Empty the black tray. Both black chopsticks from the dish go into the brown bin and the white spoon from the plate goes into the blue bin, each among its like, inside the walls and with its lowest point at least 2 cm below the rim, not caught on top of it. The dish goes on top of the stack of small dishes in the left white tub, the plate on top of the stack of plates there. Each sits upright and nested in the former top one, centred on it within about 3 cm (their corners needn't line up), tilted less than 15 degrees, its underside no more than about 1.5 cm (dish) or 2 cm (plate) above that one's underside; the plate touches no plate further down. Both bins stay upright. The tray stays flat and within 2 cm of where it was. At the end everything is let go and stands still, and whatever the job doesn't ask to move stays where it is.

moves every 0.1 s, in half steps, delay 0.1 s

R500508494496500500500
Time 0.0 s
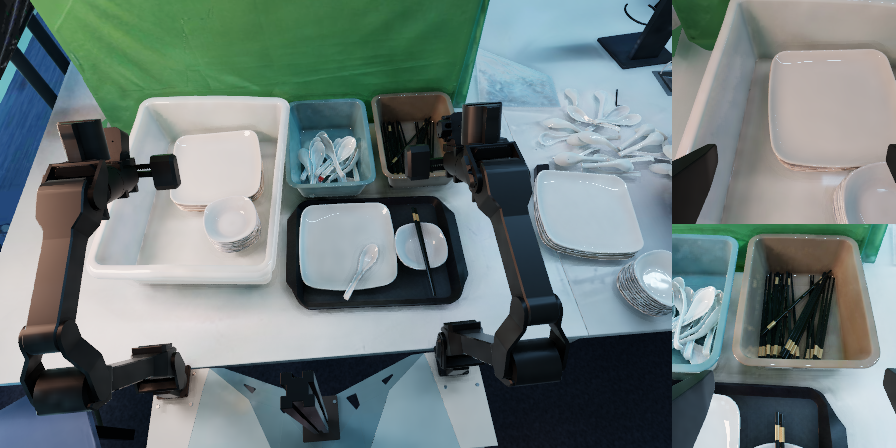C559 R558657387493566575599499510086 L408656377491567574599502510086

R500518487494500500500
R500540472487500499500
R501556461480500497500
R500578442469498497500
R500594432465500498500
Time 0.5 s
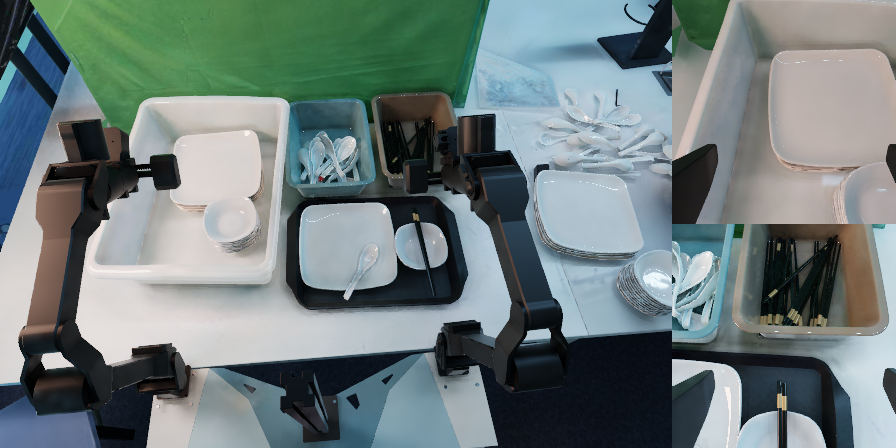C559 R558668379493576565599499511086 L408657377491567574599502510086

R501600429463500497500
R500594432464500496500
R501574444471498498500
R499558458478498498500
R501536474487500499500
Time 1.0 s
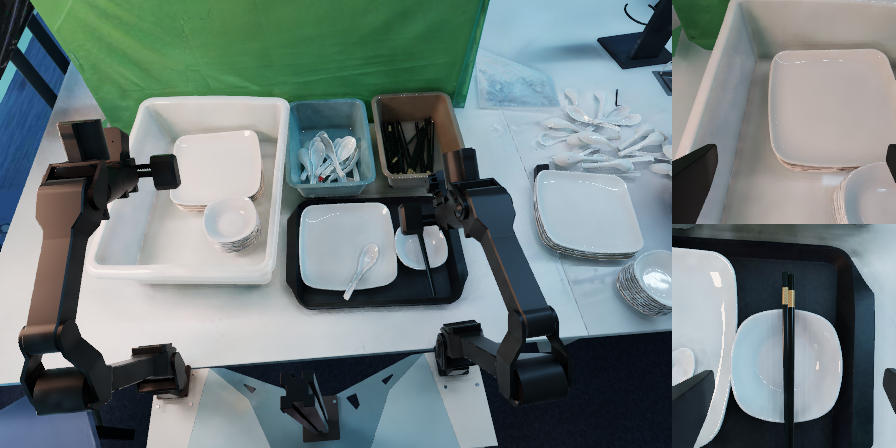C559 R558688363495591542599500512086 L408657377491567574599502510086

R501520485493500498500
R500506494
hold
hold
hold
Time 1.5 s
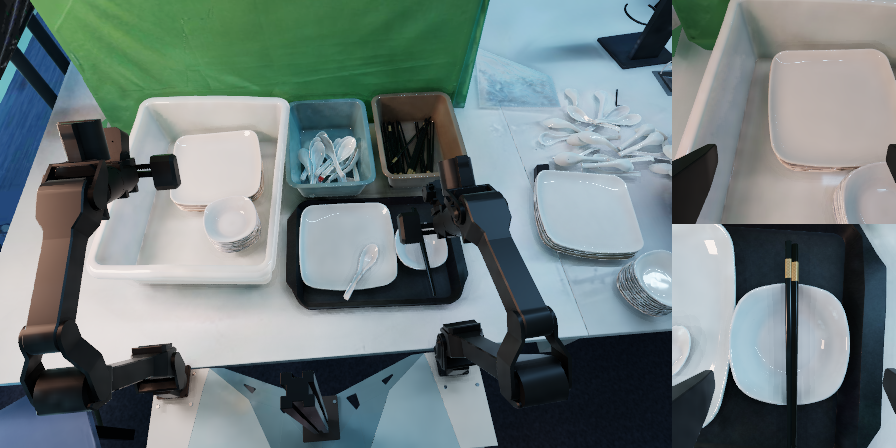C559 R558691361495592539599500512086 L408657377491567574599502510086

hold
R501508502500500500495
R501516504500500500495
R500538506500500500485
R498554511500502500489
R497578514500502500474
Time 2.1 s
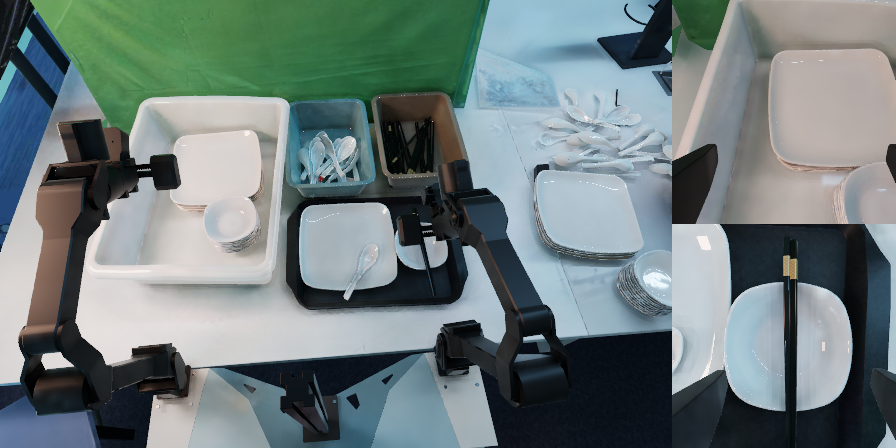C559 R558697362495592539599500512062 L408657377491567574599502510086

R498590518501500502486
R499588513500500500479
R498578511
R498560505500500500492
R501546502500500500506
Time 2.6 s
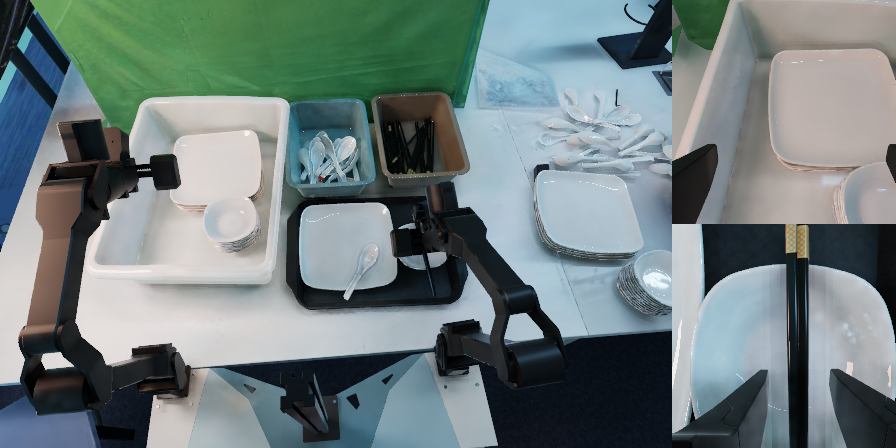C559 R557717365496592539599500511040 L408657377491567574599502510086

R500528500
R500520500
R500508500498500501463
R499504498498500501463
R500500500500500500478
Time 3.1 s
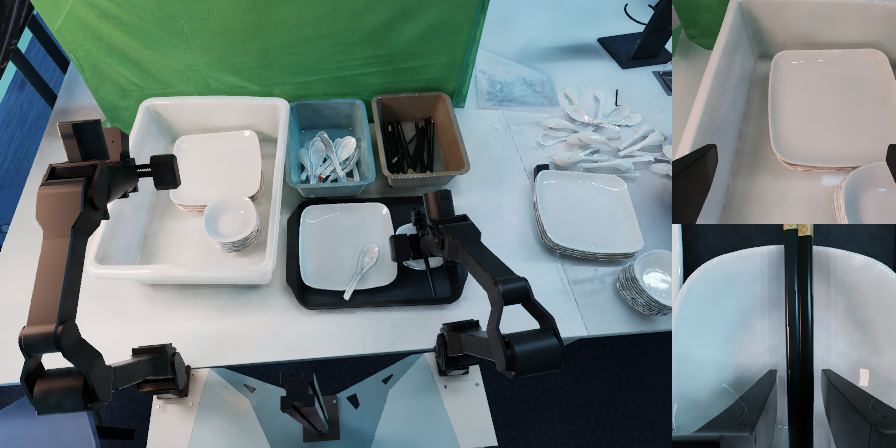C559 R558721365496592539599500511008 L408657377491567574599502510086

R500502500500500500492
R500502500500500500492
R499502498500500500492
hold
hold
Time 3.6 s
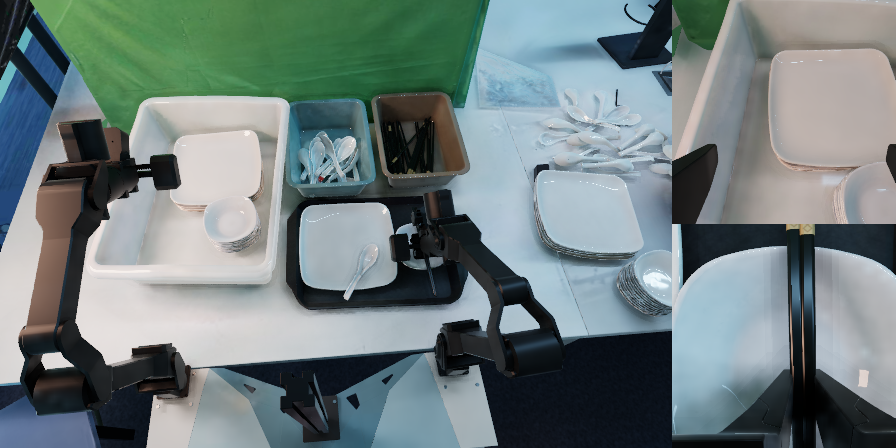C559 R557721365496592539599500511007 L408657377491567574599502510086

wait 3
R500490504
R500480506
R501452519
R502432527
R502410546
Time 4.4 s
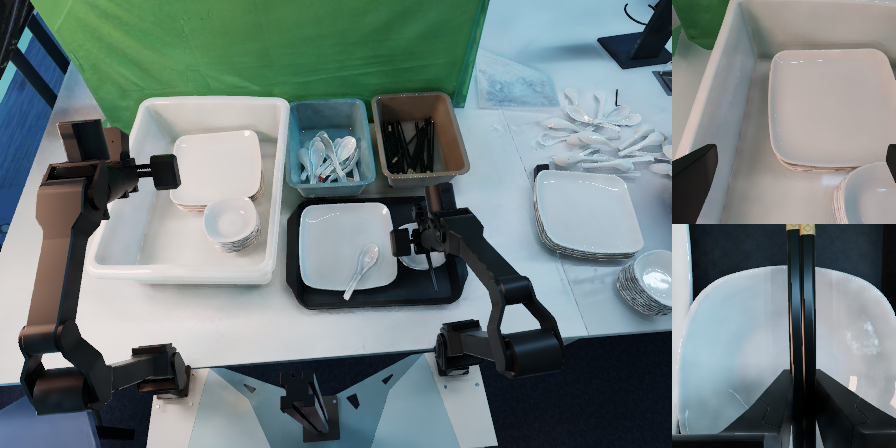C559 R558713368496592539599500511007 L408657377491567574599502510086

R501398561
R503410595507502502493
R505434616511502500493
R506464630511502500493
R505478635511502502493
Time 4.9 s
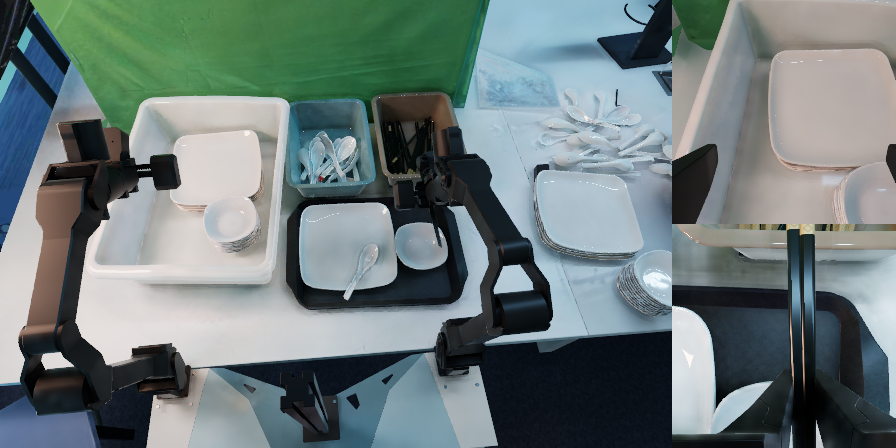C559 R558697388496591542600500510007 L408657377491567574599502510086

R506486636513502501493
R505488635513502501493
R505486635513502501493
R505486635511502500493
R505488635511502500493
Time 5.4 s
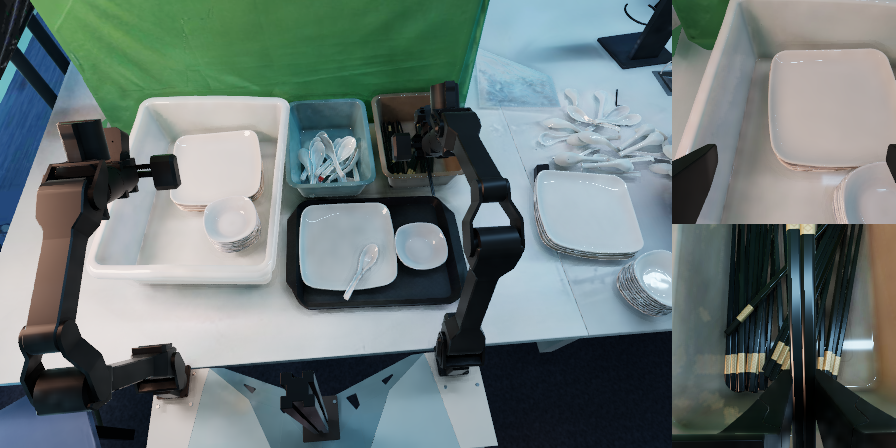C559 R560694426496586552600500507007 L408657377491567574599502510086

R505494628511502500493
R503530595500500500493
R503560561491500499493
R500580530487500499493
R499578515487500500493
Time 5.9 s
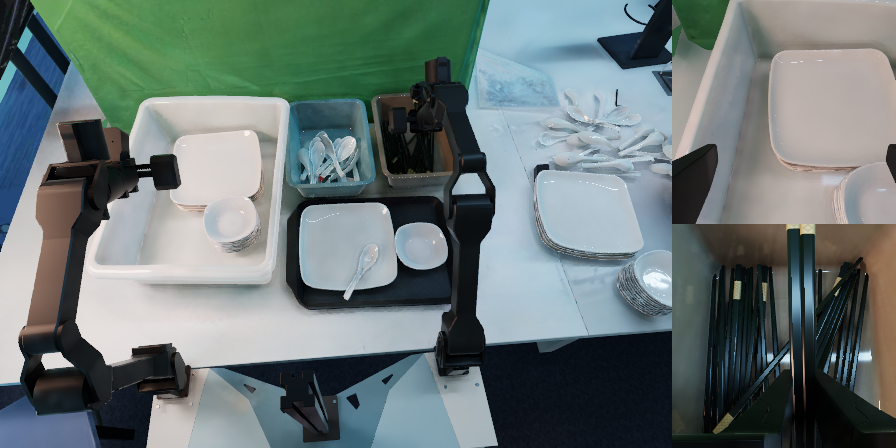C559 R560703446496586550600500507007 L408657377491567574599502510086

R500564506491500499493
R500552504494500500493
R501532504
R501520504
R499506503
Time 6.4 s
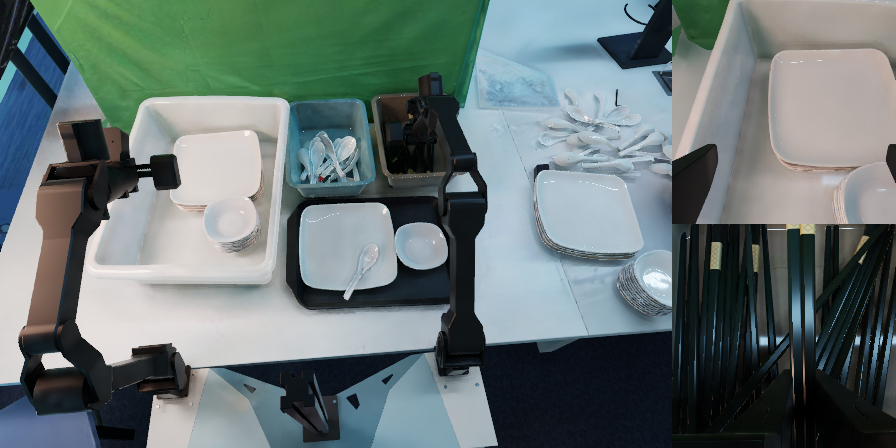C559 R560717447497590544600500507007 L408657377491567574599502510086

hold
hold
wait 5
R502498499500500500525
R500496500500500500525
R500494500500500500521
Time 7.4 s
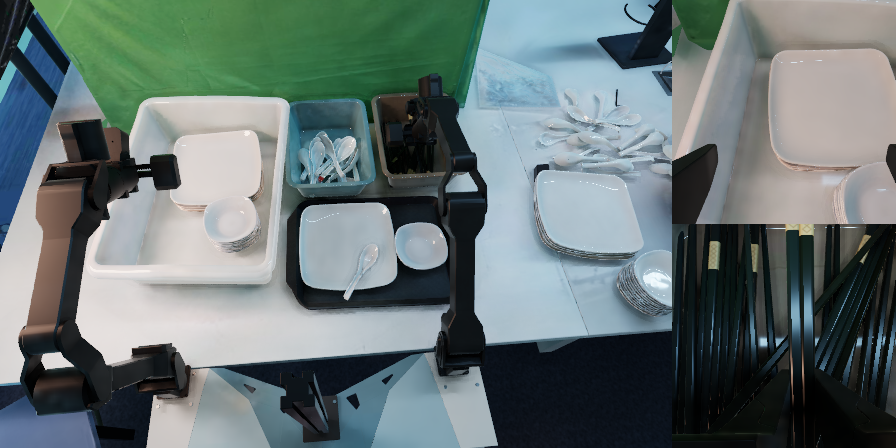C559 R560717447497589545600500507032 L408657377491567574599502510086

R500494500
R499496498
R500494500
hold
hold
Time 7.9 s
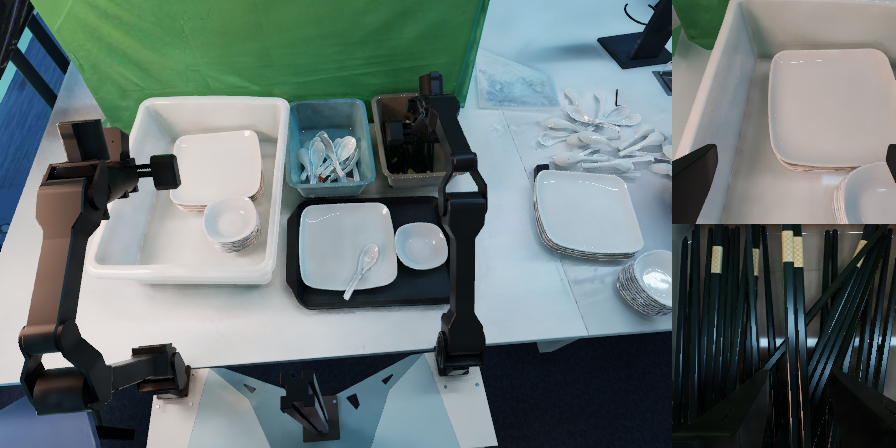C559 R560716447497589545600500507031 L408657377491567574599502510086

hold
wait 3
R499492498
R498482494502500499500
R494454489504500500500
R494436483506500500500
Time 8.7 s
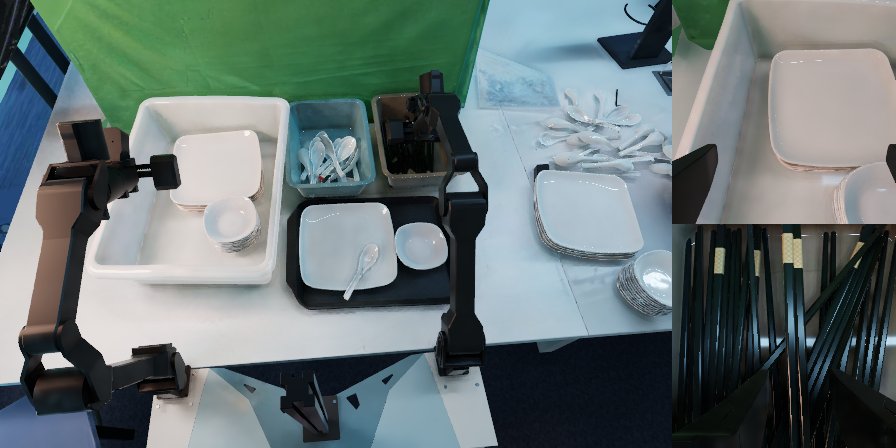C559 R560712446496589545600500507031 L408657377491567574599502510086

R487416464506502500500
R480406448507504502500
R465434417501512502505
R454466393495516504505
R450496382491520503505
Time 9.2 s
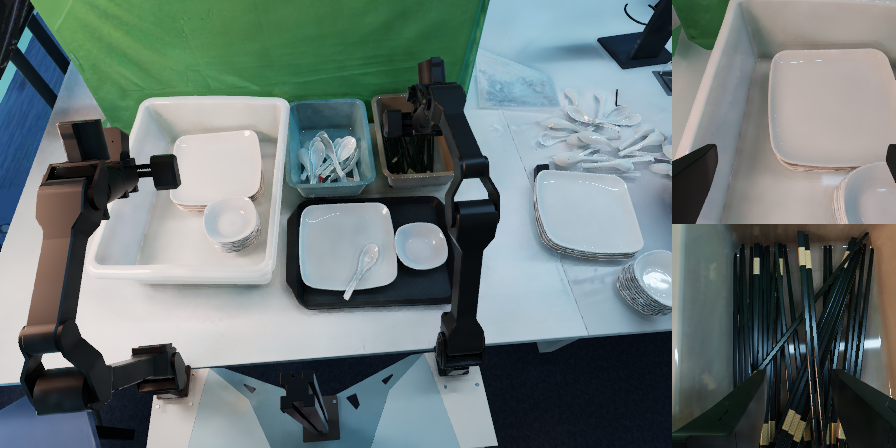C559 R554695433498588548600501502034 L408657377491567574599502510086

R451504380491520503500
R452508381491520503505
R452508381491520503500
R452508381490520502505
R450508378488520502500
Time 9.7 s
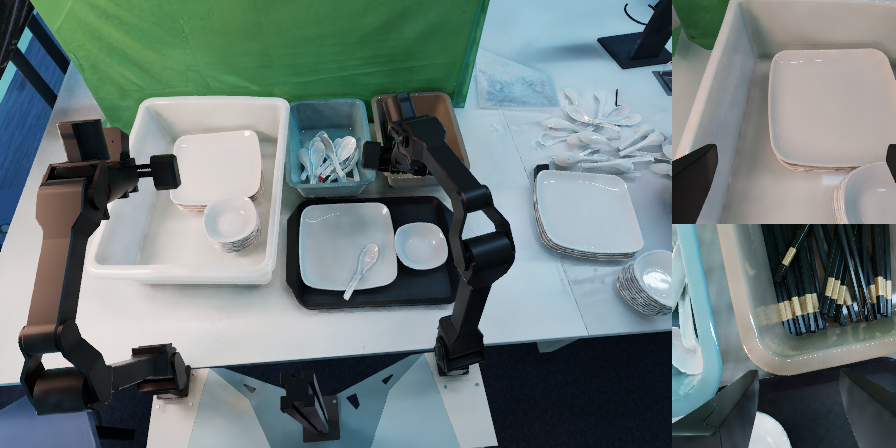C559 R540695400505592540599502483041 L408657377491567574599502510086

R450506378489520504506
R451506380489520504500
R451506380491520503505
R449504380491522503500
R451506386490520502505
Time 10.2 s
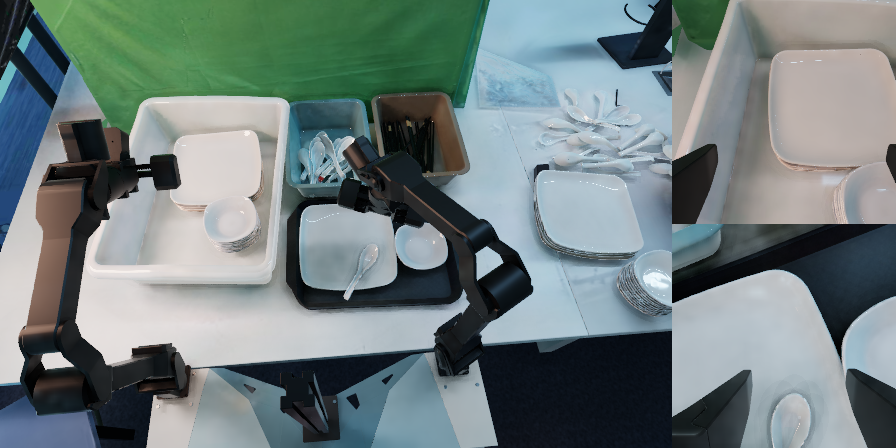C559 R528696369509595530594502466049 L408657377491567574599502510086

R456504393490518502500
R466504414493514503500
R476502434494510502500
R485502461496506501500
R492500478
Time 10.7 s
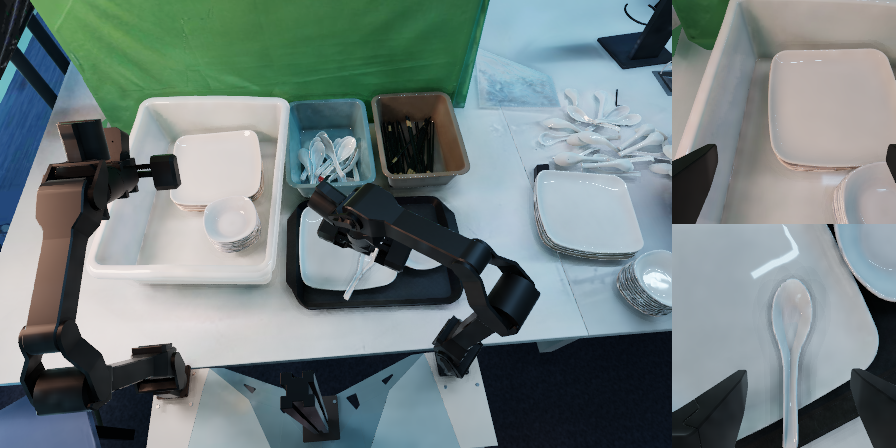C559 R520697351511596524590500456052 L408657377491567574599502510086

R497500491
hold
hold
hold
R500512500500502500500
R497522499
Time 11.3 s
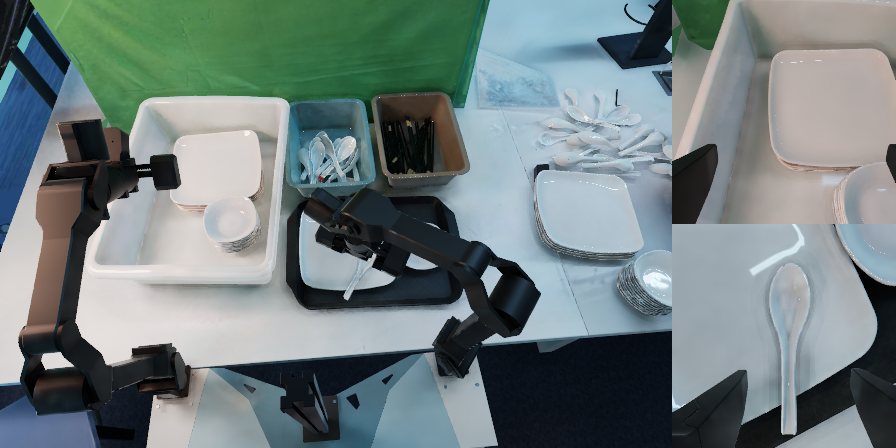C559 R520697348511597523590500456052 L408657377491567574599502510086

R496550500500502500490
R496572500500502500490
R494586502500502500489
R494588502500502500495
R496572500
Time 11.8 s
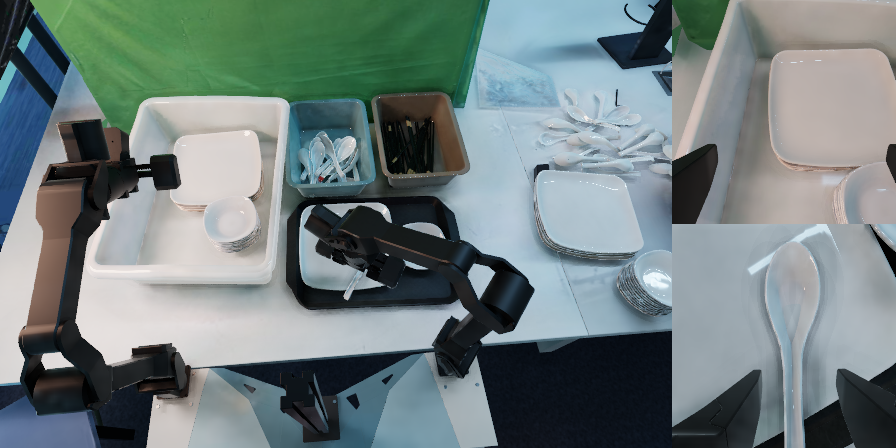C559 R519712348512597523589500454034 L408657377491567574599502510086

R498554501
R499532503
R500522500
R500510500502500499466
R500506500500500500466
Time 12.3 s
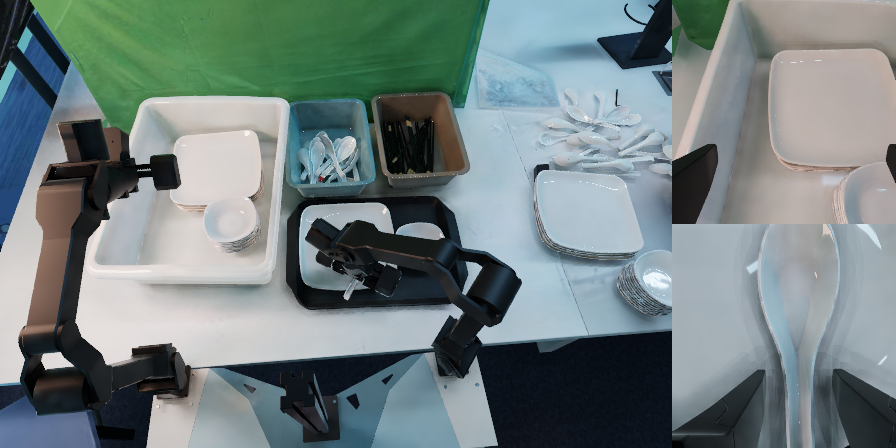C559 R519723348512597523589500454020 L408657377491567574599502510086

R500502500500500500480
R500500500500500500489
R500500500500500500489
R500502500500500500489
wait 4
R500492504
R500482511
R496458525
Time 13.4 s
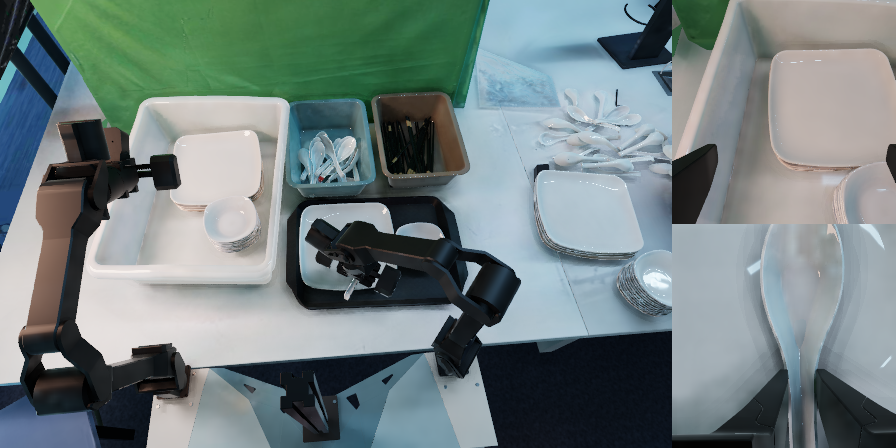C559 R519722349512597523588500453011 L408657377491567574599502510086

R494442534
R490418548
R490404559502498499490
R487406580506492498490
R484418595510486498490
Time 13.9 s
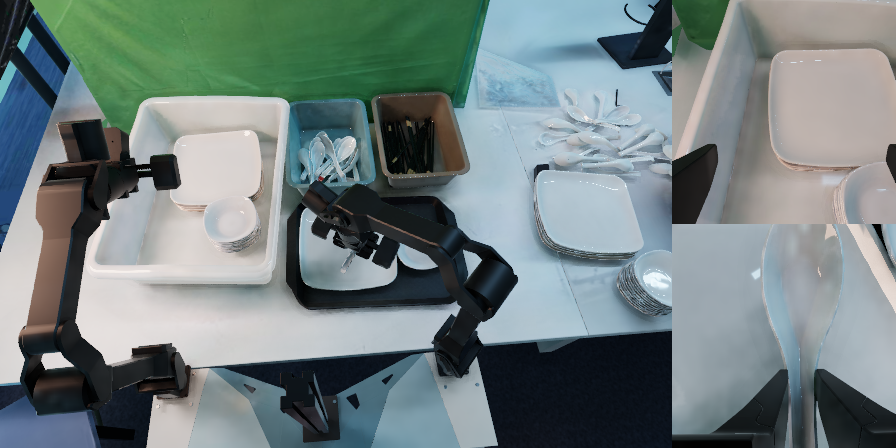C559 R516705360512596524589501454011 L408657377491567574599502510086

R481440614516478498490
R480460623519472495490
R477478628523468494490
R475486629524466495490
R475490629524466495490
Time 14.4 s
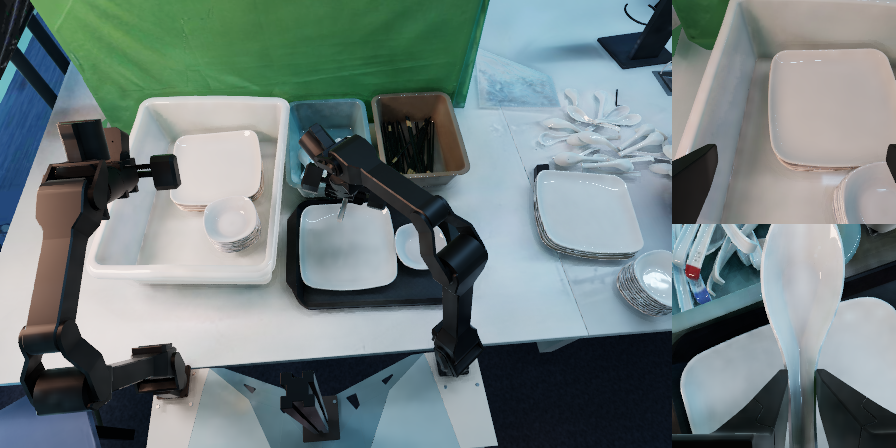C559 R510694393506591541598504479011 L408657377491567574599502510086

R477490628524466495490
R475486629524466495490
R475484629524464495490
R476500618519466495490
R478512608515470494490
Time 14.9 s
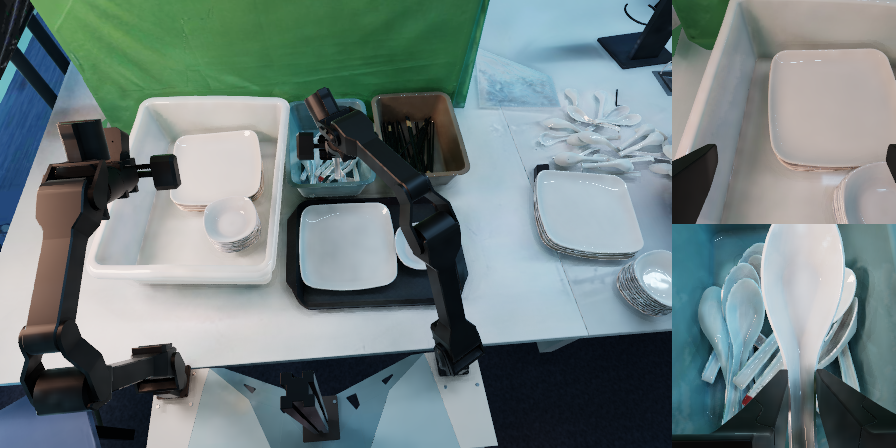C559 R504693421494582556600502507011 L408657377491567574599502510086

R487544567499482496490
R494568530486492497490
R498566507486498497490
R499552503493500498490
R498530501
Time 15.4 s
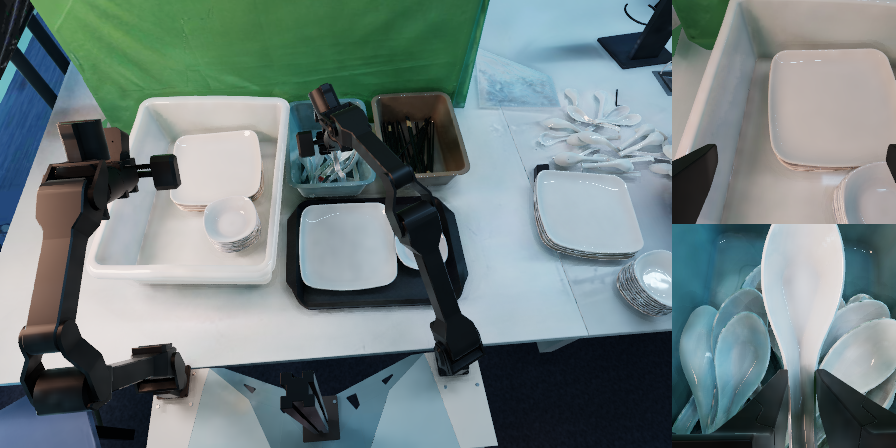C559 R502706433490585552598500518011 L408657377491567574599502510086

R499520503
R501508502
hold
hold
hold
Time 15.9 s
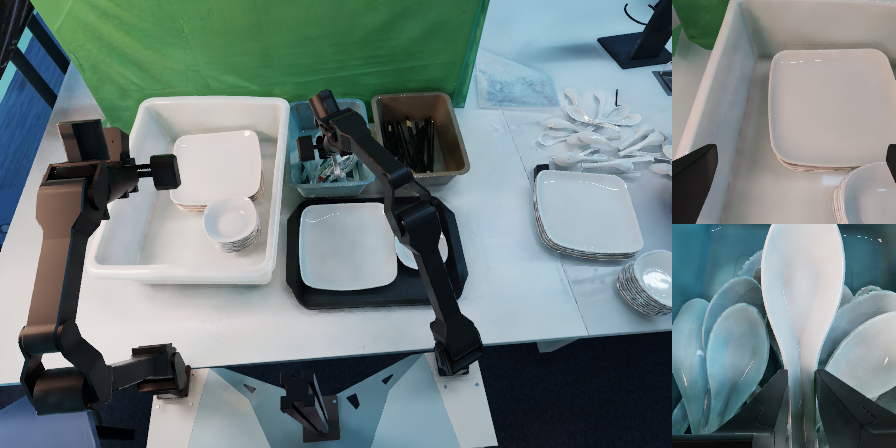C559 R501710433491585552598500518011 L408657377491567574599502510086

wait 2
R500496500500500500519
R502496499500500500519
R500492500500500500518
R500496500
R500496500
R499496498
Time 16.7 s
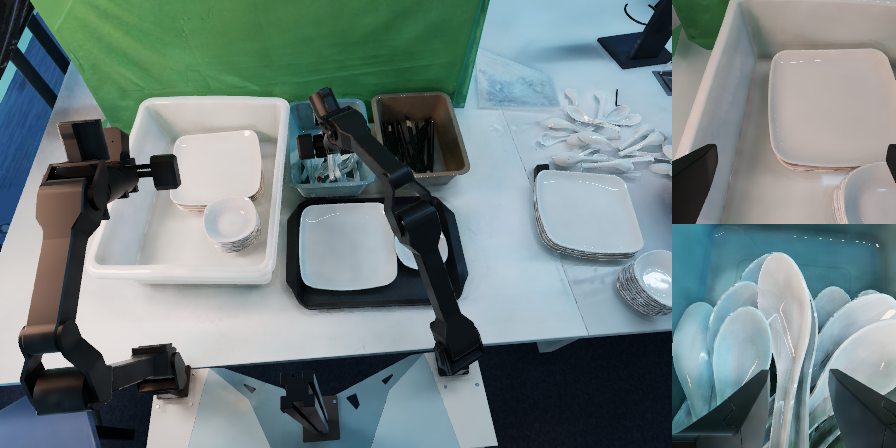C559 R501709433490585552598500518030 L408657377491567574599502510086

R499498498
hold
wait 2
R504492499 L509502497500504504500
R505482496503500501500 L516504492498510507500
R511456494506500504500 L536510482497520514500
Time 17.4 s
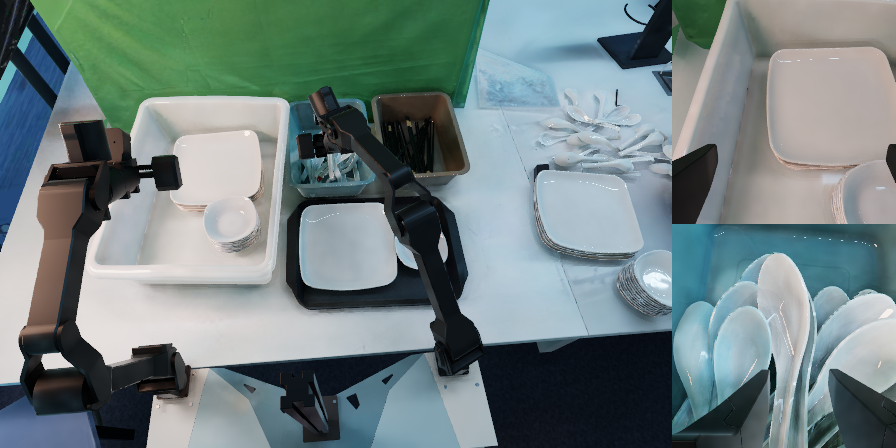C559 R502707433490585552598500518030 L410657376492567574600504507086

R514438493508500504500 L550512473496530523500
R525410486510500505500 L574518464495544532500
R531396480512500504500 L584520456493550539500
R553402465510504505507 L593522451492556541500
R574414453508506504507 L594524450492556541500
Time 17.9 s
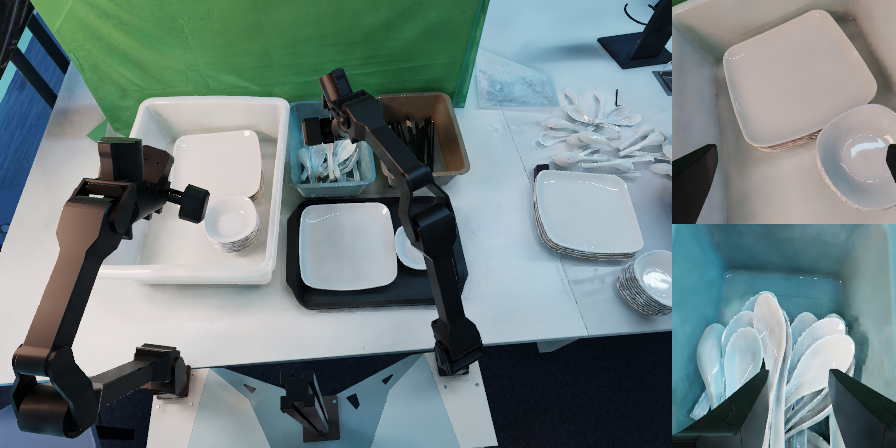C559 R507688429488580558598503517031 L426661368501570572593526473086

R592440442504510500512 L594524450493558543500
R598456438504510499507 L597524451493558543500
R604466436501510497514 L594522450492556541500
R606470435501510497508 L594522450494556541500
R608470434501512497514 L594524450495556543500
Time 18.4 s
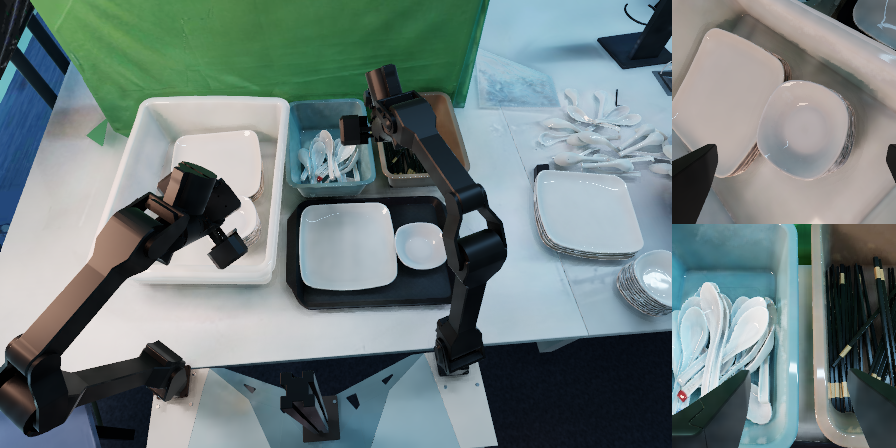C559 R531674415492578562600502509053 L450667355509577564553550432086

R606470435501512497507 L594526450493558543500
R606466435503512497514 L594536450493558543492
R608468434503510497507 L593548451495556543492
R600470437501510497513 L588576455495552538479
R593472440501510497506 L581594459494548534485
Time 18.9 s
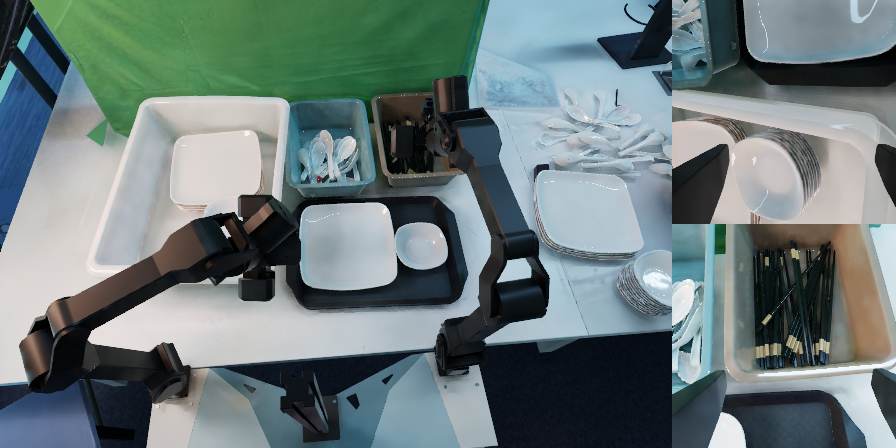C559 R560664398501577564600500499076 L475678341510584553488554417069

R572476452502508499509 L563610468495538527469
R555482465502506499500 L549610476497530520488
R533490479 L534592483497520514477
R519494489 L527570488498516511500
R507498495 L516542492498510507490
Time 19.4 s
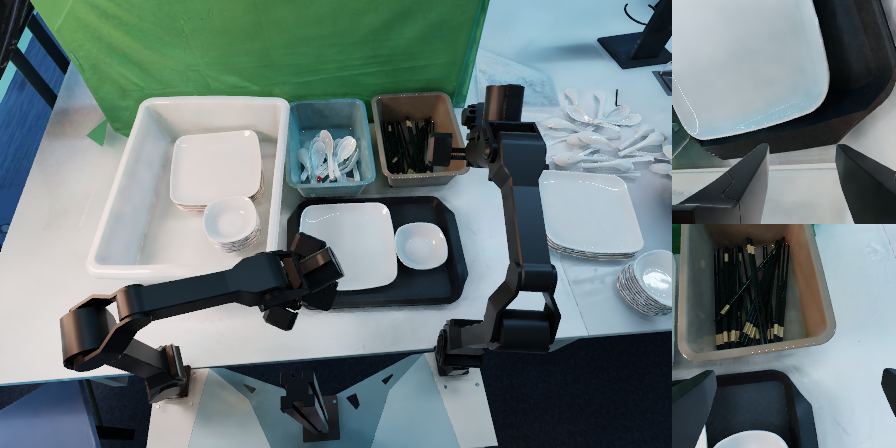C559 R573660390504576565600500494085 L486702336507588547459546421019

R503498497 L511526494500506504500
L504510499
hold
hold
hold
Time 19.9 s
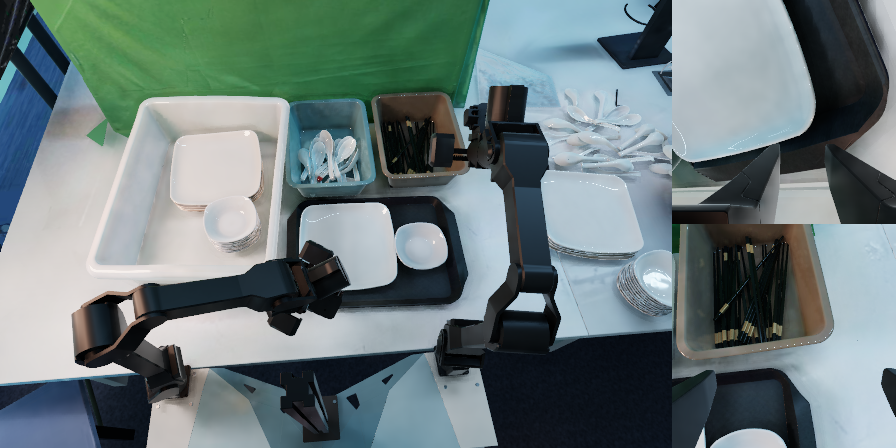C559 R573660390504576565600500494085 L487706335506588547456545422022

hold
L501510504502502499500
L500520506504504499500
L501542515505510496500
L503560520507516495500
L505560524505514496500
L505552524504508499500
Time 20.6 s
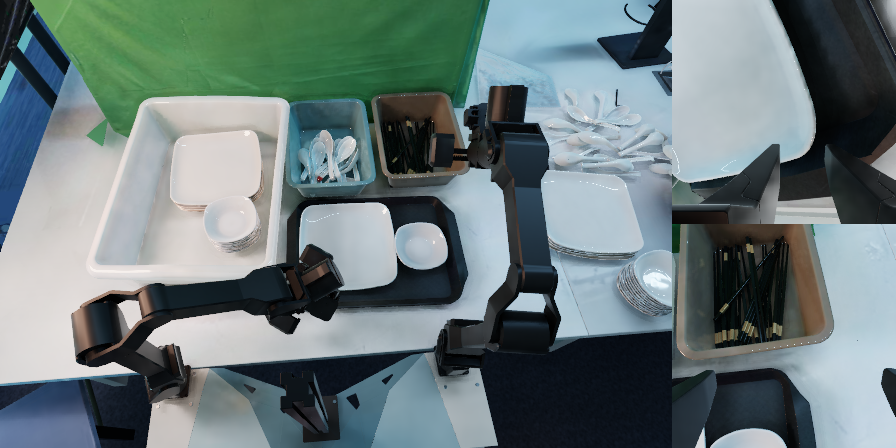C559 R573660390504576565600500494085 L488716339513586550450549429022

L506538521
L506532517
L504520511
L503516507
L501508504500500500477
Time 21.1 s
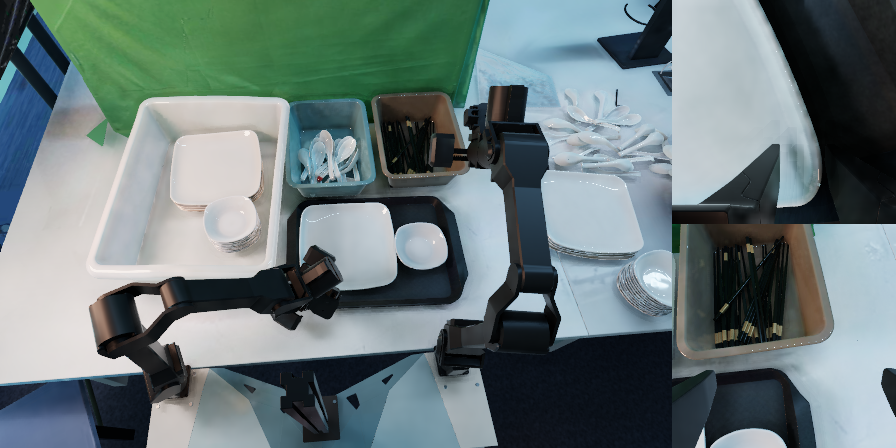C559 R573660390504576565600500494085 L489723342514586550450550429022

L501502502500500500477
L503500501499500498490
L499502498500500500492
L497502499500500500492
L497502499500502500492
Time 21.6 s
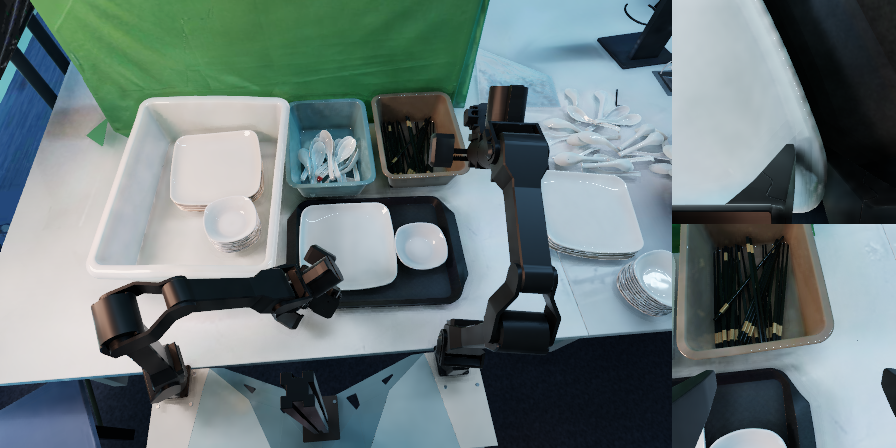C559 R573660390504576565600500494085 L489723343514585551451550429008

hold
hold
hold
hold
L502492499502502499492
L502486499503504497492
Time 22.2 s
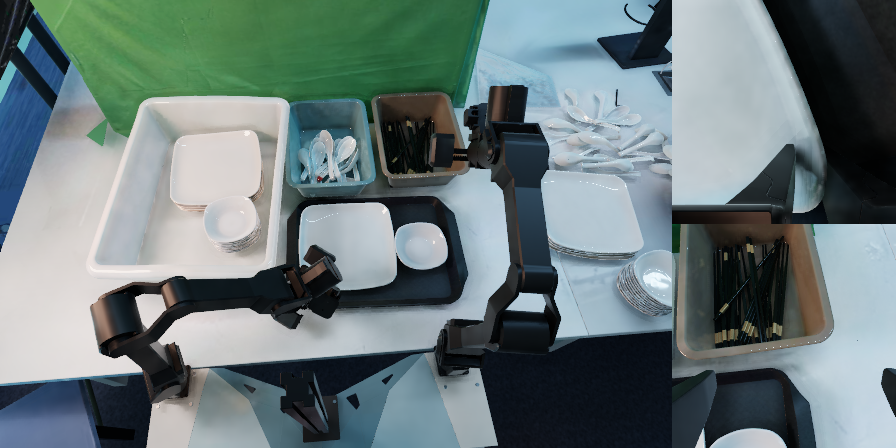C559 R573660390504576565600500494085 L489723343515585551450551430008

L504472499510508492492
L505460496513512489492
L509446495519516487493
L511434494522520483495
L504416499521516482500
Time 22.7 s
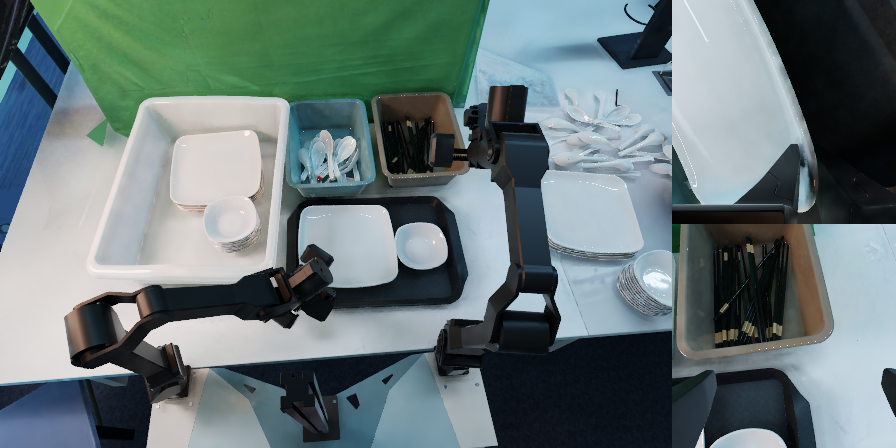C559 R573660390504576565600500494085 L490715342526578556448560440003

L494404502519512482500
L484388508518504485500
L475380514516498486500
L471374519514494486500
L466374523514494486500
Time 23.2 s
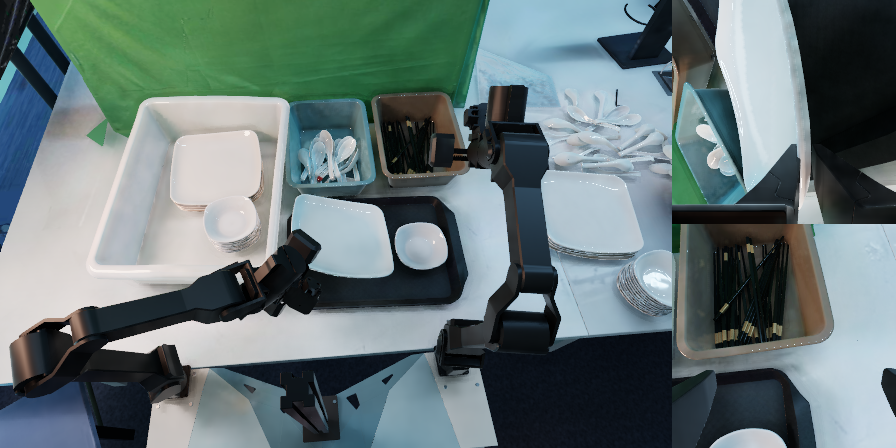C559 R573660390504576565600500494085 L487691343538567564452574452003

L447390535514492486500
L427408544513490489497
L410442555510488492497
L401466560509486495497
L396486564507486495497
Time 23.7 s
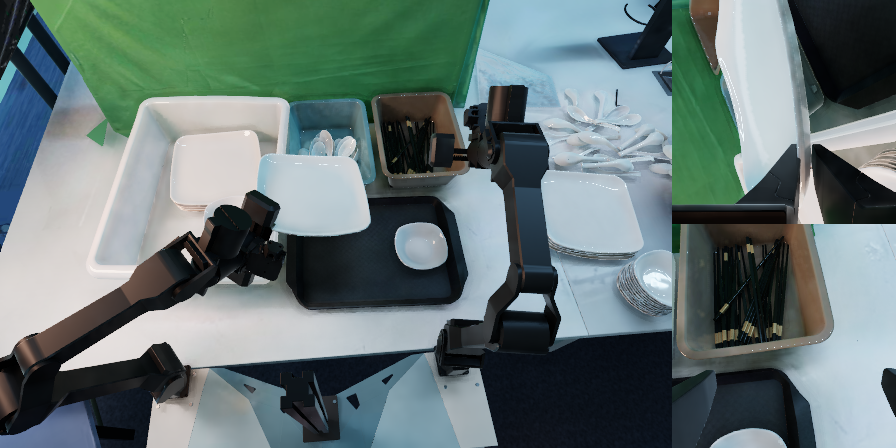C559 R573660390504576565600500494085 L470671354537558572463581454003

L398492566507486495497
L397494566507486495497
L398494566505488496497
L396494564506488498497
L394496565506486498497
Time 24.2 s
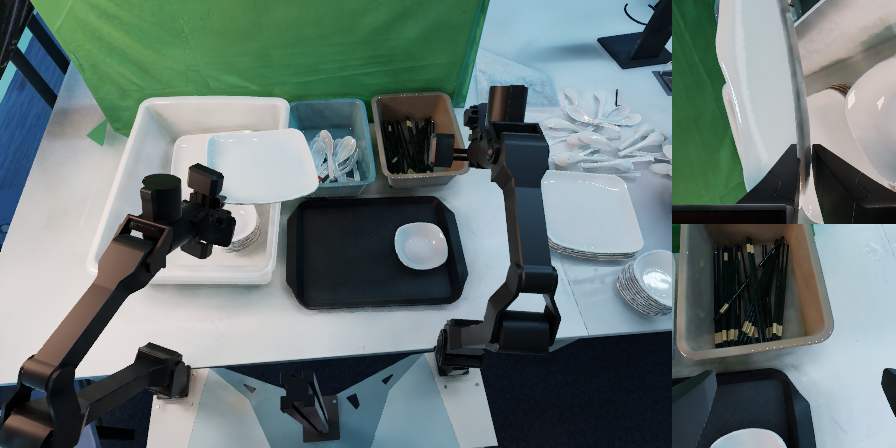C559 R573660390504576565600500494085 L441672371529556578473583451003

L397492566507486497497
L397492566508488499497
L400498565508488499497
L402506562506488498497
L426532547504492500497
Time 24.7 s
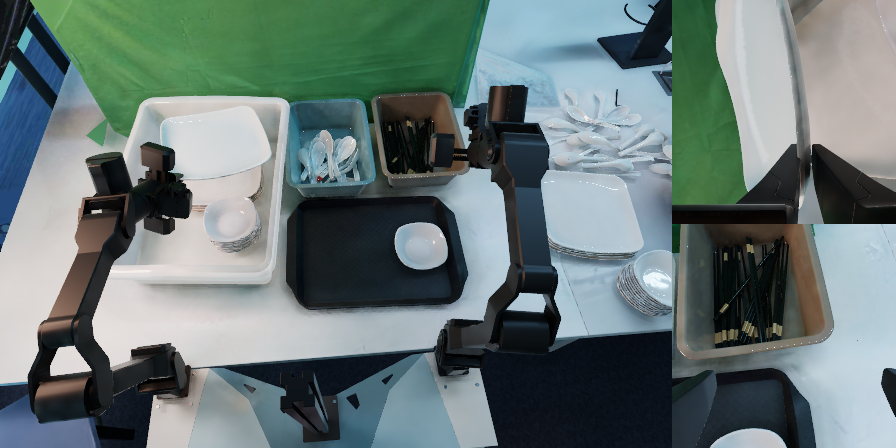C559 R573660390504576565600500494085 L418674385522553582480585451003

L451552533503494501497
L477554519
L487544511
L496526506
L498514505
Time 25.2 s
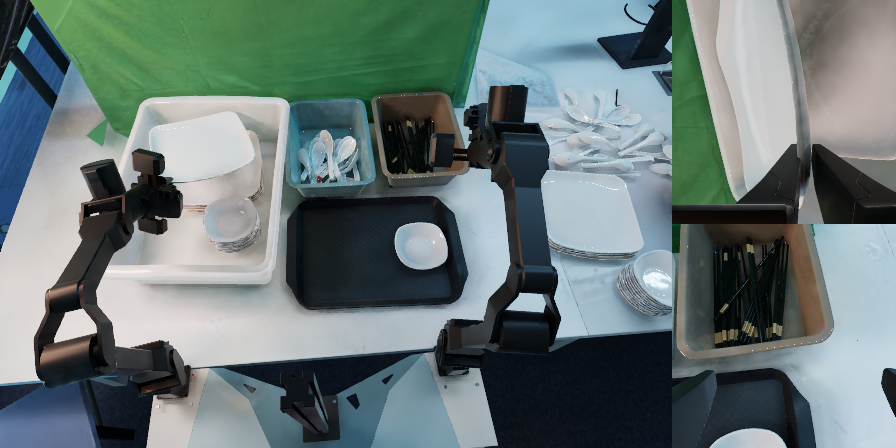C559 R573660390504576565600500494085 L409687391519553583482585450003

hold
L499492503
L499490503
L499490503
L500488504
L501488504
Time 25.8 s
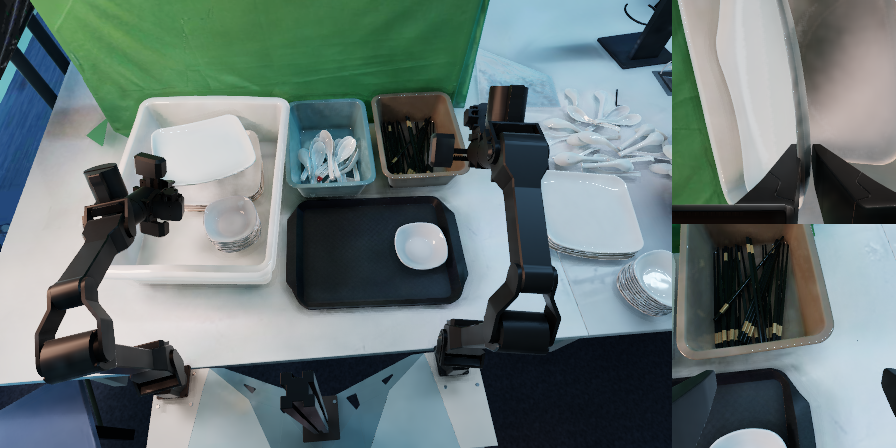C559 R573660390504576565600500494085 L409689391519553583482585450003

L499492503
L501494502
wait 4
L501510497498502501497
L503522497497502503497
L507544495496504506497
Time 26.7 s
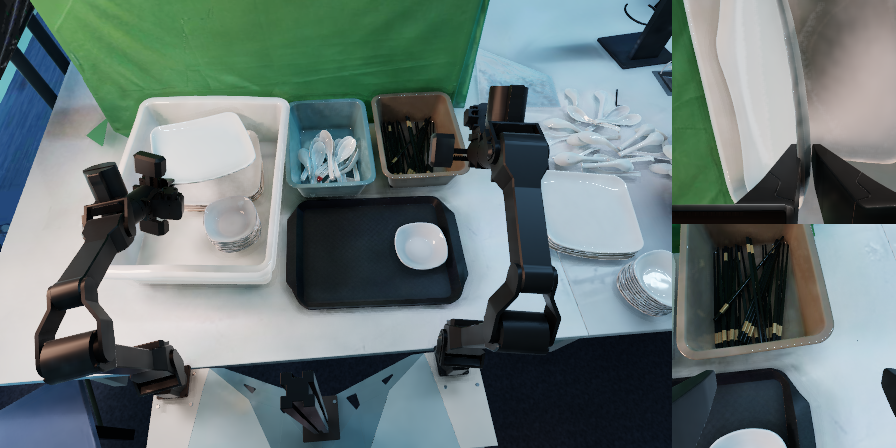C559 R573660390504576565600500494085 L409690391519553583481585451003

L509560497494506507497
L509566495494506507497
L509564495494506507497
L505550496497504503497
L502536499
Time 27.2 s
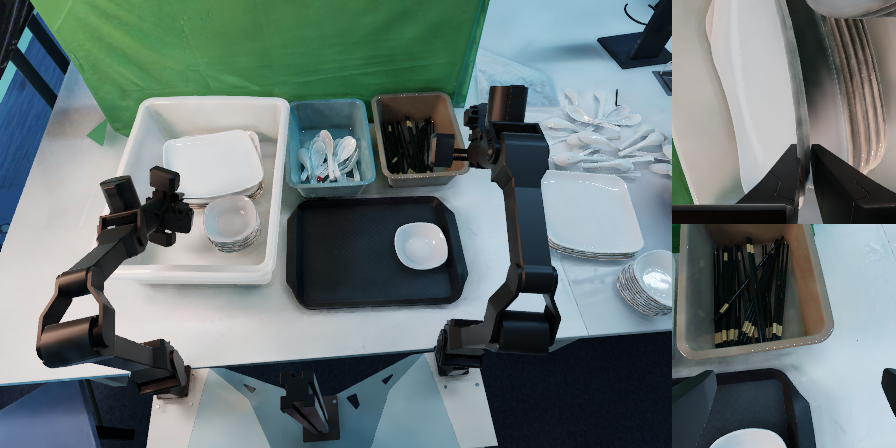C559 R573660390504576565600500494085 L411703390520556580474582449003

L502528499
L501526497
L501524497
L502522499
L501514497
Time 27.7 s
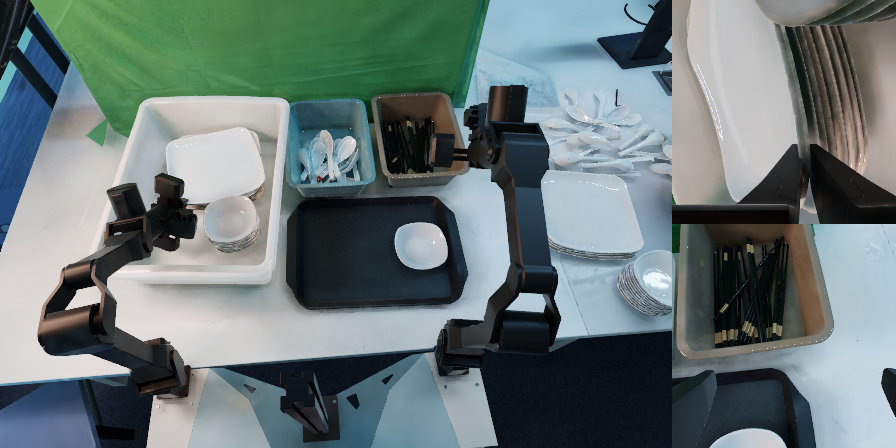C559 R573660390504576565600500494085 L411708390521556580474582449002

L501508497
L501506497
L501506497
L501504497
L501504497
L501504497
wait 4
L499496498498500501515
L496494495498500501515
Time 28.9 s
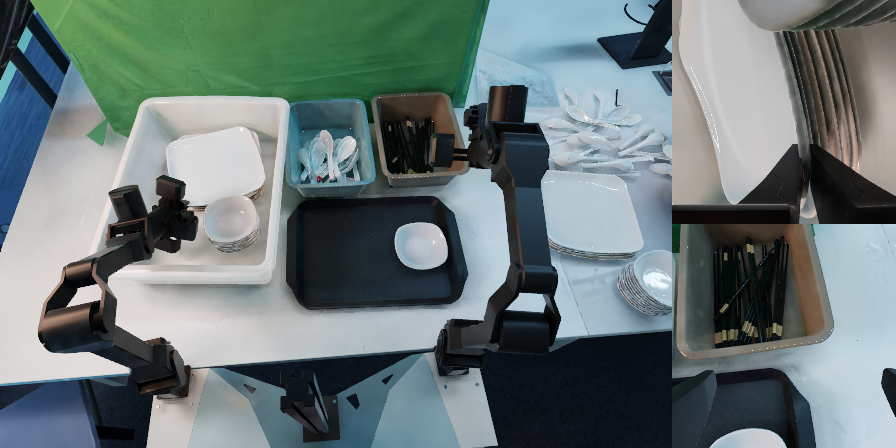C559 R573660390504576565600500494085 L411709390521557580474582448003

L491494488500500500515
L490498478
L488498474498498501500
L485498476499496503500
L489500481
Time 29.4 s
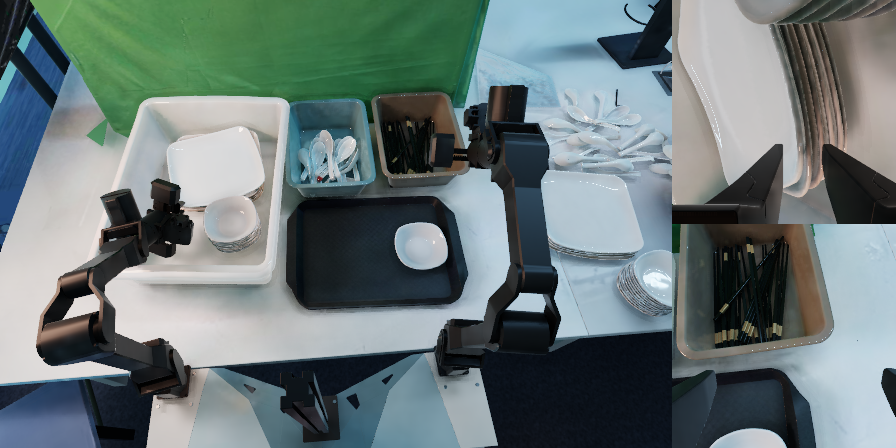C559 R573660390504576565600500494085 L409708386520557580474582448019

L493502486
L495500493
hold
hold
hold
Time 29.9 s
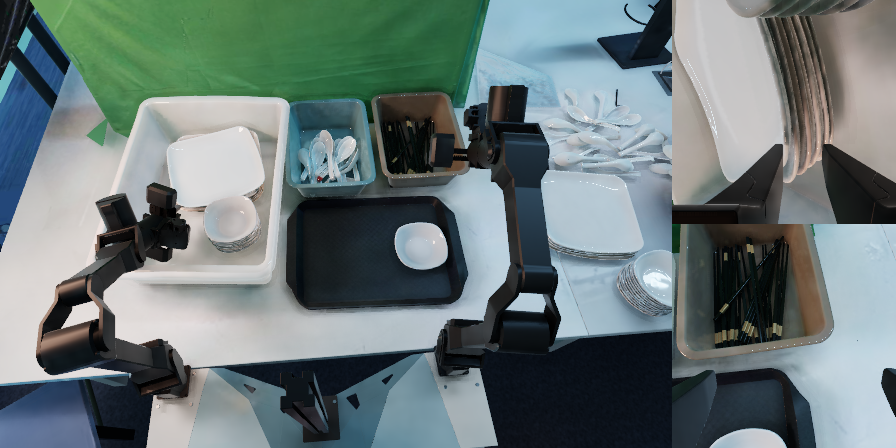C559 R573660390504576565600500494085 L407708383519557580474581448019

hold
L502492499497494497500
L504484499493492494500
L506464498487482483500
L506452498480474475500
L516430496472464464500
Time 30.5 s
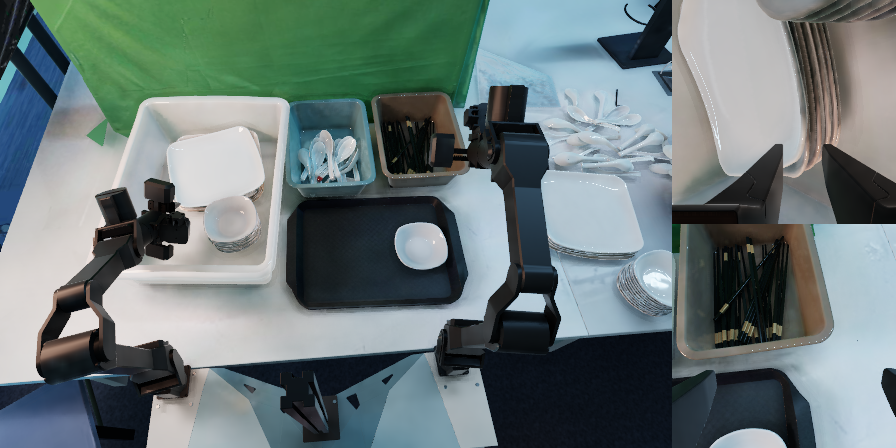C559 R573660390504576565600500494085 L409703383517561577484579441019

L519418495467456457500
L543422490467452451500
L561436486466450449500
L591458481469450445507
L609474478473450444507
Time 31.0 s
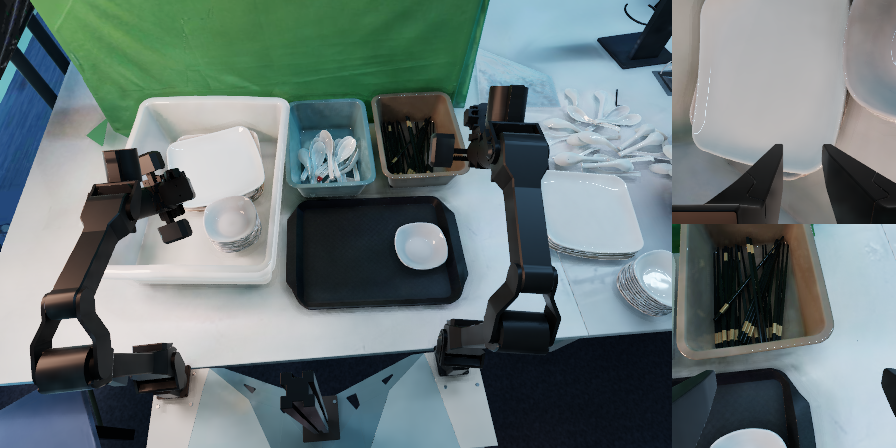C559 R573660390504576565600500494085 L419686381514575564538555426020

L624486477473450444510
L626486477475450443500
L628490478473452446508
L626490479473452446505
L628494478469460452506
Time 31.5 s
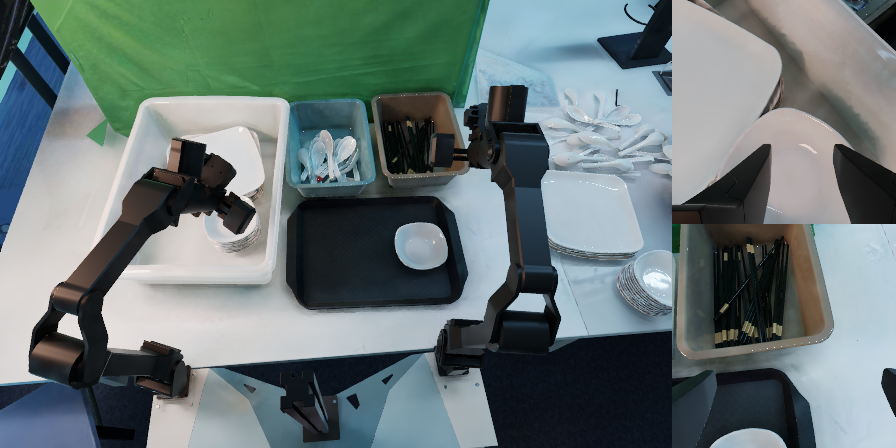C559 R573660390504576565600500494085 L454681375526580554586506449034

L630498475468468454500
L628504476465480462505
L630508475461490465500
L628514476460502472500
L629518473457512476500
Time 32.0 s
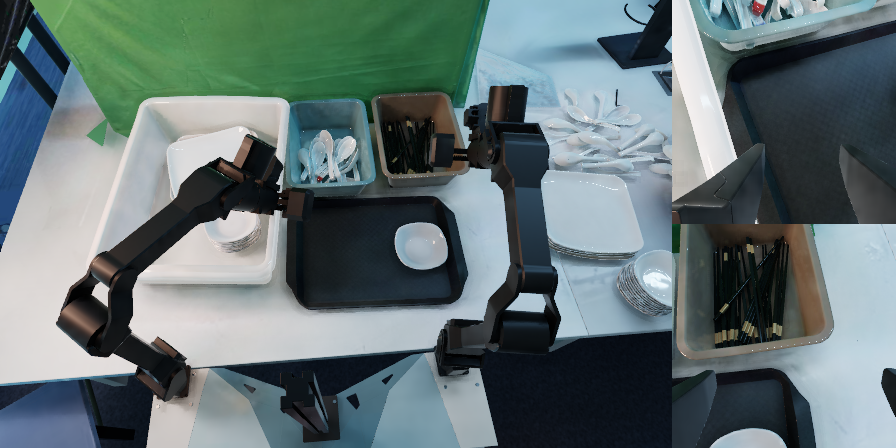C559 R573660390504576565600500494085 L483682369541583537590469469038

L628526476460512479500
L626530477464506479500
L622544478474490482496
L617552482480478486500
L605556484488468490493
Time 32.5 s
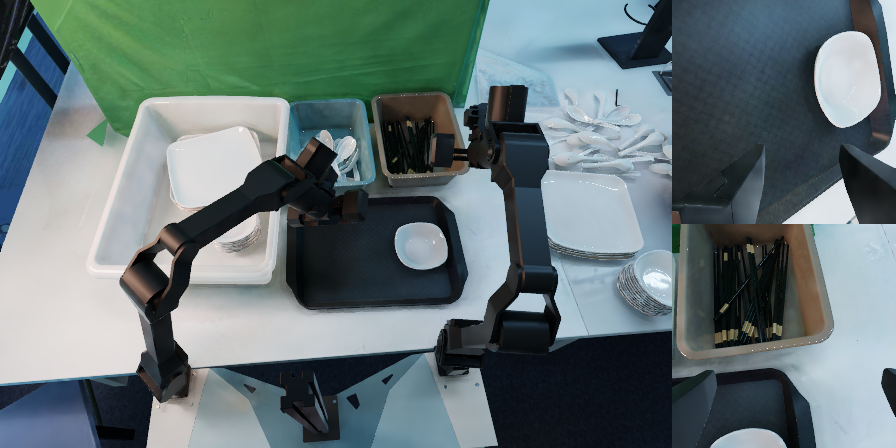C559 R573660390504576565600500494085 L514691363556582512582446480034

L595560486493462492500
L573548490496466495500
L557538492497474497500
L532522499499486498500
L518512502499490498500
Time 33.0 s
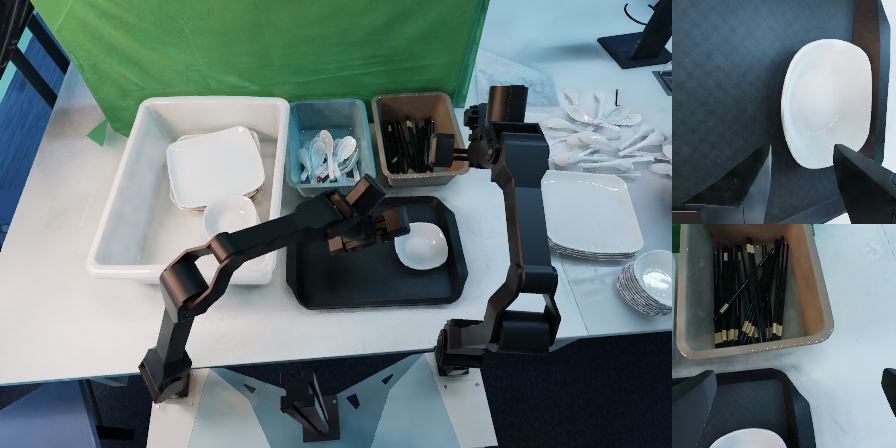C559 R573660390504576565600500494085 L533703360555580524582443504031

L507504502
hold
hold
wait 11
L504508500
L509518501
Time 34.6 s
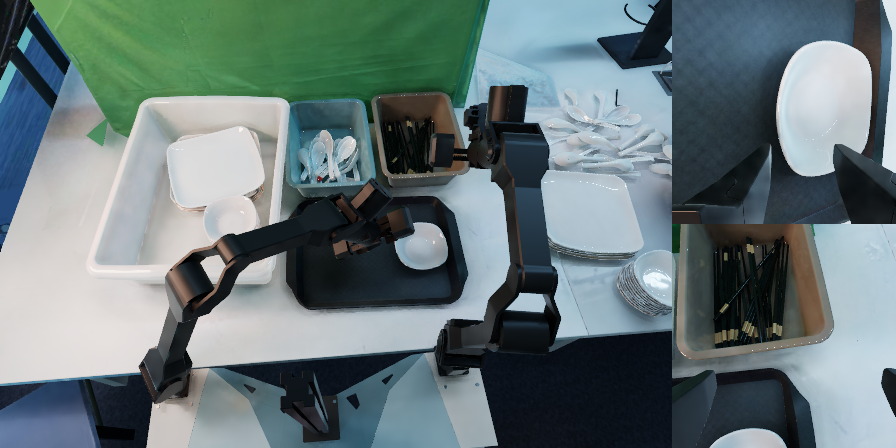C559 R573660390504576565600500494085 L535705361554580525582442506031

L519542506
L526560507
L529562510
L529554510
L526538512
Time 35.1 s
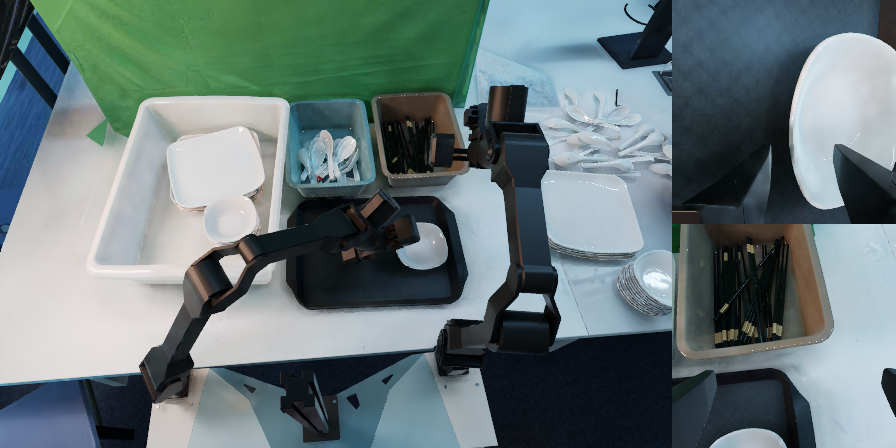C559 R573660390504576565600500494085 L541717362554580525582443506031

L521530509
L515520505
L510512505
L505506502500500500468
L503500501500500500468
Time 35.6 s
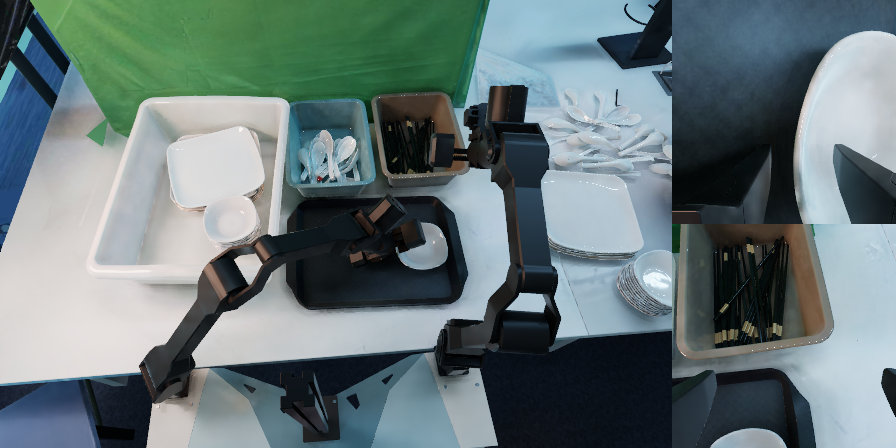C559 R573660390504576565600500494085 L544723364554580525582443506016

L500500500500500500484
hold
hold
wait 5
L497488499
L496476500
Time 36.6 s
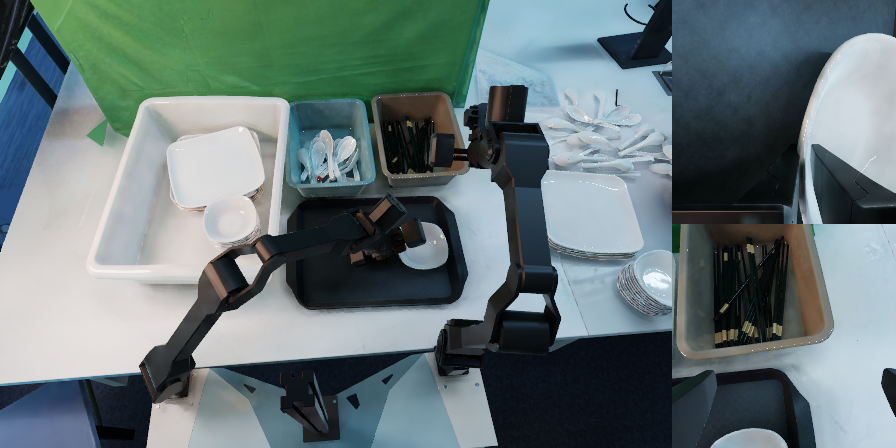C559 R573660390504576565600500494085 L544722364555580525581442506004

L485450501
L475428503
L452406503500500496497
L436390505502500493497
L423386505502500493497
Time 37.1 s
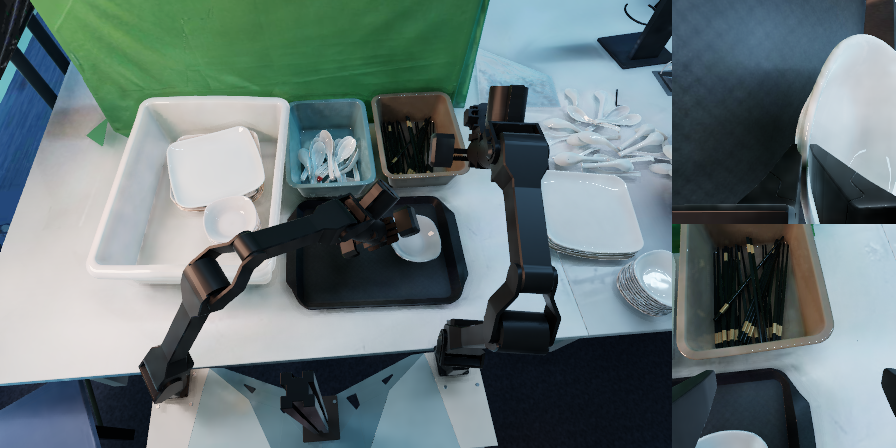C559 R573660390504576565600500494085 L535704364555580525581442507003

L417386505502500493497
L406396505502498493497
L396408507500496496497
L382432510499492498497
L373448509500490500497
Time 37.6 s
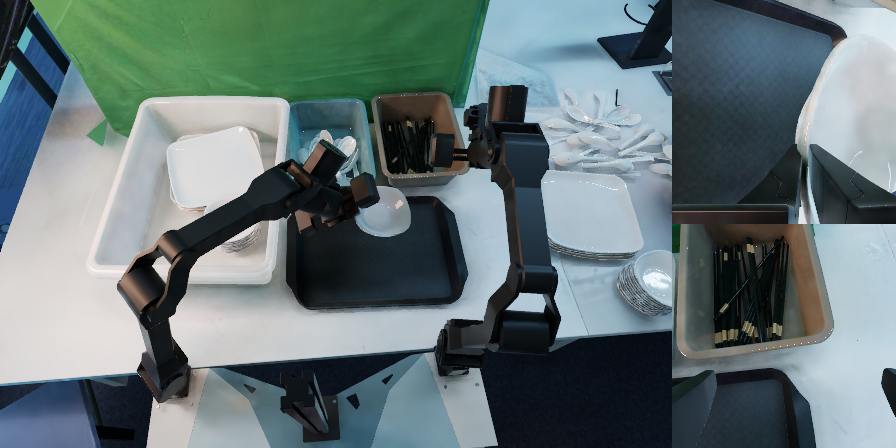C559 R573660390504576565600500494085 L513682366557577527578439510003

L366472512500486504497
L364488512500484506497
L361496511500482506497
L361500511498482507497
L361498511499482509497
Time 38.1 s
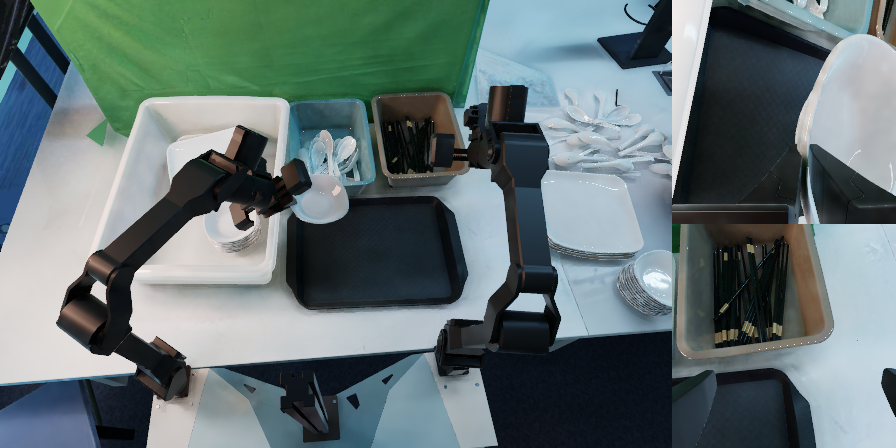C559 R573660390504576565600500494085 L476677369549581533579443523003

L363498510499484509497
L361496511501484508497
L361498511500484506497
L376512510500486506497
L392526508500488506497
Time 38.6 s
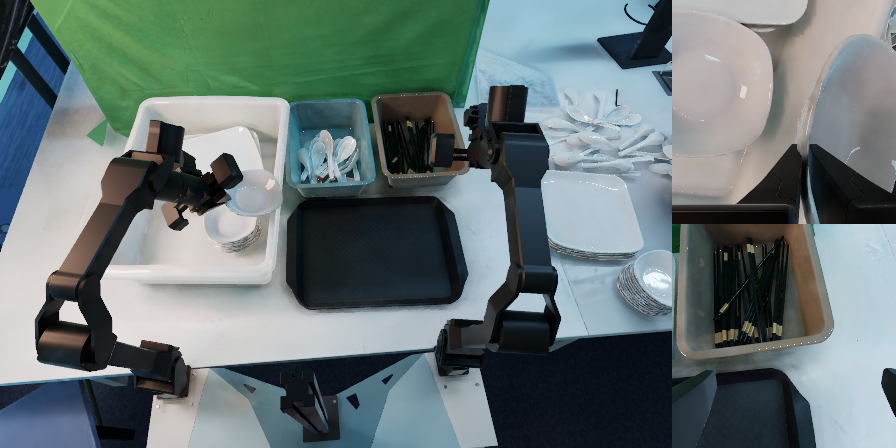C559 R573660390504576565600500494085 L444677371540584538578448534003

L426540506501494504497
L449548506
L474536505
L486520503
L496506501
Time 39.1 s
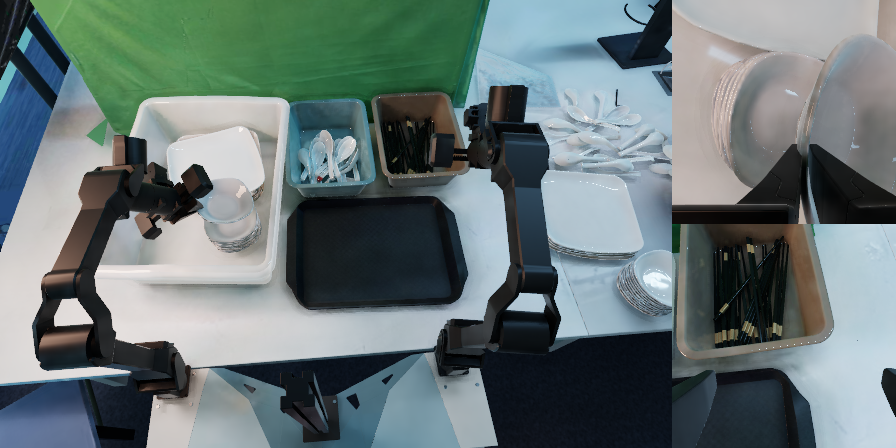C559 R573660390504576565600500494085 L430687372537584539578449537003

hold
L501496502
L501496502
L501494502
hold
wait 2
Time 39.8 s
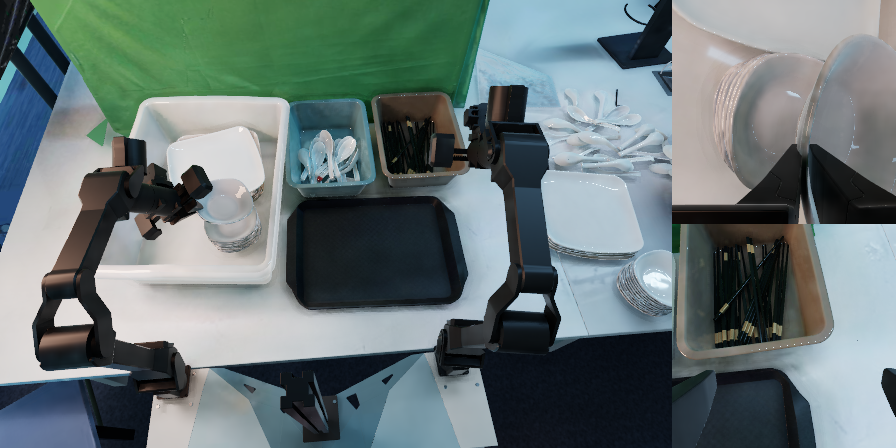C559 R573660390504576565600500494085 L429687372537584539578449536003

hold
L498510501499500503497
L497522499
L497544497500504504497
L496558495500506506497
L497552497500506504497
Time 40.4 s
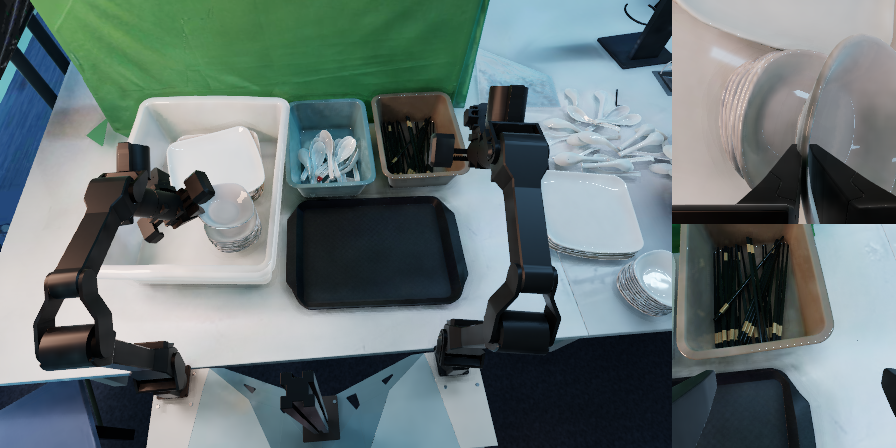C559 R573660390504576565600500494085 L429694371536585538580451534003

L499538498
L500528500
L500526500
L500522500
L500518500
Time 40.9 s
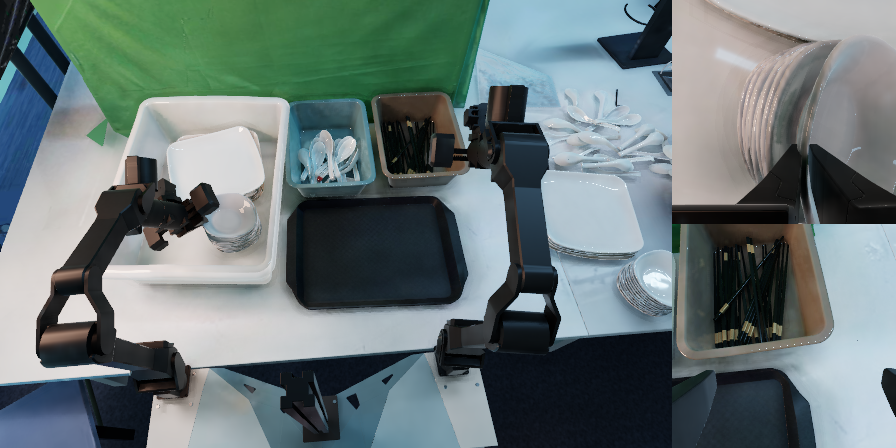C559 R573660390504576565600500494085 L428701371535585539581451533003

L502514499
L500508500
L501504497
L501504497
L501504497
L501506497
L499504498
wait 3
L497494497500500500519
L492490496500500500519
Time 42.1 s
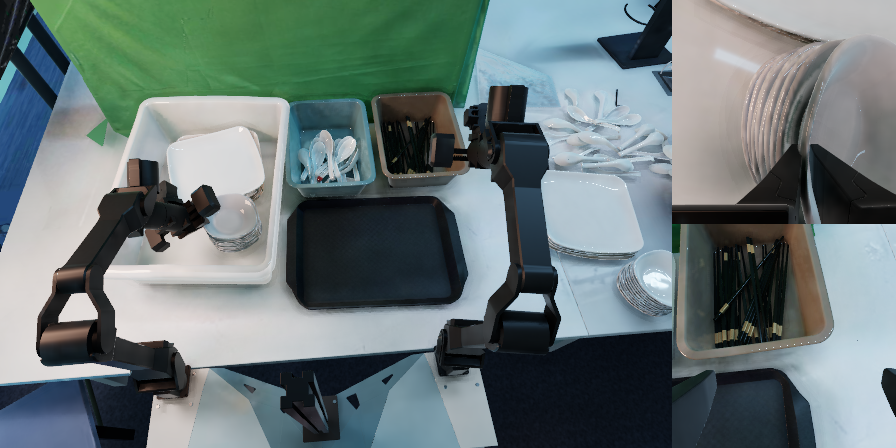C559 R573660390504576565600500494085 L428703371535585538581452534005

L490478495500500500520
L486468497
L488442492502500499518
L493422486500500500518
L496398482503500501533
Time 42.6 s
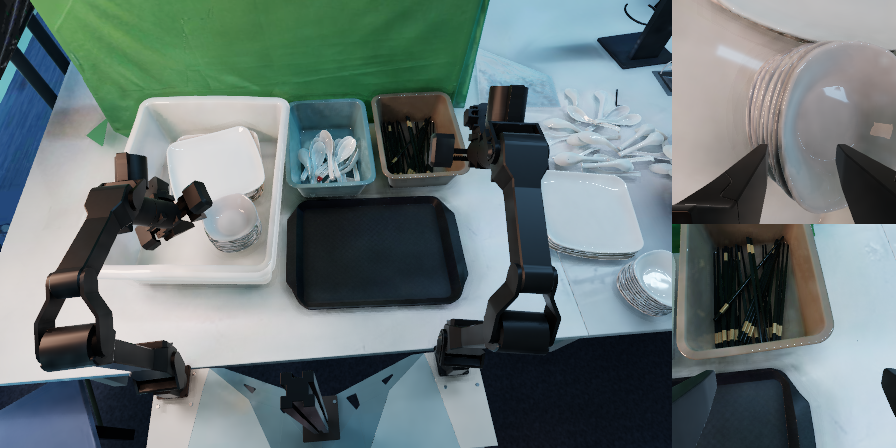C559 R573660390504576565600500494085 L426695369536586537581452534040

L496388478503500501523
L497402482502500499528
L499424485502498499511
L499452492502500499512
L499472496
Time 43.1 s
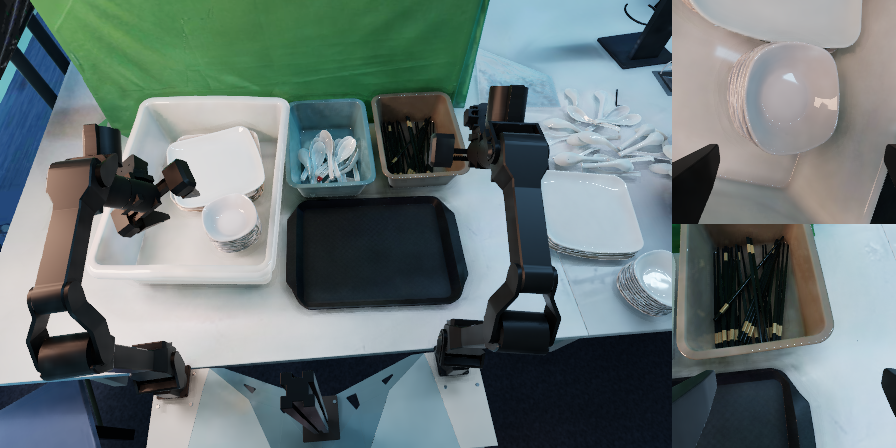C559 R573660390504576565600500494085 L426672365535586537581452533084

L499486498
L500494500
hold
hold
L500496500
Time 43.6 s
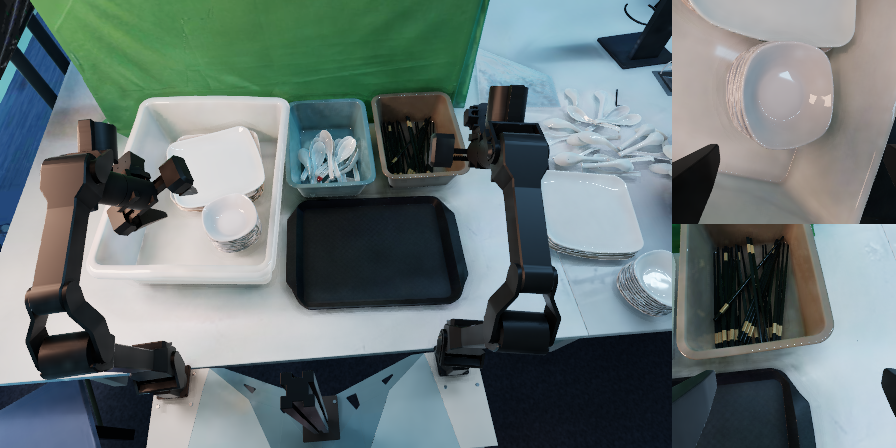C559 R573660390504576565600500494085 L426671364536586537581452534084

L498496501
L500496500
hold
hold
hold
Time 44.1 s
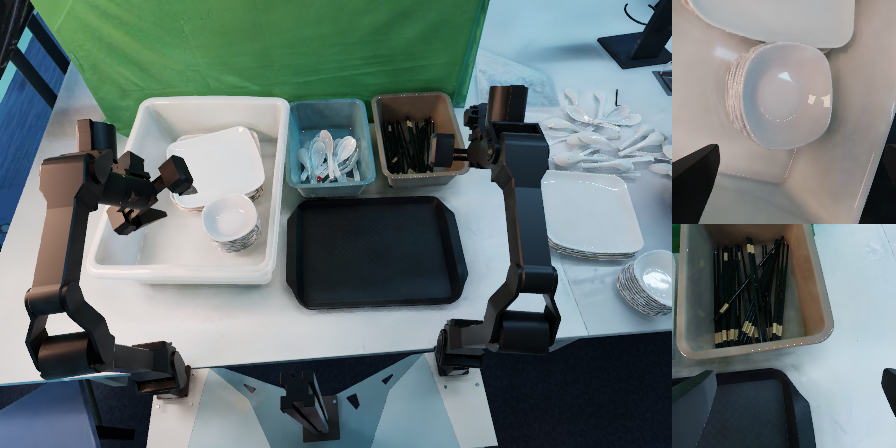C559 R573660390504576565600500494085 L426671365536586538581452533084

hold
hold
hold
hold
hold
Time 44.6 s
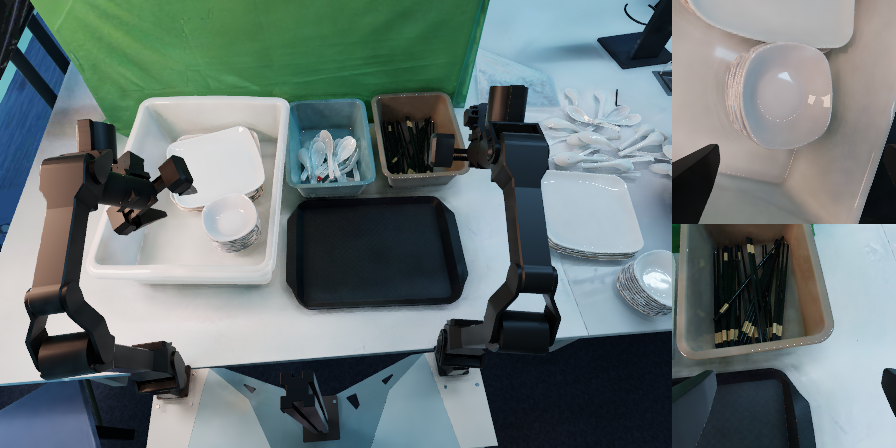C559 R573660390504576565600500494085 L426671364536586538581452533084

done
